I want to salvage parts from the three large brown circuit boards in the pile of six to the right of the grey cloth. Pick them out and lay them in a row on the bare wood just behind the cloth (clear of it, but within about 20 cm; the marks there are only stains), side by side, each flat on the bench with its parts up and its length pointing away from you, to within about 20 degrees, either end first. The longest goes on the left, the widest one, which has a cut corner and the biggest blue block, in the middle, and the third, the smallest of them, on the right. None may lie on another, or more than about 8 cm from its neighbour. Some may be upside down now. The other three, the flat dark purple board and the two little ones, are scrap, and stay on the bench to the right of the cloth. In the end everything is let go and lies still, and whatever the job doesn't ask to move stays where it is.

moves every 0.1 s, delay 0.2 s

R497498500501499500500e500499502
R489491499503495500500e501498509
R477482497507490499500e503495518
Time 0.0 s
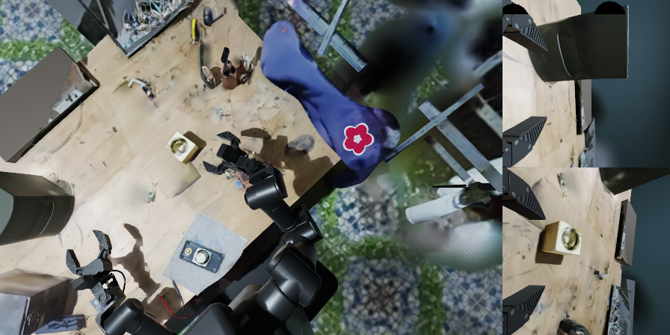C585 R462786294427559534543502590108e549775213 L344783212440527575578501562108e443781103

R466474493511485499500e504492527
R459471487514481498500e506488534
R457471481515478496500e507483540
R458474475517475494500e507477545
R462480470518473492500e509471547
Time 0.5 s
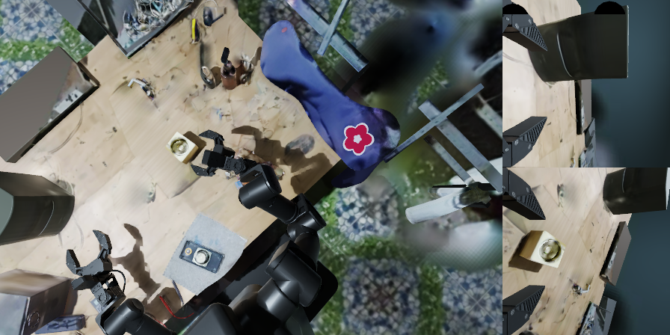C585 R446774289421556524517483597108e551769225 L344783212440527575578501562108e443781103

R471491467517472489500e511465548
R483502468517472487500e513458547
R497514473517474484500e516452543
R513525479515476481500e517447539
R528531488513478479500e519443533
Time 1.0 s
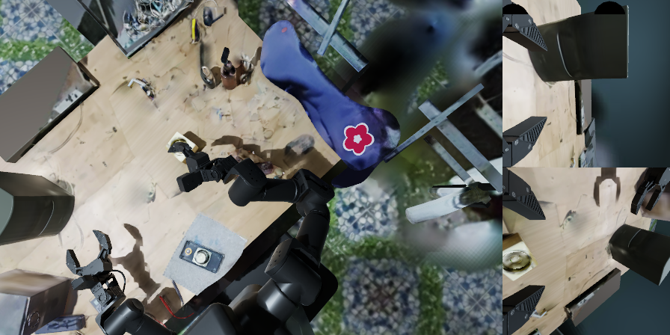C585 R433771273427568503464457583108e558751247 L344783212440527575578501562108e443781103

R544536500512482478500e521440525
R558536511510486477500e523439517
R570533518507490476500e524440510
R578527525505494477500e525442502
R582520527504497479500e525445495
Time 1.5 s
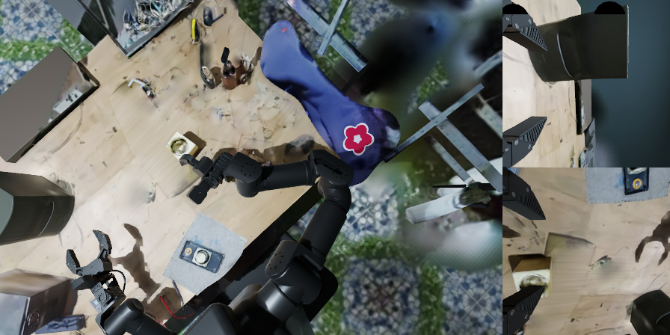C585 R461789273462593498423470556108e569719258 L344783212440527575578501562108e443781103

R583513526502500481500e525449490
R581506523501502484500e523455486
R574502520500504486500e521460484
R565499515499505489500e517468484
R553498510499505492500e514476485
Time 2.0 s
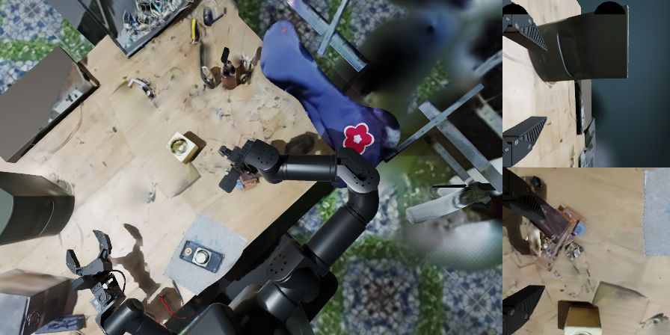C585 R497794283490599500418491556108e579698255 L344783212440527575578501562108e443781103

R539497507500504494500e510483488
R522498504500502496500e506491493
R509499501e502497497
R502499501
hold
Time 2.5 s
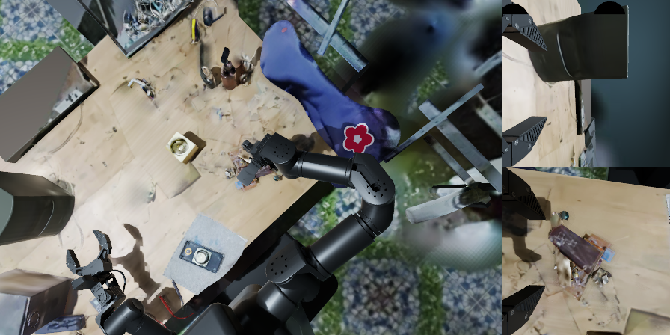C585 R513793285499600499420500560108e584689250 L344783212440527575578501562108e443781103

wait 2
R501503498498507501495
R502506494496514503495
R502508492496515503491
R503508492496515502494
R502508492496515502492
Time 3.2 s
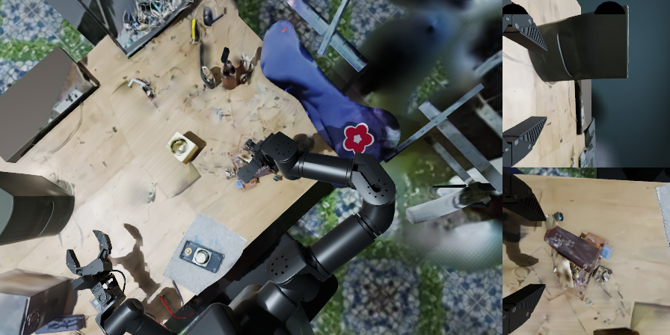C585 R514795284496600495431500572103e585690250 L344783212440527575578501562108e443781103

R501508492496515503494
R500505494497509502500
R501504495498507501494
R501504495498510501495
R502505494497510501500
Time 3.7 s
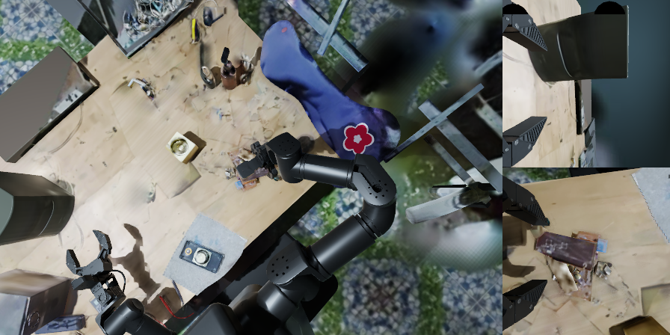C585 R515798281490599491449503586093e585690249 L344783212440527575578501562108e443781103

R501505495497509502494
R501505496498510502495
R502505497498511501500
R501503497498506501500
hold
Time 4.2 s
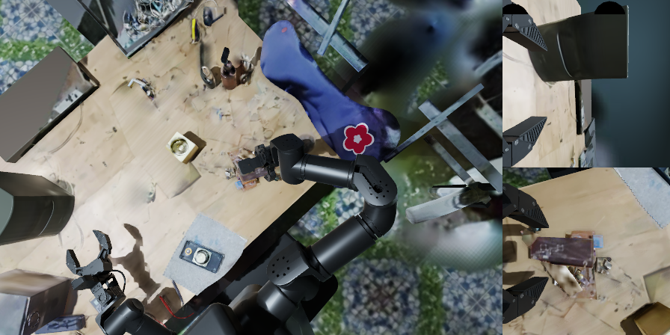C585 R516801278485598488466506594086e586690249 L344783212440527575578501562108e443781103

hold
hold
hold
R500510500498500503495
R499521498495500506495
R501524496495500504500
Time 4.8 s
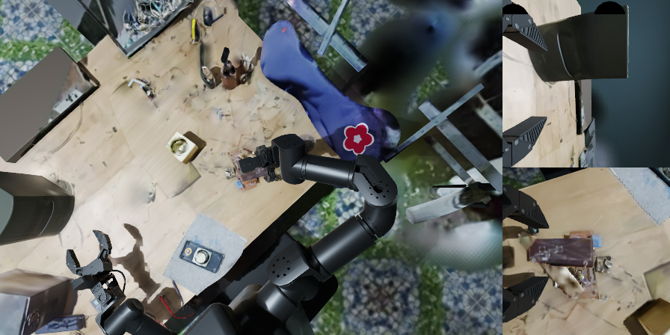C585 R515802278482597487466507594085e586691249 L344783212440527575578501562108e443781103

R500521495
R498516496
R498512496
R499509497
R499507497
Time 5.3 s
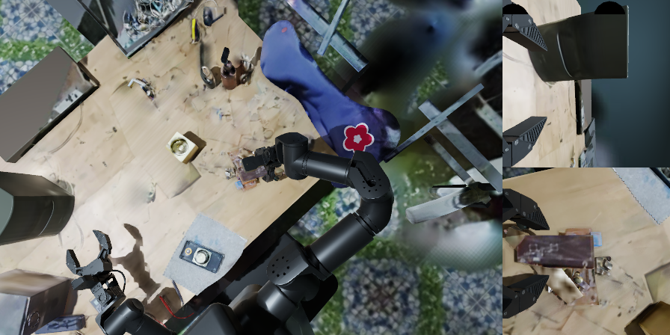C585 R514811277478596483466509594081e585694251 L344783212440527575578501562108e443781103

R500504497500500500466
R500502498500500500466
R501501497499500499474
R501501497499500499487
R499501497499499500487
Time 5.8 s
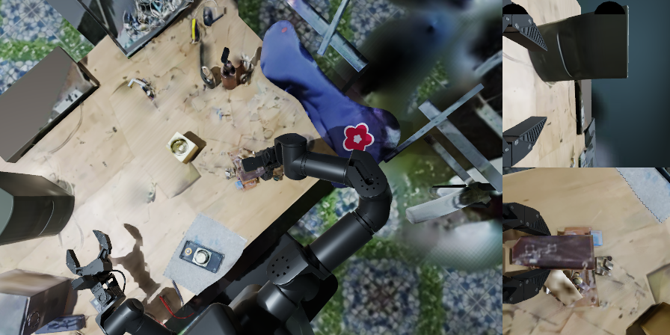C585 R514812277479596483467509594061e584696251 L344783212440527575578501562108e443781103

R499501497500499500487
R500500499
hold
R500488500
R500478500
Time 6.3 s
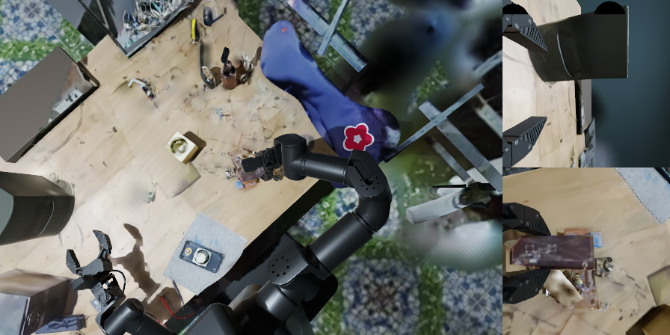C585 R514812276479596483466509594061e585694251 L344783212440527575578501562108e443781103

R499464502
R499456502
R498471504
R497490503
hold
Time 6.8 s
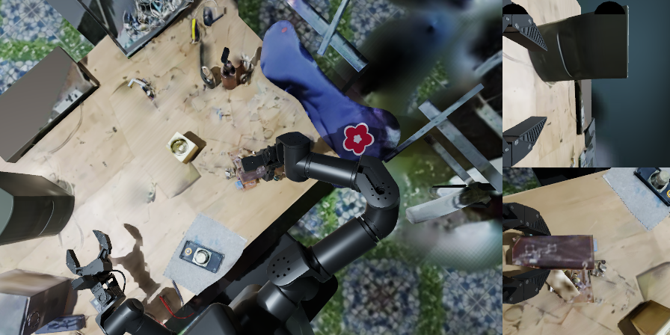C585 R514798276479596483466509594061e587689247 L344783212440527575578501562108e443781103

hold
hold
R497504486501501499490
R496509472503503497490
R495510464503502496490
R494510464503501496490
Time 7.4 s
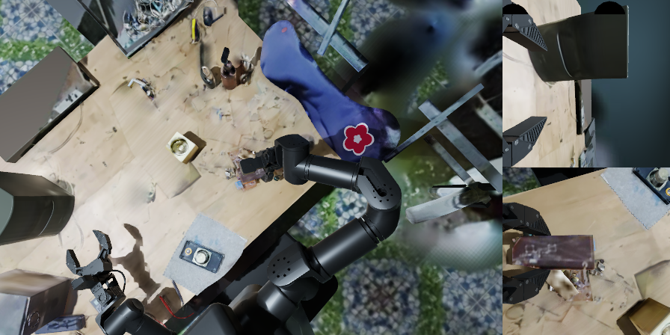C585 R514800271481597486469508595061e587690247 L344783212440527575578501562108e443781103

R494509465504501496490
R494509464504502496490
R493509464503502496490
R492510465503501496490
R492510466503501496490
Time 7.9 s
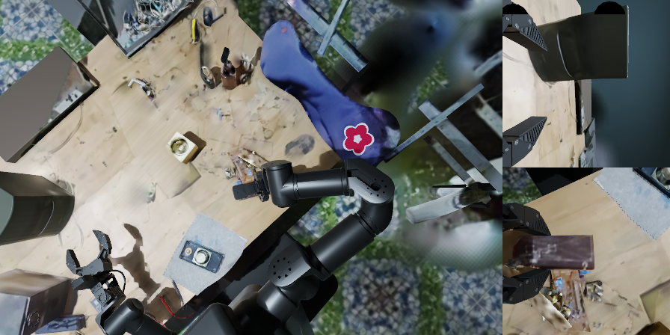C585 R512805253489599494475503597061e583696252 L344783212440527575578501562108e443781103

R493514467503501497490
R494516472503501497490
R498516478501501497490
R499517488
R501518495
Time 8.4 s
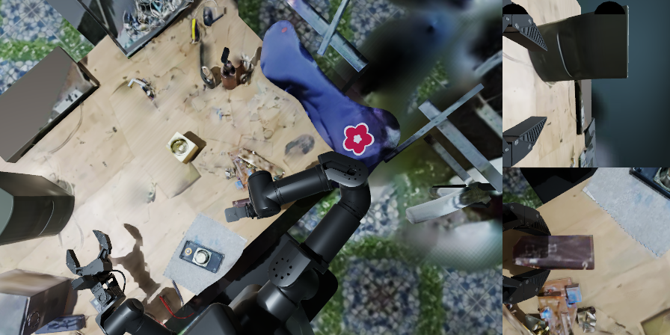C585 R509811239495600500477499597061e574709259 L344783212440527575578501562108e443781103

R502516497
R502513497
R501510498
R501508499
R501508499
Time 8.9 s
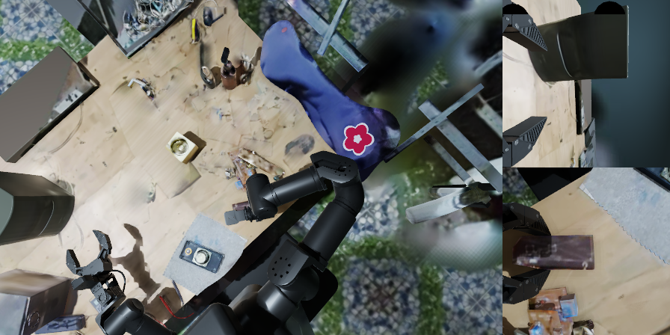C585 R509818237495600500477499597061e571714260 L344783212440527575578501562108e443781103

R501509499
R501509499
R502508499
R502505499500500499515
R501502499500500499515
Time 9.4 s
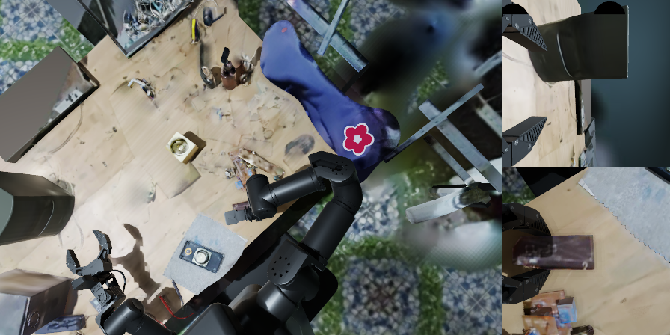C585 R509822237495600500477499597061e571716260 L344783212440527575578501562108e443781103

R500501500500501500512
R500501502500501500505
R501501502
R502500501
hold
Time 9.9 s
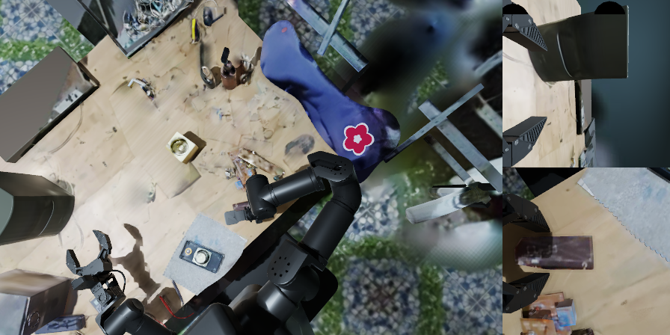C585 R509822237496600500478499598074e570716260 L344783212440527575578501562108e443781103

hold
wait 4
R500485500
R500469500
R498460507500501501500
R499458511500502502500
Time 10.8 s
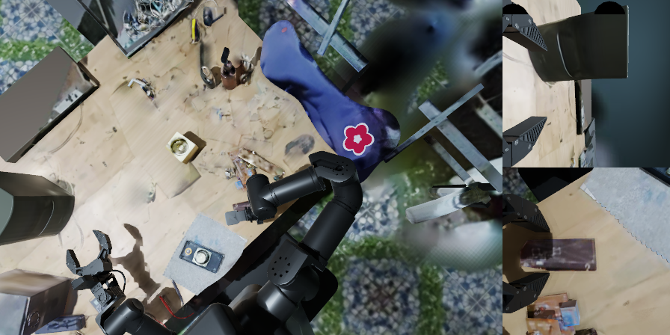C585 R510814236497600498479501598074e573711259 L344783212440527575578501562108e443781103

R503470521497507502500
R507482527494512502500
R511490535494515502505
R512493536493516502505
R514494536493516502506
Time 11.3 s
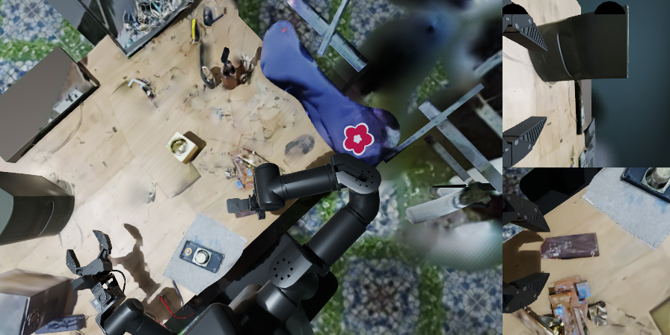C585 R514803246493599488495512599077e581699254 L344783212440527575578501562108e443781103

R514495536492516502500
R514495535492516501500
R514495536492516501500
R513499536493514502500
R514504534495512501500
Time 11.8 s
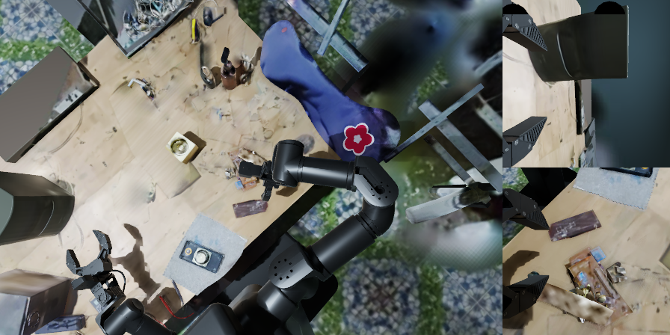C585 R520800261485596476519527594081e586693249 L344783212440527575578501562108e443781103

R511505522496508500500
R507508517497505500500
R506510515498503501500
R506509512498503501500
R505507509498503500500
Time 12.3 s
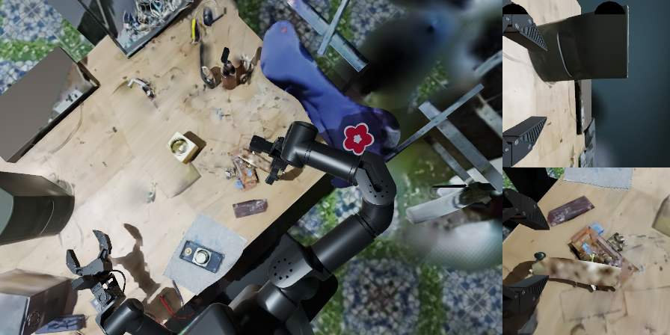C585 R525803274480594472532533589081e585694250 L344783212440527575578501562108e443781103

R503506508
R502505507
R502505506499501500500
R502505505
R503505505499501500500
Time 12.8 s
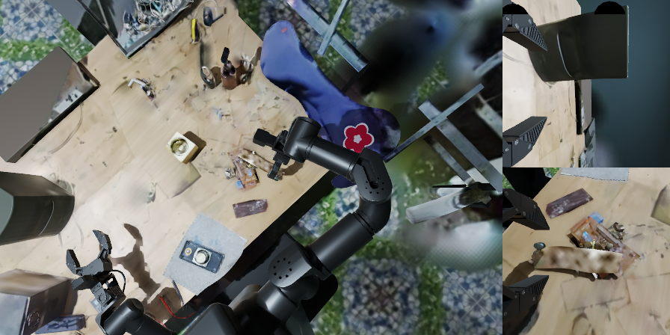C585 R527806277479593471534535587081e584696251 L344783212440527575578501562108e443781103

R502504505
R501503503
hold
hold
hold
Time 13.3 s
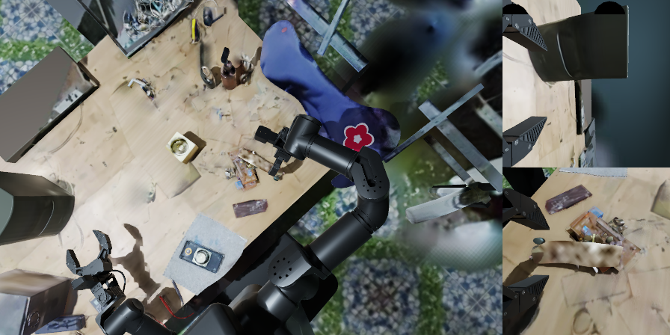C585 R528807279479593471535535587081e584697252 L344783212440527575578501562108e443781103

R499511497500500502492
R497521494501499503492
R500523491501499501494
R498519491
R497514493
R497511495
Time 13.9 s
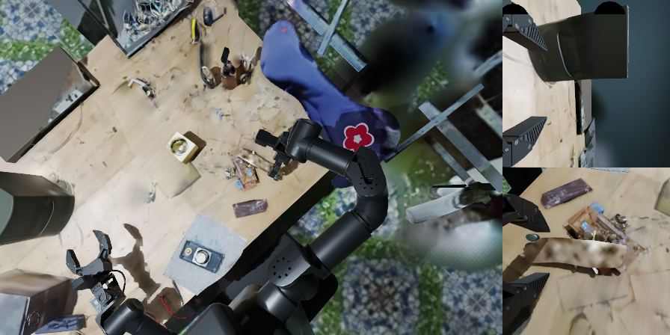C585 R527815277477593472533534588074e583698252 L344783212440527575578501562108e443781103

R499507498
R499505498
R499503499500500500465
R500502499500500500465
R500501500500500500474
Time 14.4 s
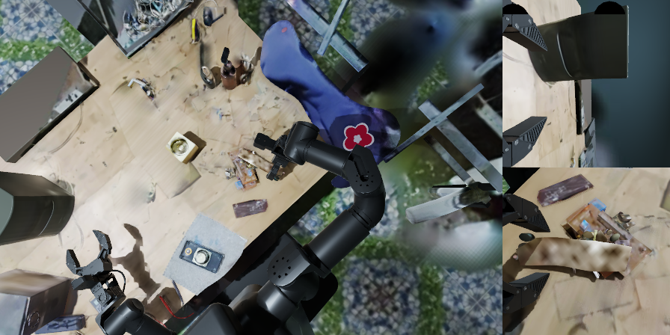C585 R526818276477593472533535588066e582700253 L344783212440527575578501562108e443781103

R500500500500500500488
R500500500500500500488
R500501500500500500488
R500500500
R500499500
R500491500
R500482500
R498470502
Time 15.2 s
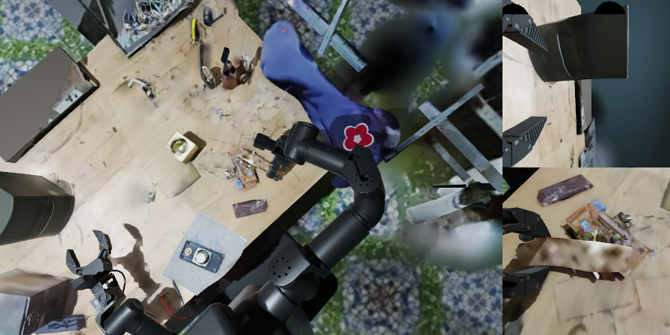C585 R526818275477593471533535588052e583699253 L344783212440527575578501562108e443781103

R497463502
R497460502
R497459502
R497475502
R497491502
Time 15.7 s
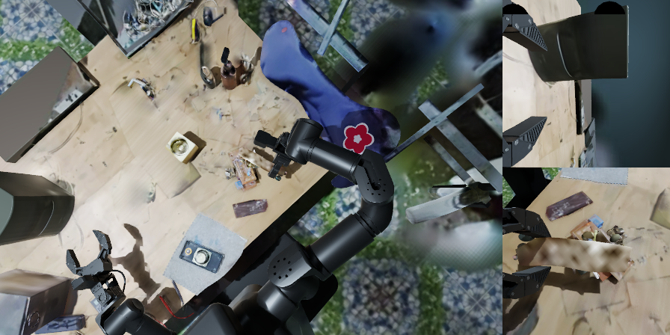C585 R526801275478593471533535587052e586694250 L344783212440527575578501562108e443781103

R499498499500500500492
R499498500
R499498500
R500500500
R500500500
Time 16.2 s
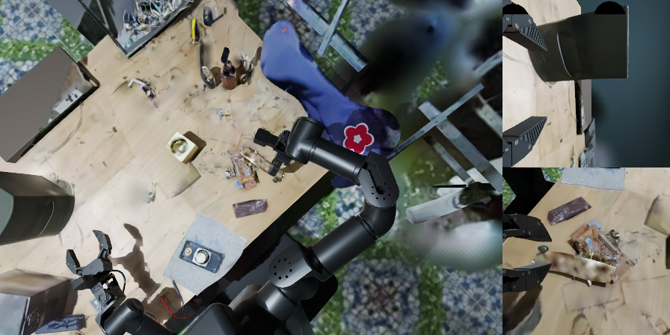C585 R526799276477593472533535588040e586692249 L344783212440527575578501562108e443781103

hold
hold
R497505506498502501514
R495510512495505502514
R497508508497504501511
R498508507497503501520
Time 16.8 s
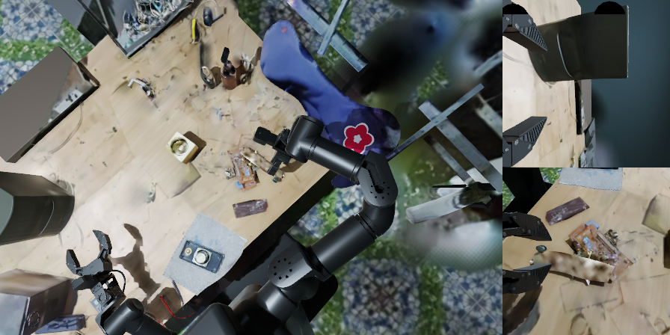C585 R524800278474592469535538586050e585694250 L344783212440527575578501562108e443781103

R497508508496504502517
R497509509497504501512
R499506505
R499505503498502501516
R499505504498502501515
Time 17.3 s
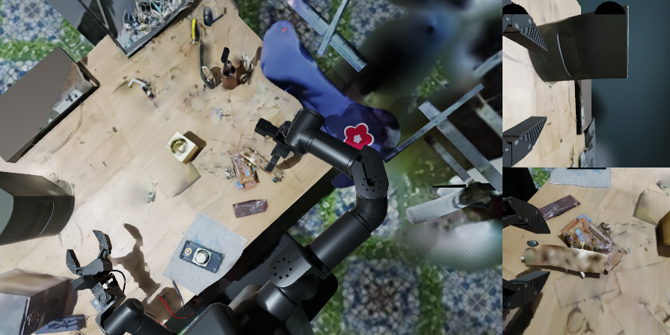C585 R523803282470590467539543582071e582698253 L344783212440527575578501562108e443781103

R499506505497502501512
R498506505497502501500
R498506505498503501500
R499505503
R501503501
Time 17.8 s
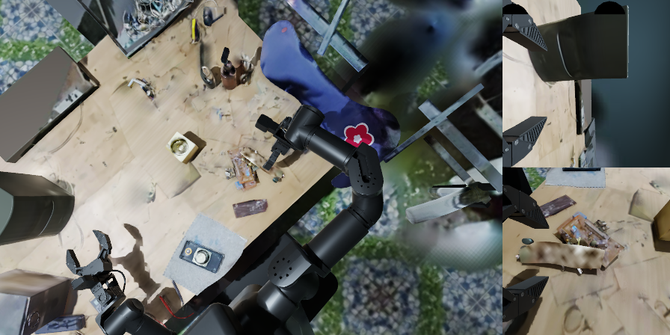C585 R522806284467588465541547579085e581700255 L344783212440527575578501562108e443781103

hold
hold
hold
R496512495500500498490
R492523491500500497490
R491524487499499498492
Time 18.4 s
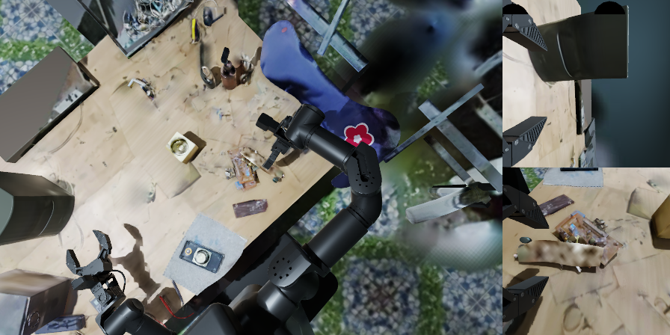C585 R521809284468588465542546579081e579702256 L344783212440527575578501562108e443781103

R494521490
R496515494
R498512495
R498508497
R499506497
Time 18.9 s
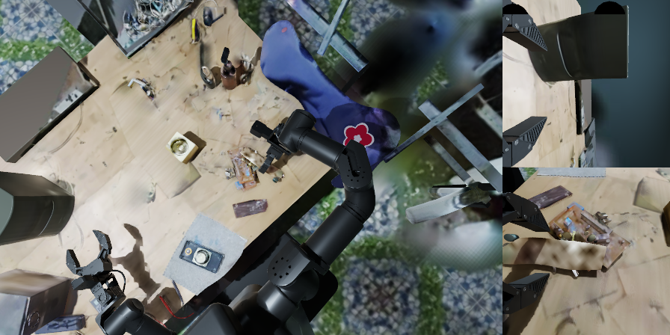C585 R518817280470588465542546579075e577706257 L344783212440527575578501562108e443781103

R499504498500500500466
R500502499500500500466
R500501500500500500474
R500500500500501500485
R500500500500501500485
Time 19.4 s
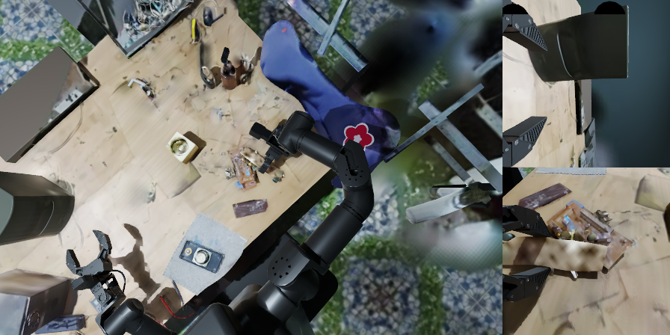C585 R517818279469588465542546579056e577707257 L344783212440527575578501562108e443781103

R501500500500500500485
hold
R501499500
R506490502
R509480503501500499490
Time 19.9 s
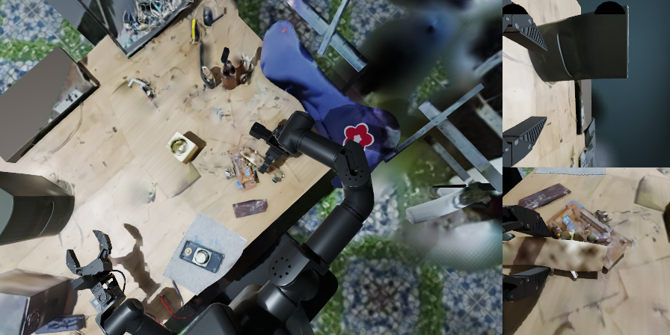C585 R517818279469588465542546578056e578706257 L344783212440527575578501562108e443781103

R505466504503500498490
R499457502504500498490
R496452503505500499490
R496451503505499498490
R496470503503499499490
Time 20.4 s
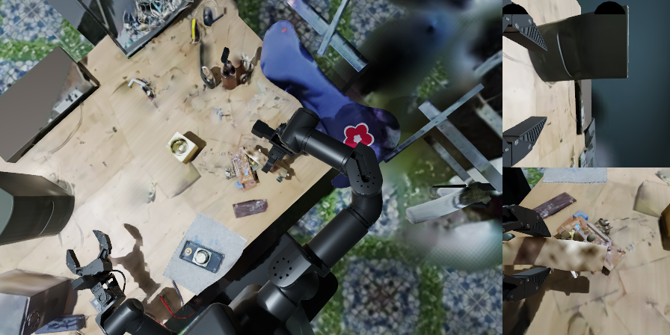C585 R521802279473591468544541580056e581700254 L344783212440527575578501562108e443781103

R495489502
R499498499
R499498500
R499498500
R499498500
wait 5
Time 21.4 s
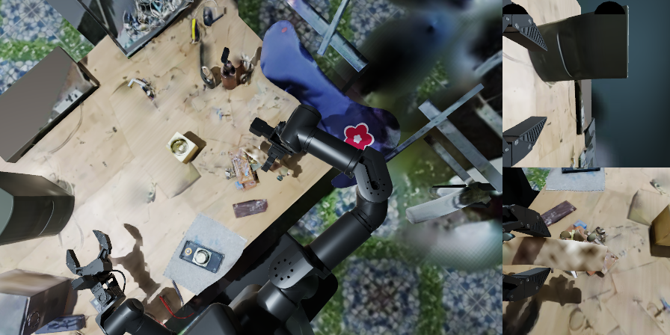C585 R520795280474592470544538581056e583696252 L344783212440527575578501562108e442780102

R487497491501497506490 L513499501500507500500
R475493483501494512490 L526498501500513500500
R479494483501495511490 L523498498500511500500
R480495484501495510490 L524498499500512500493e487492471
R475493481501494512490 L528498500500514500493e484490469
R479495483501495510490 L523500499499512501494
R480495483500495510490 L526499501500512500494
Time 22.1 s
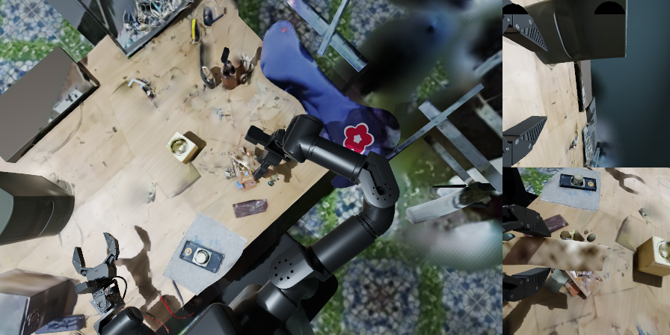C585 R507791272458585469526544586056e587693248 L357782212459527587591500542104e439778093

R474493481501494513490 L530498501500514500500
R478494483501495511490 L525499500500512500500
R480495482500495510490 L524499500500512500495
R475493481501494513490 L529499501500514500500
R478495483500495511490 L524500500500511500500
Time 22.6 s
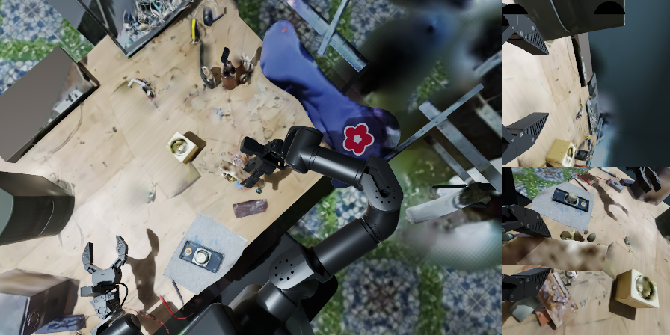C585 R496788264445576466509546588056e589692246 L371781213480526594598500520098e435775085

R479495483500495510490 L525500500500512499495
R473493481501493513490 L530500500500515499500
R477494481500494511490 L523499500500512500500
R478495481500495510490 L523499501500512500500
R474493480501494513490 L528498501500514500500
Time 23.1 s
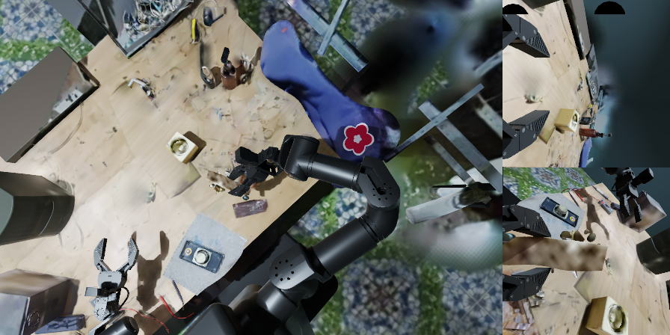C585 R482784255433562461488544589056e588694247 L386780213506526596600499494092e430772081

R478495482500495511490 L523499501500511500500
R479496481500494510490 L524498501500512500493
R474494479501493512490 L529498500500515500493
R478496482500495510490 L523498501501512500495
R479497483500495510490 L523498501500511500495
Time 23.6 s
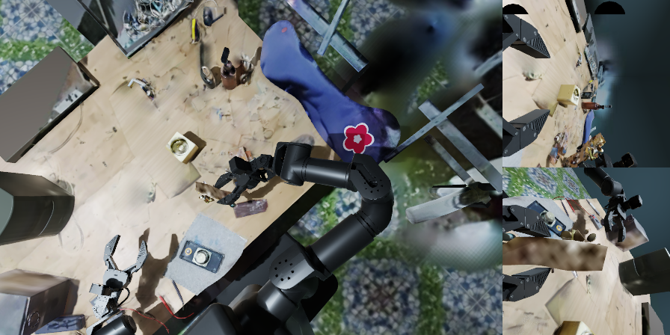C585 R470780246426549455471537588056e585699250 L399779213527526593596499472087e426771081

R475495482500494513490 L529498500500514500500
R478496484500495510490 L524498501500512500500
R479497483500495510490 L523499501500512500495
R474494482501495513490 L528497500500515500500
R478497483500495510490 L523498501500512500500
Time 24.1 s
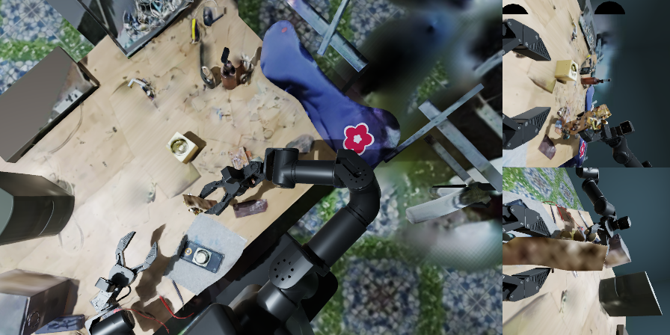C585 R458777238422534448456528585056e579707256 L412778213547526585588499452082e422770084

R478497483500495510490 L524498501501512500495
R474494482501494513490 L529498500501514500500
R478496483500495510490 L524498501500512500500
R478497484500495510490 L511499501500505500500
R477495483500495511490
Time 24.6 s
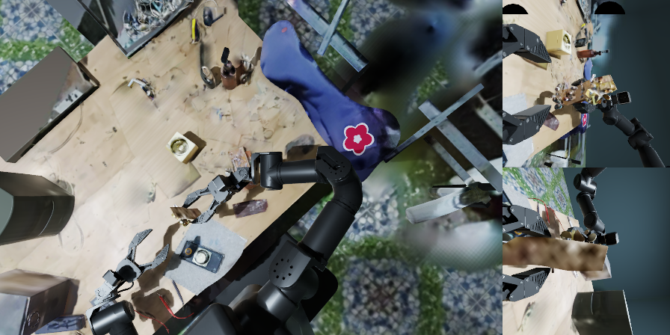C585 R446774229422519440443517580056e569718260 L425777212565525571574499432076e418769089

R479495483500495510490
R488498491500497506490
R490499493500498505490
R489498493500498505490
R489498492500497505490
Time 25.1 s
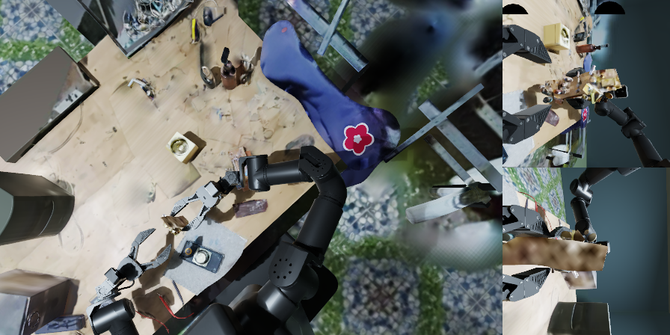C585 R437771223425507435435506576056e559727262 L426777213566525571573499432076e417769090

R491499494500498505490
R492499495500499504490
R494500495500499503490
R494499496500499503490
R494499495500499502490
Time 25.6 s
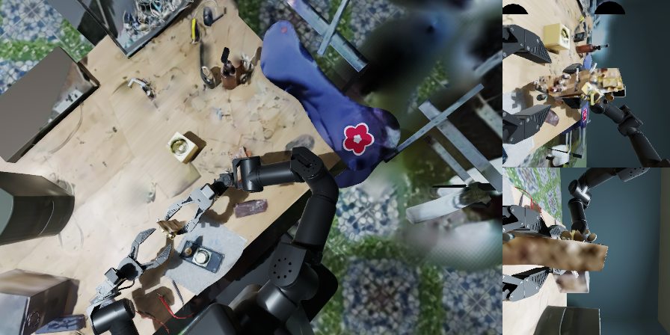C585 R432770220427502432432500573056e555731262 L426777213566525571573500432076e417769090

R494499495500499503490
R496500498
R498501499
hold
hold
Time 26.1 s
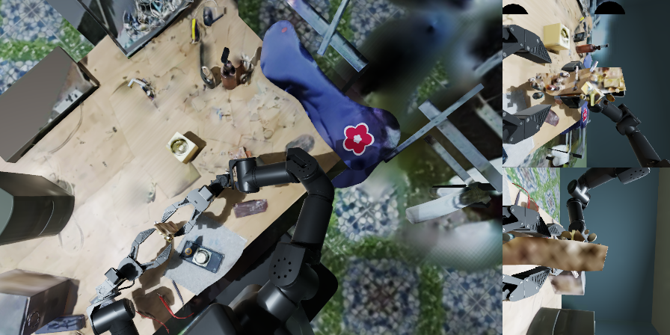C585 R431770219427500431431498573056e552733262 L426777213566525571573500432076e418770091

hold
L505502507499500501500
L510505512
L512503512
L506502506
L504502505
L504503506
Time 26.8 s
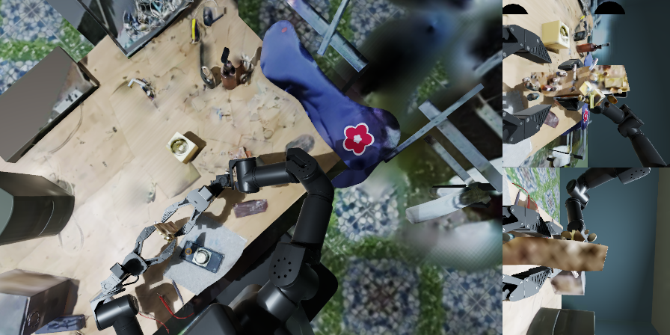C585 R430770219427500431431498573056e552733262 L430778217566526571573500432076e418771093

L505503506
L504503506
L504502506
L504502505
L503502505
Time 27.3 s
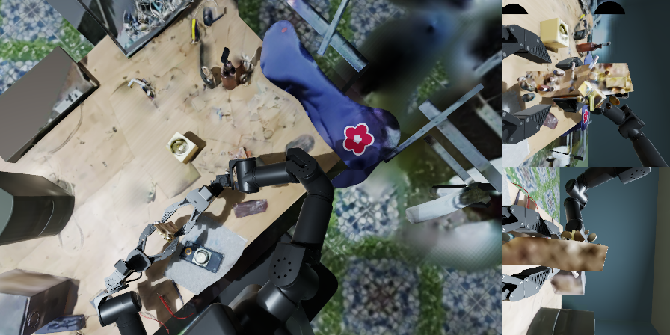C585 R430770219427500431431498573056e552733262 L432779219566526571573500432076e419771095

L502502503499500501464
L500501501499500501464
L499500500500500500472
L499500500500500500487
L499500500500500500487
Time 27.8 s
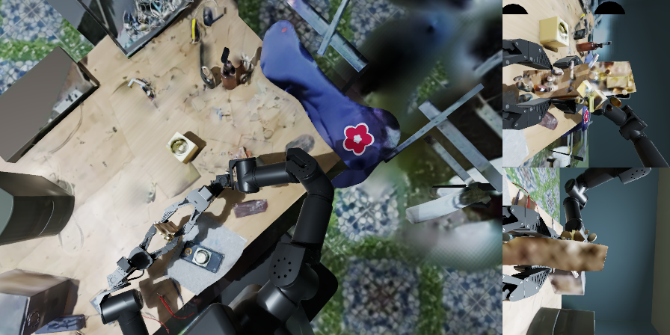C585 R430770219427500431431498573056e552733262 L433780221565527571573500432053e419772096

L499500500500500500487
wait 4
R501500500500499500520
R501500500500499500520
R500500500500500500516
R500500500500500500506
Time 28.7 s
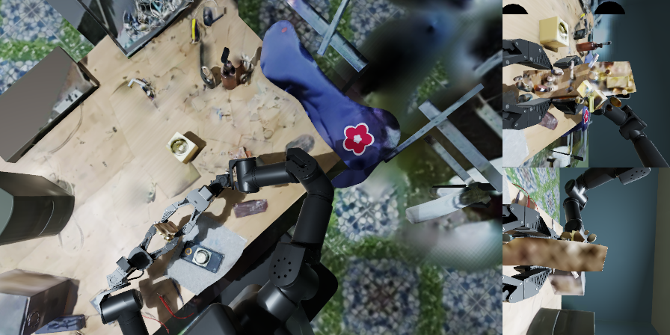C585 R431770219428500431431498572069e552733262 L433780221565527571573500432053e419772096

hold
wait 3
R511500511
R521500521
R522503526
R523505524504499498500 L494504500499504506490
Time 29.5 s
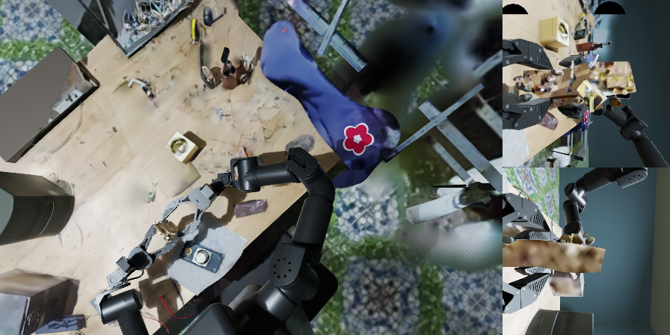C585 R435769222428499430430498572075e554732262 L433780221565527571573500432053e418771097

R525507524508497498500 L487508500499509512490
R515505519506499499500 L489506500499507509490
R511506514508497499500 L489507501499507510490
R514509513512494498500 L487511500499510514490
R514510518514494498500 L482511501499511515490
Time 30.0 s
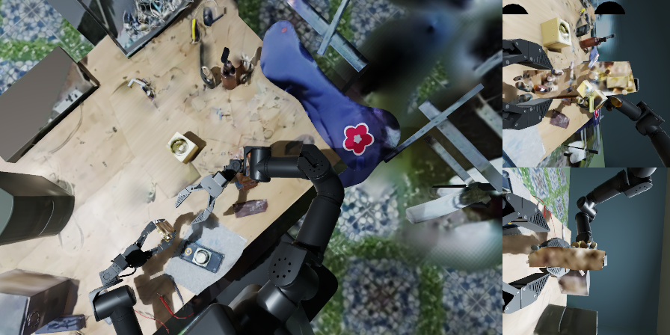C585 R446773231433510426426492566075e560727262 L428783221568539562563512423053e411767103

R514510517514494498500 L482511500499511515490
R514510517514494498500 L482511500499511516490
R515509518513494498500 L482510501498511516490
R515510517513494498500 L483510501498511515490
R514510517514494498500 L483510501499511515490
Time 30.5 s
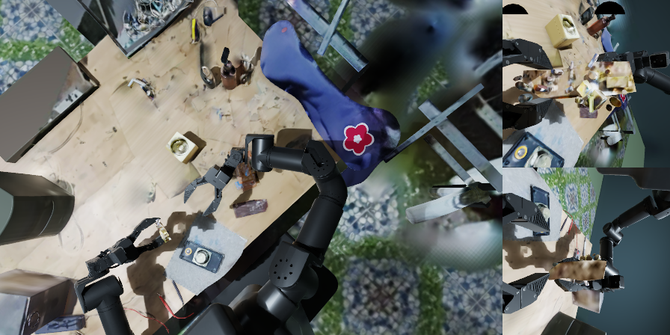C585 R453777238443529423418481554075e561723263 L420788221565558548542525413053e403762111

R514509517514493498505 L483511501499511515490
R514509517514494498505 L483510501499511515490
R514509516513494498505 L482510500499511515490
R515509516513493498500 L482510500498511515490e486479516
R514509517514493499500 L482510500498511515490e487478515
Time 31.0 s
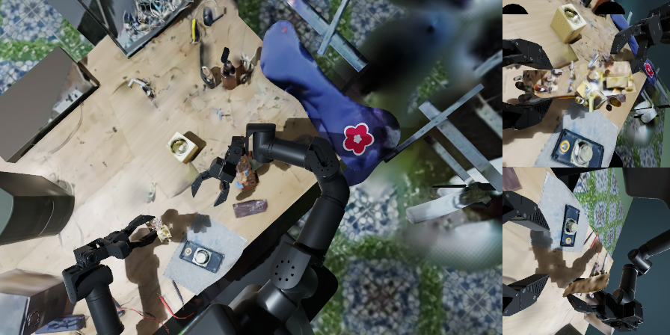C585 R461783245455550426411474537080e562720263 L411792221555576536515533407053e398755121

R514508517514494499500 L480510500499511516490
R515508516513494498500 L482511500498511516490
R515508515513493498500 L483510500498511516490
R514508514513493498500 L482510500499511515490
R514508514513493499500 L482510499499511515490e493482511
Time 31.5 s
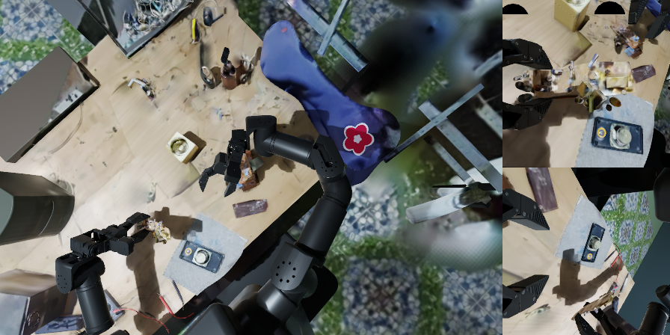C585 R470789253468570437406471516081e563717264 L401798222535591524483531407053e393745130

R515508514513493499500 L482510500498511515490e493481510
R515508515513493498500 L480510499498511516490
R514508514513493498500 L481510500499510516490
R514508514513493499500 L482510500499511516490
R514507514513493499505 L483509500499511515490
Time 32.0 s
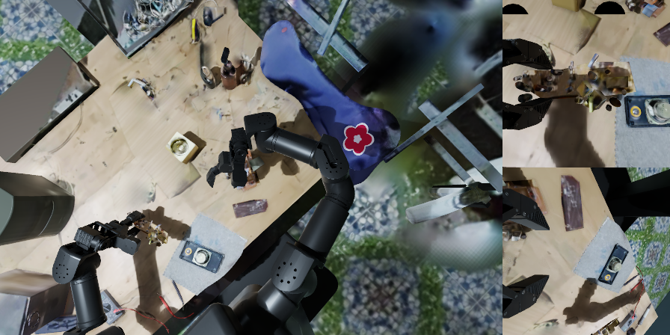C585 R478794260478585452404473496081e565714263 L391803222511598518456521413053e392739136

R514507514513493498505 L483509500499511515490
R515509514513493499505 L482509500498511515490
R516510515513493499500 L484509500499511515490
R519512516513493498500 L487515500499509512490
R519513516513493498500 L490521499499507509490
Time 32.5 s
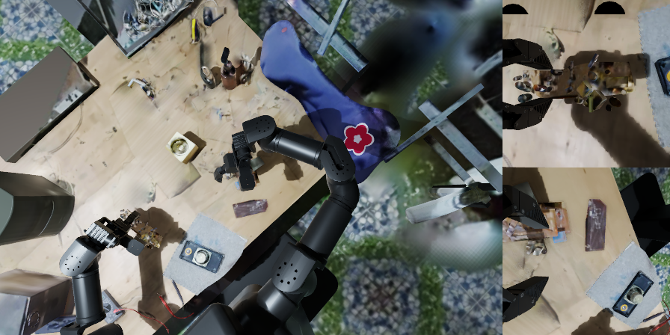C585 R486799268486594470405479479086e568712262 L382807223489598517437506422053e392737139

R522516518513494498500 L495529499499503505490
R523517518512493498500 L499535497
R516511510507496499500 L501525496
R506504501 L500517496
L499518499
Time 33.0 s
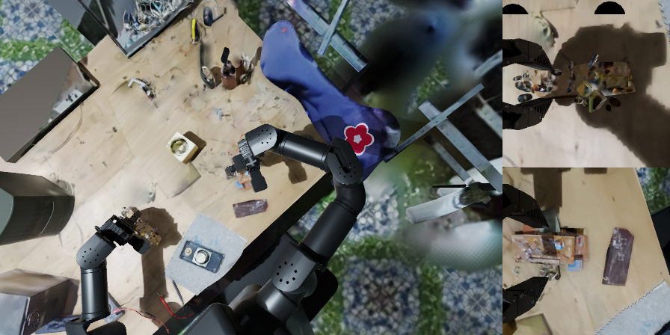C585 R496806276491599490407488464086e571710261 L380819223482597517432500426053e393739140

L500514497499500500516
L500506497499500500516
L500502499500500500513
L499502498500500500505
L499502498
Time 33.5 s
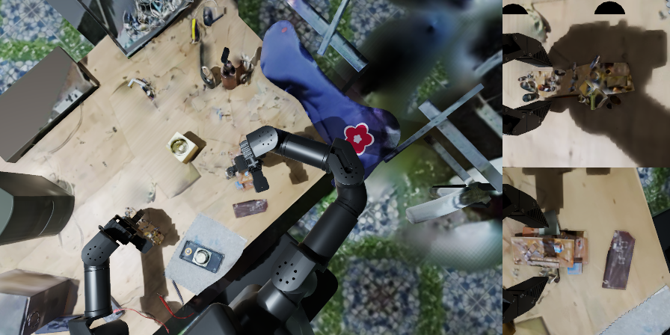C585 R496806276491599490407488464086e572709260 L380822223482597517432501427067e394740141

L499503498
L500503498
L500502499
L501487499
L501474498
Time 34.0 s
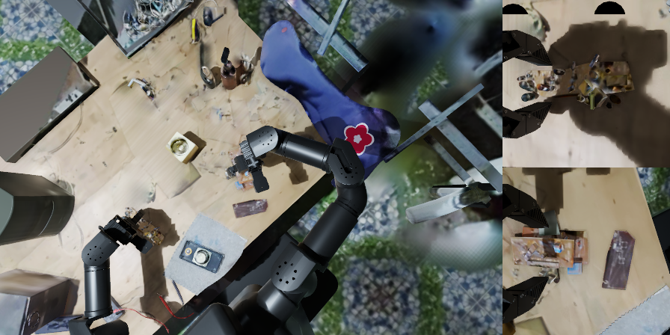C585 R496806276491599490407488464086e572709260 L380822222482597517432500427067e393739139

L500465498
L500463495
L500469495
L497471491
L495471485
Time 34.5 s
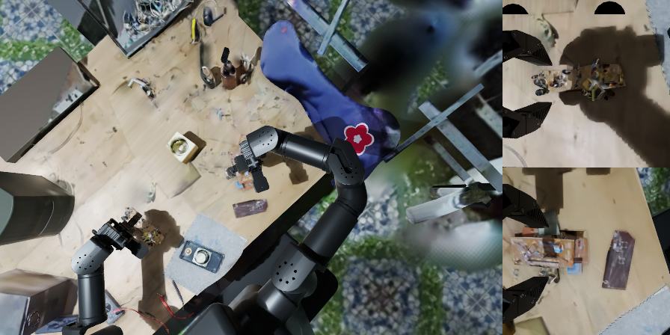C585 R496806276491599490407488464086e572709260 L381807219482597516432500427067e390737135

L493472485
L496483493
L497486494
L497486491
L496486492e492487491
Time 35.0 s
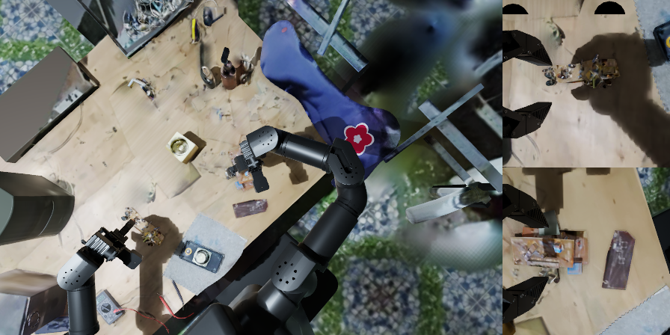C585 R496806276491599490407488464086e572709260 L379798213482597517432500427067e387733129

L497488494e493486493
L497490495
L498492496
L498493496
L498493496
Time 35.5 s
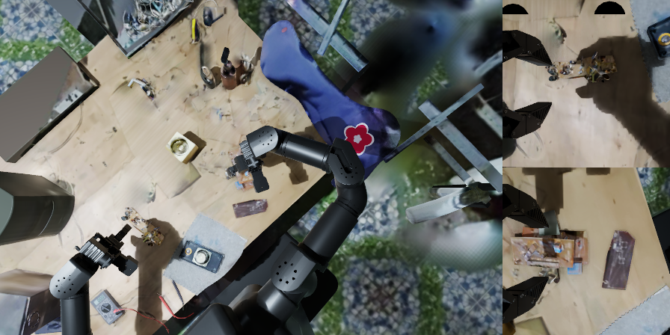C585 R496806276491599490407488464086e572709260 L377793210482597517432500427067e385730125

L498492496
L498493497e496489496
L499496499e496489498
L499498499
hold
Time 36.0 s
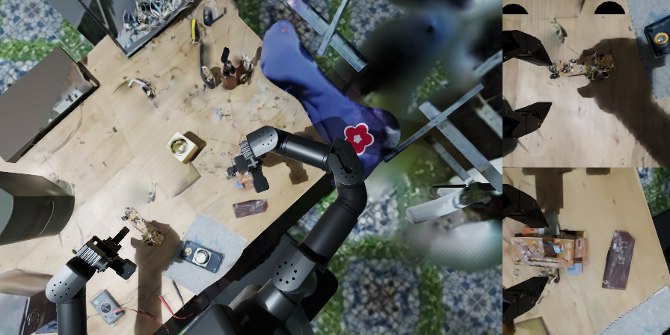C585 R496806276491599490407488464086e572710260 L377791208482597517432500427067e384728124

hold
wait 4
R495502509500500494500
R489504517499500487500
R480503521499499487500
R480503523500499488500
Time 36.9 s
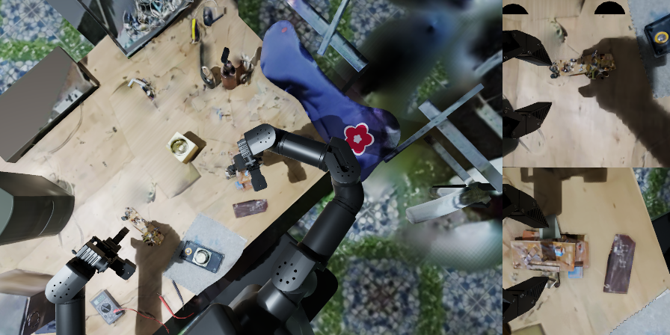C585 R495808280504599489407500464086e563714263 L377791208482597517432500427067e383727123

R482503523501499487500
R483504522500499487500
R490512511500500493500
R498520503
R505521499
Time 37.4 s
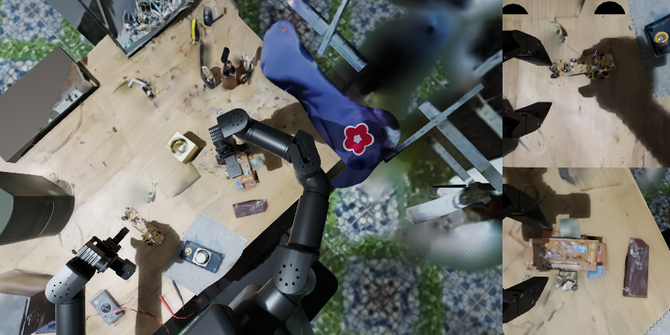C585 R488812289523597490409517463086e544723267 L377791208482597517432500427067e383727123

R505519497
R503514498
R503511498
R502507499e497498501
R501505499e497497501
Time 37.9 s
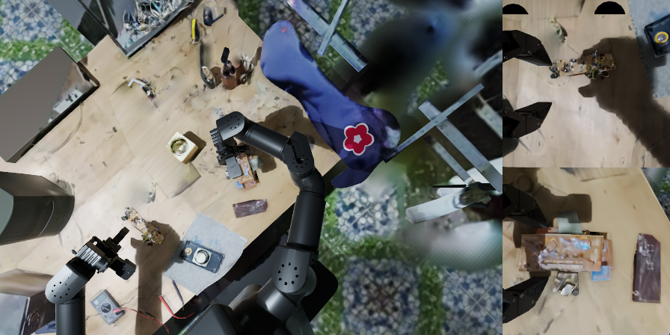C585 R490820288523597490409518464086e542725267 L377791208482597517432500427067e383727123

R500501502500500500469
R499499502500500500469
R498499501500500500476
R500500501500500500487
R500500501500500500487
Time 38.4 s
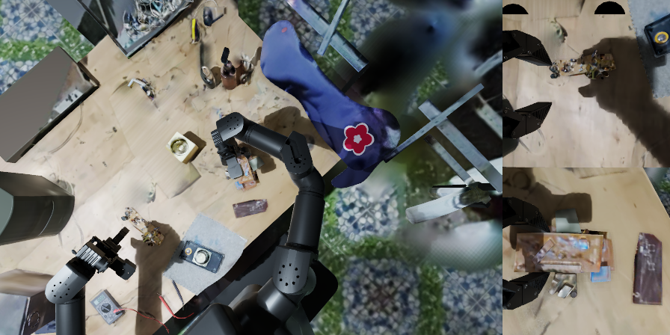C585 R490821288523597489409518463069e542725267 L377791208482597517432500427067e383727123

R500500501500500500487
R500499501
hold
R499488503
R498478505
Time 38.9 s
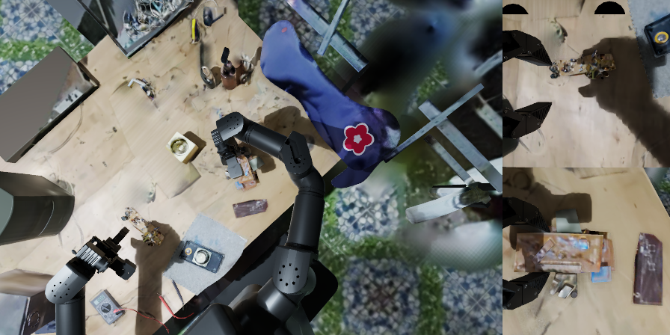C585 R491821288523597489409518463069e542724267 L377791208482597517432500427067e383727123

R496465504
R497457502
R497454502
R497454501
R497472501
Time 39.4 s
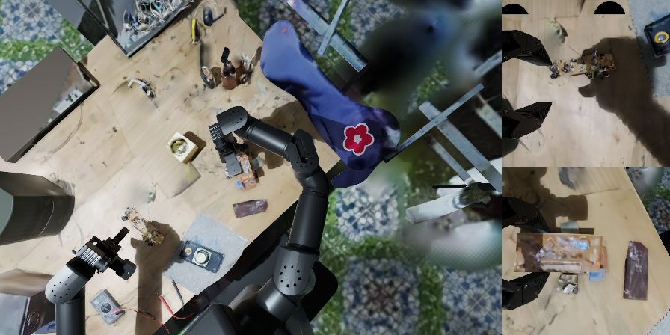C585 R491804289524596488409519463069e545719268 L377791208482597517432500427067e383727123

R497490501e502491501
Re500494501
R499498500
R499499500
R499499499
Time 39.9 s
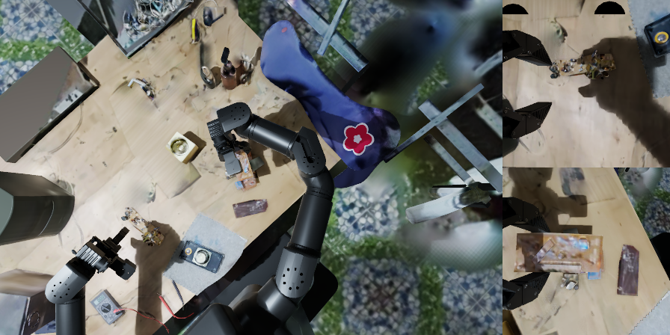C585 R490798289524597489409518463069e547715269 L377791208482597517432500427067e383727123

R500500499
hold
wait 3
R488499491501497502490
R476500481501494503490
R470500476501493504490
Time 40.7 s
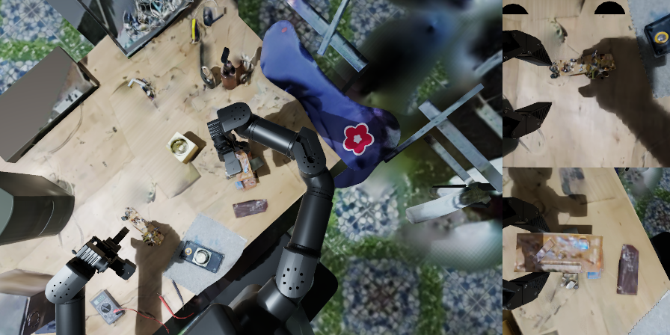C585 R489798288522597489409517462069e547715269 L377791208482597517432500427067e383727123

R479500484500495503490
R481499485500495503490
R475500481501494503490e488495502
R470500475501492504490e484494503
R481499485501494502490
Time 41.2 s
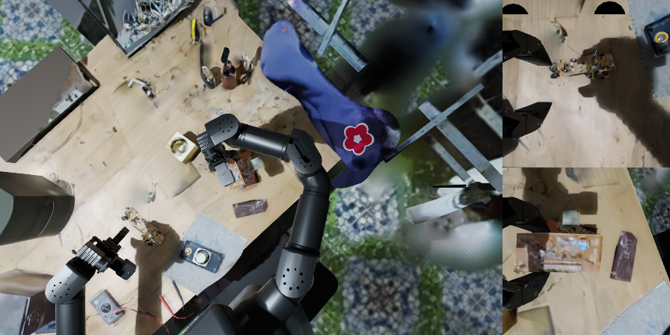C585 R476798278517598492412512454069e543716269 L377791208482597517432500427067e383727123

R481500487500495502490
R474502483501494503490
R468502480501493504490
R479501486500495503490
R479504491500496502490
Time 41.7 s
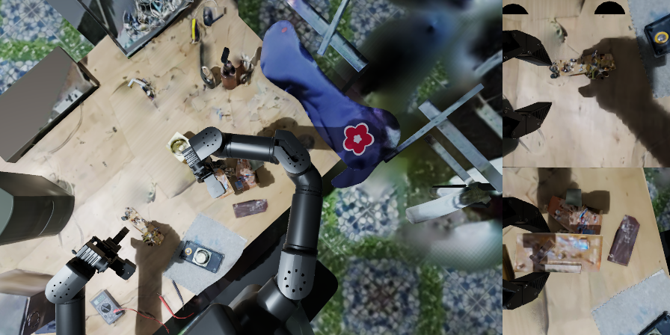C585 R463798268512599495418507443069e534715270 L377791208482597517432500427067e383727123

R471507492501495503490
R465508489500494503490e468500497
R478505493500497502490e479498498
R478505497501497502490
R470508496501495502490
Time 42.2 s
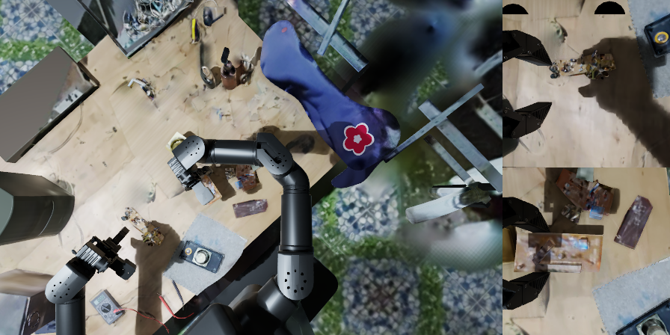C585 R451801264508600496422504438069e524717269 L377791208482597517432500427067e383727123

R465509492501494502490
R477506495501497502490
R478507495500497502490
R471509494500495502490
R465510491500494503490
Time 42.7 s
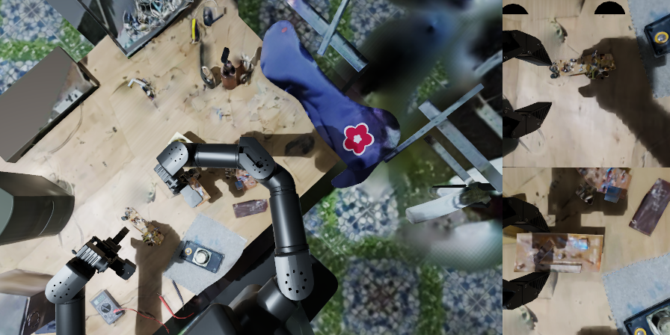C585 R437804262504600498426501433069e511718266 L377791208482597517432500427067e383727123

R477507495500497502490
R481513496501498501490
R478519496501497501490
R483517493500496501490
R493517498
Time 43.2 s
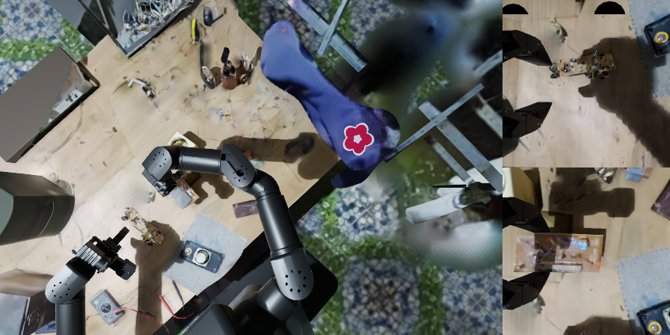C585 R423809259500600498432499427069e499720260 L377791208482597517432500427067e383727123

R499519500
R501519499
R501516499
R501512499
R502510499
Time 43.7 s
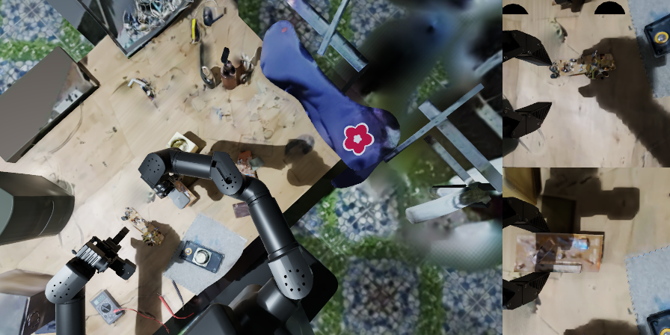C585 R421817259499600499433498426069e493723256 L377791208482597517432500427067e383727123

R501509499
R501509499
R501509499
R502510499
R501507499
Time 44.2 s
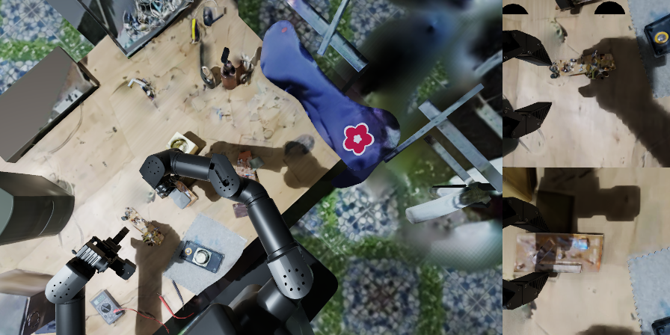C585 R421821259499600498433498426069e492725254 L377791208482597517432500427067e383727123

R501504499500500499516
R501502499500500499516
R501501499500500500513
R501501500500500500505
hold
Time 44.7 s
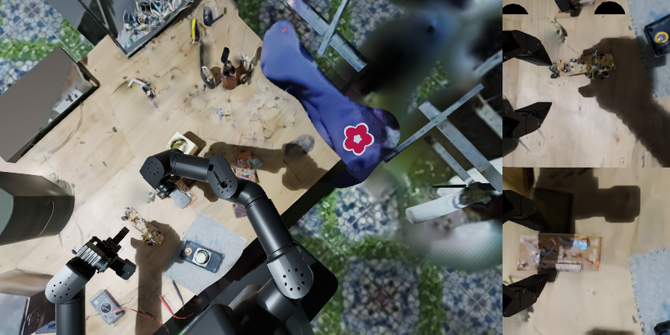C585 R421823259500600498433498426083e491726253 L377791208482597517432500427067e383727123

hold
hold
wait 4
R500484500
R500467500
R504457503500502501500
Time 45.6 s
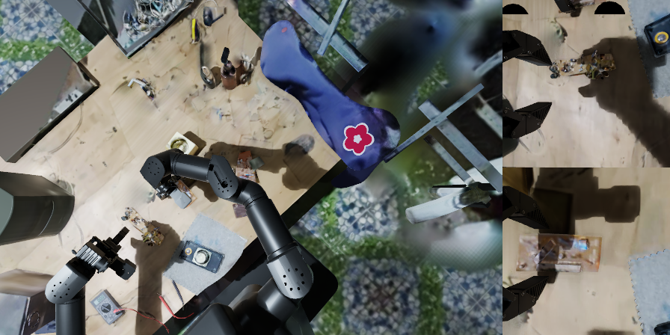C585 R422821258501600498433499426084e494724255 L377791208482597517432500427067e383727123

R510456502
R522470502500504501500
R530484502500506501500
R535492502500506500500
R535494500500506500500
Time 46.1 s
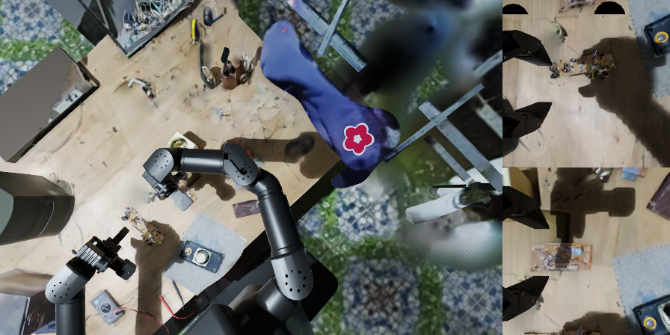C585 R432804259500600498428499431084e510719264 L377791208482597517432500427067e383727123

R536495499499506500500
R537496500499506500500
R524497500500504500500
R524497500500504500500
R531496499499505500500
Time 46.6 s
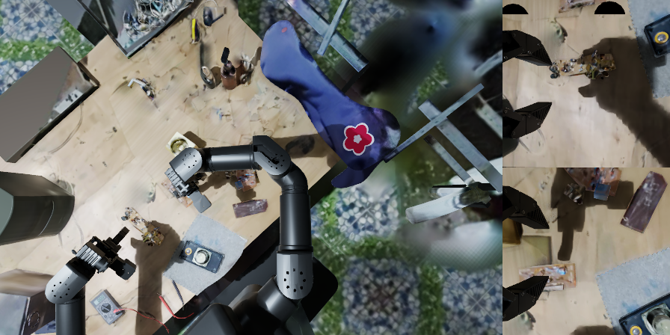C585 R447803259500600498422499438084e528718269 L377791208482597517432500427067e383727123

R538496501499507500500
R523498500500504500500
R523498500500504500500
R531496500500506500500
R538496501500507500500
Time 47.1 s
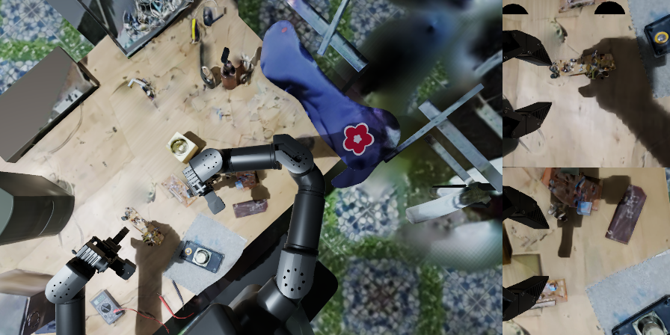C585 R462801259499600498416498446084e544715269 L377791208482597517432500427067e383727123

R523497499499504500500
R523500500499504500500
R530502500500505500500
R535504501500506500500
R522503499499503500500
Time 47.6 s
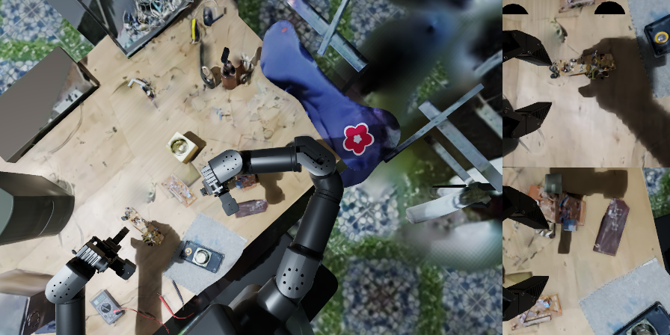C585 R475800260499600498412498453084e556713267 L377791208482597517432500427067e383727123

R518506500500502499500
R516508499500502500500
R517509499
R514507499500502500500
R511505499
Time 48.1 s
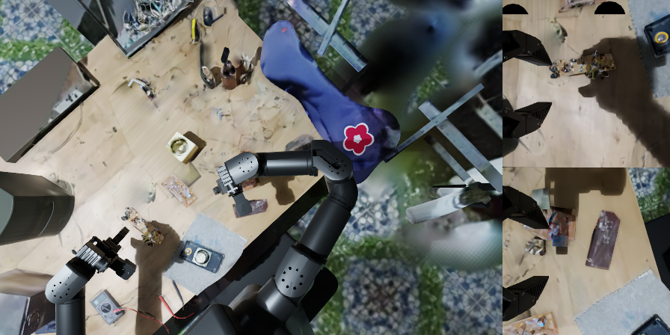C585 R486803260499600498410498457084e566711263 L377791208482597517432500427067e383727123

R509504499
R508504499499501500500
R508504499
R508504500
R508504500500501499500
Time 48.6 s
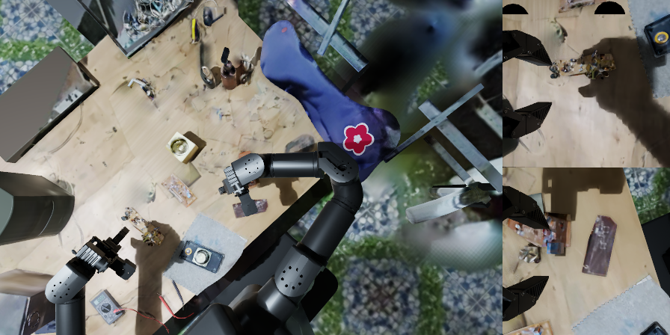C585 R489805259498600497409497458084e569710262 L377791208482597517432500427067e383727123

R505503499
R502501499
hold
hold
hold
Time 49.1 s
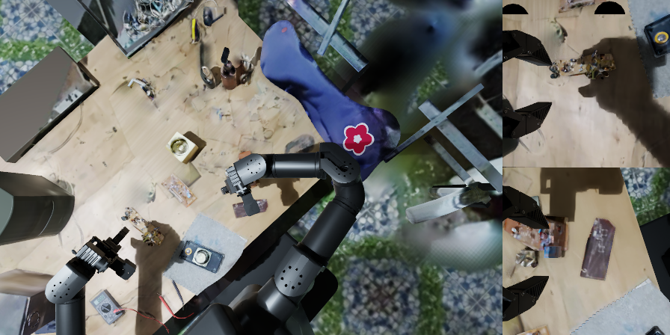C585 R491806259499600497409498459084e570710261 L377791208482597517432500427067e383727123

R501504500500501500482
R501507500500501500482
R500509499499500500468
R499509499499500500477
R500513499499500499480
R500517500500500500489
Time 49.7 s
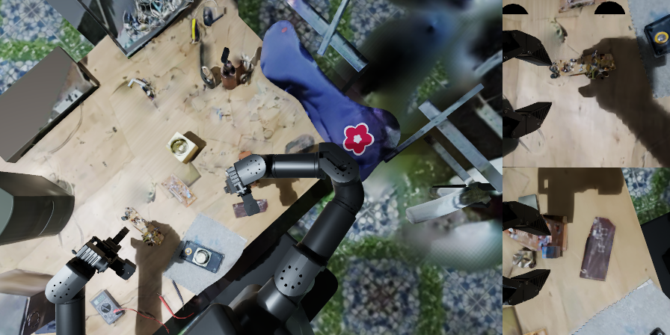C585 R491810259499600496409498459050e569711262 L377791208482597517432500427067e383727123

R500517500500500500494
R501516499
R499512500
R500509500
R500505500500500500468
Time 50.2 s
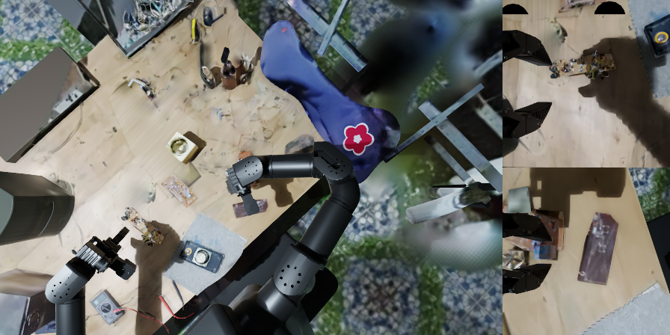C585 R491816259499600496409498459042e567713262 L377791208482597517432500427067e383727123

R500502500500500500468
R499501500500500500477
R499500500500500500485
R499500500500500500485
R499500500500500500485
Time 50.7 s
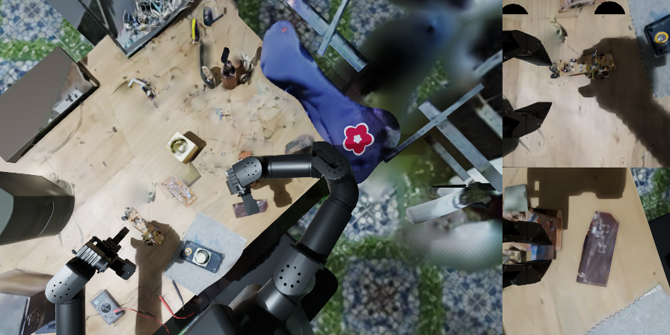C585 R491818259500600496409498459026e567713262 L377791208482597517432500427067e383727123

R499500500
R499499500
R498497492
R498495483
R498493477
R500493478
R500479486
R501466493
R497457502
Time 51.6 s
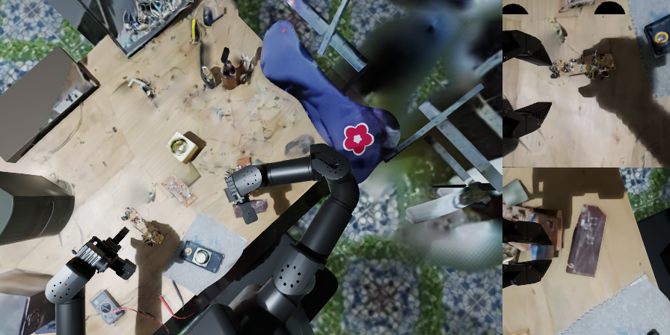C585 R491813250501600496409499459026e568712262 L377791208482597517432500427067e383727123

R497455502
R498472503
R498490502
R500498500
R500498500
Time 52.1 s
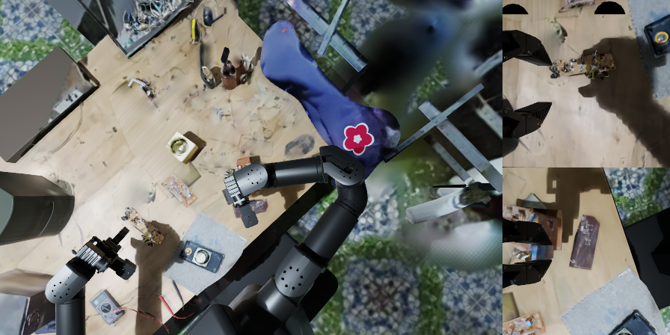C585 R490798250500600496409498459026e571709261 L377791208482597517432500427067e383727123

R500498501
R500498501
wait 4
R486501494500498500490 L498500498
R472502488500495500490 L496500496
R465502485500493501490 L495500495
R465502487500493501490 L495499495
R465502488500493500490 L495499495
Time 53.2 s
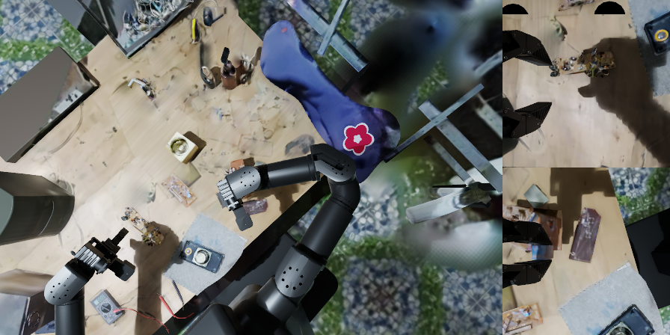C585 R480799245500600496412498452026e561712264 L375791206482597517432500427067e383726122

R465502487501494500490 L496499496
R465502487501494500490 L496499496e498493496
R466503487500493500490 L496499496e497492496
R465503487500493500490 L495500494
R465502486500494500490 L496501495
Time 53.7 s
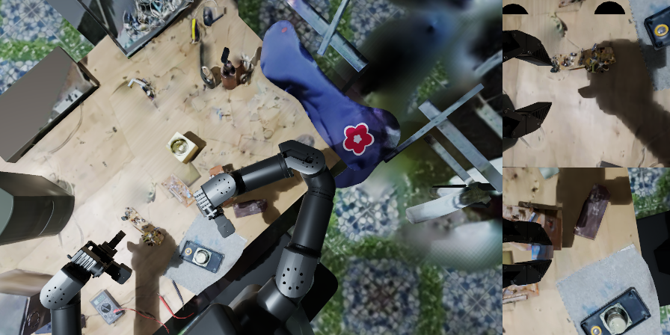C585 R464800239500600497418499443026e544717268 L373791204482597517432500426067e382725120

R465502486500494501490 L496500495
R466502487501493500490 L495500495
R466502487501493500490 L495500495
R465503486500493500490 L495500495
R466503487500494500490 L494500495
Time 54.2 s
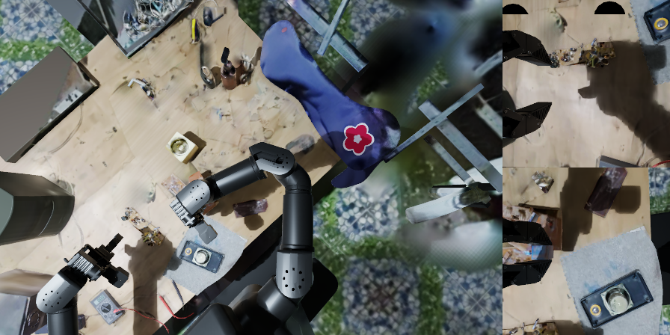C585 R447800232500600498426499433026e525721268 L371791201482597517432500427067e382724117

R466503486501494500490 L494499495
R466503486501494500490 L494499495
R466503486500493500490 L494499495
R466503487500493500490 L494500495
R465503487500494500490 L494500495
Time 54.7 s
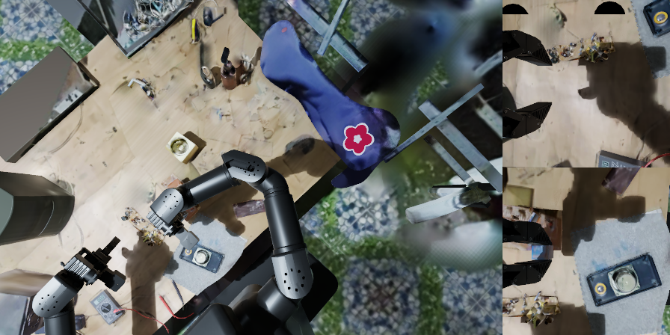C585 R428802224501600498435499424026e503722261 L368791198482597517432500427067e381723115

R467503486500494500490 L495499496
R472512489501495500490 L494499495
R478518491501497500490 L493499494
R488515495 L494500495
R496516497 L497500499
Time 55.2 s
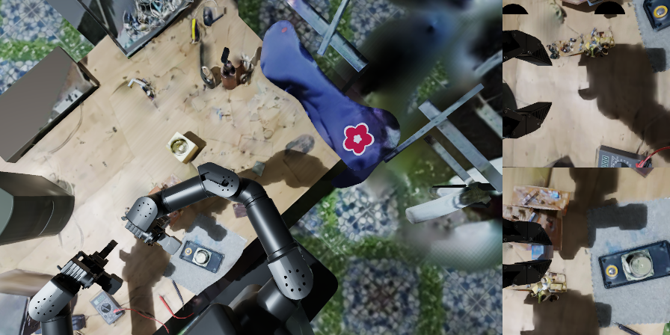C585 R414805219501600499442500418026e490723254 L366791196482597517432500427067e381723113

R499518499
R502519499
R501515499
R501512499
R501510498
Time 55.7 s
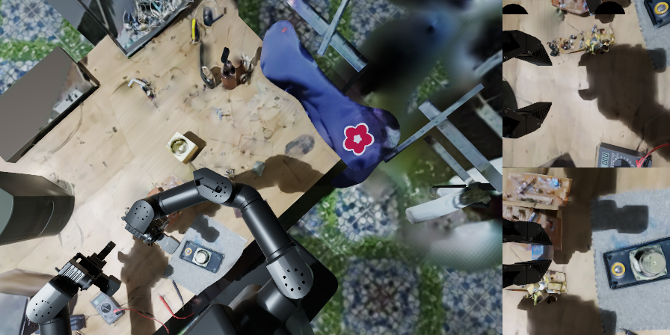C585 R413813219501600499442500418026e487726250 L365791195482597517432500427067e381723113

R501509499
R500509499
R500510499
R501509498
R501506499499499500514
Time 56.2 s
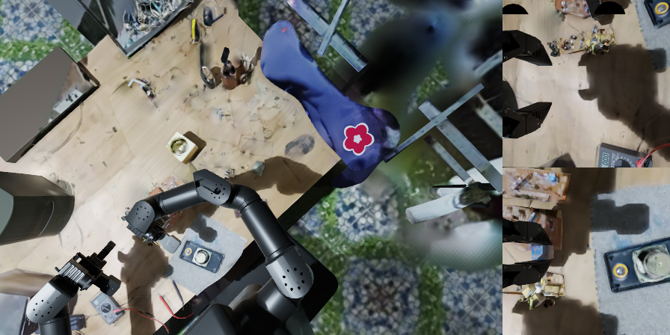C585 R413816219501600499442500418026e486727249 L365791195482597517432500427067e381723113

R501504499499499500514
R501503500500500500511
R501502499
R501502499
R501502500
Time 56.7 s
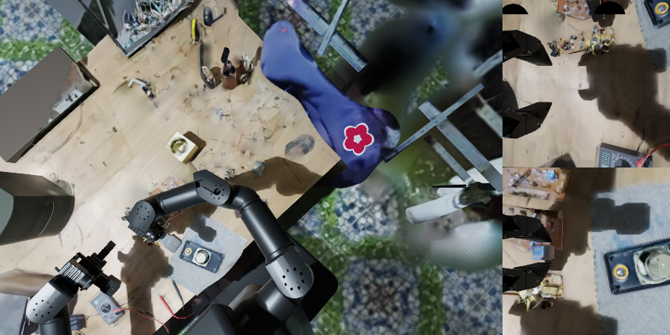C585 R413817219500600499443499418039e486727249 L365791195482597517432500427067e381723113

R500502500
hold
hold
hold
hold
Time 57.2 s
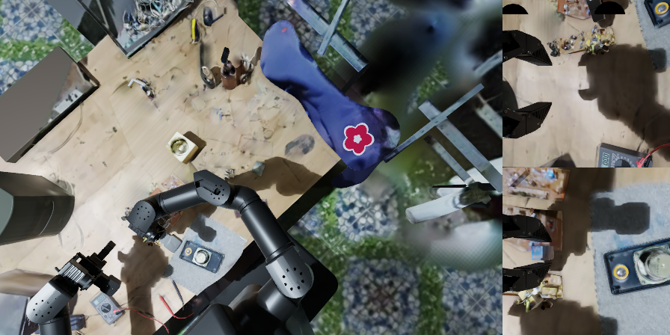C585 R413818219501600498443499418039e487727249 L365791195482597517432500427067e381723113

R500488499
R500475500
R499462501
R500456502
R507456502
R514458503
R521461503
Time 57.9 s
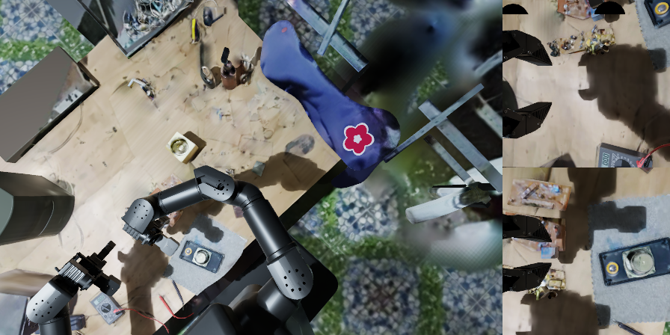C585 R417799218501600498443499418039e491721254 L365791195482597517432500427067e381723113

R525462503
R515477502
R504491502e503489504
R501498500e499491501
R500498502
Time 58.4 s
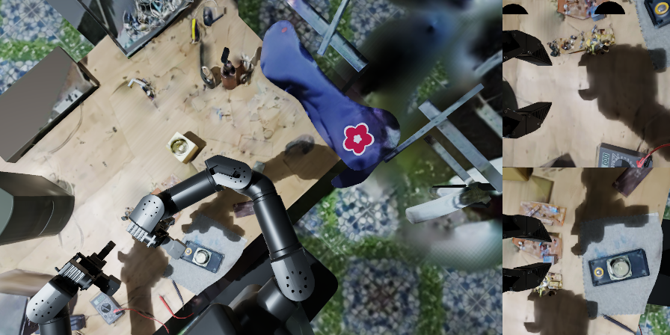C585 R424788218501600498443499418039e498716260 L365791195482597517432500427067e381723113

R500498501
R500498501
hold
hold
hold
hold
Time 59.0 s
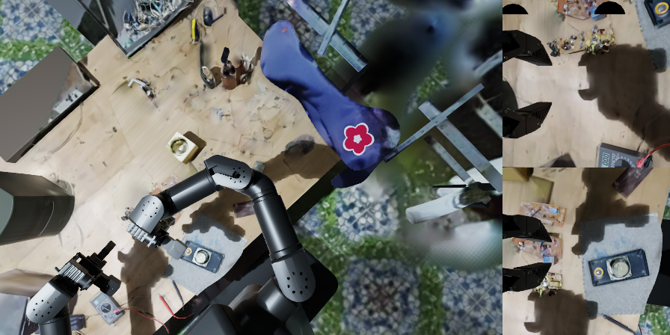C585 R424788219501600498443499418039e498714261 L365791195482597517432500427068e381723113

hold
hold
hold
hold
hold
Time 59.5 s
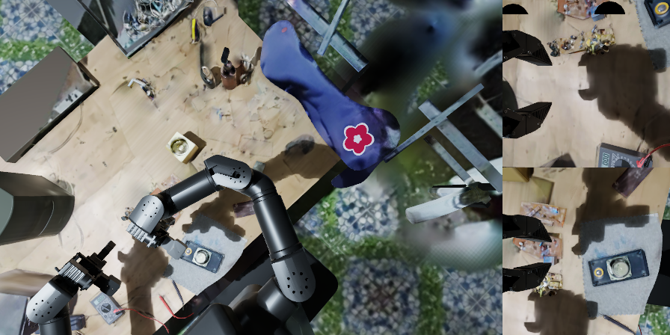C585 R424788219501600498443499418039e498714261 L365791195482597517432500427068e381723113

hold
hold
hold
hold
hold
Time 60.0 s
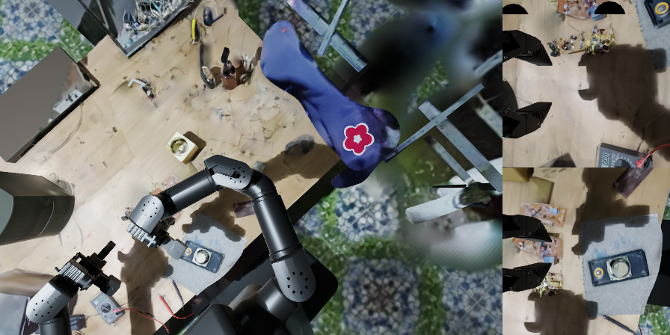C585 R424788219501600498443499418039e498714261 L365791195482597517432500427068e381723113

hold
hold
hold
hold
hold
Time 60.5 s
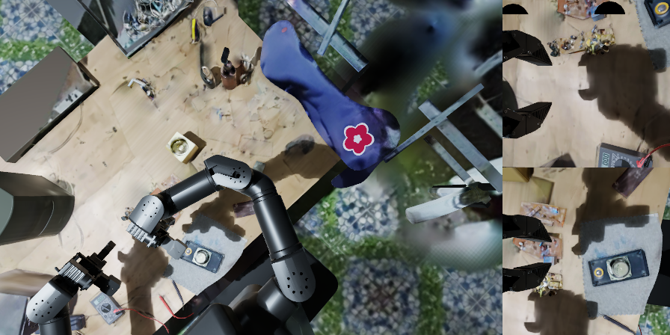C585 R424788219501600498443499418039e498714261 L365791195482597517432500427068e381723113

done
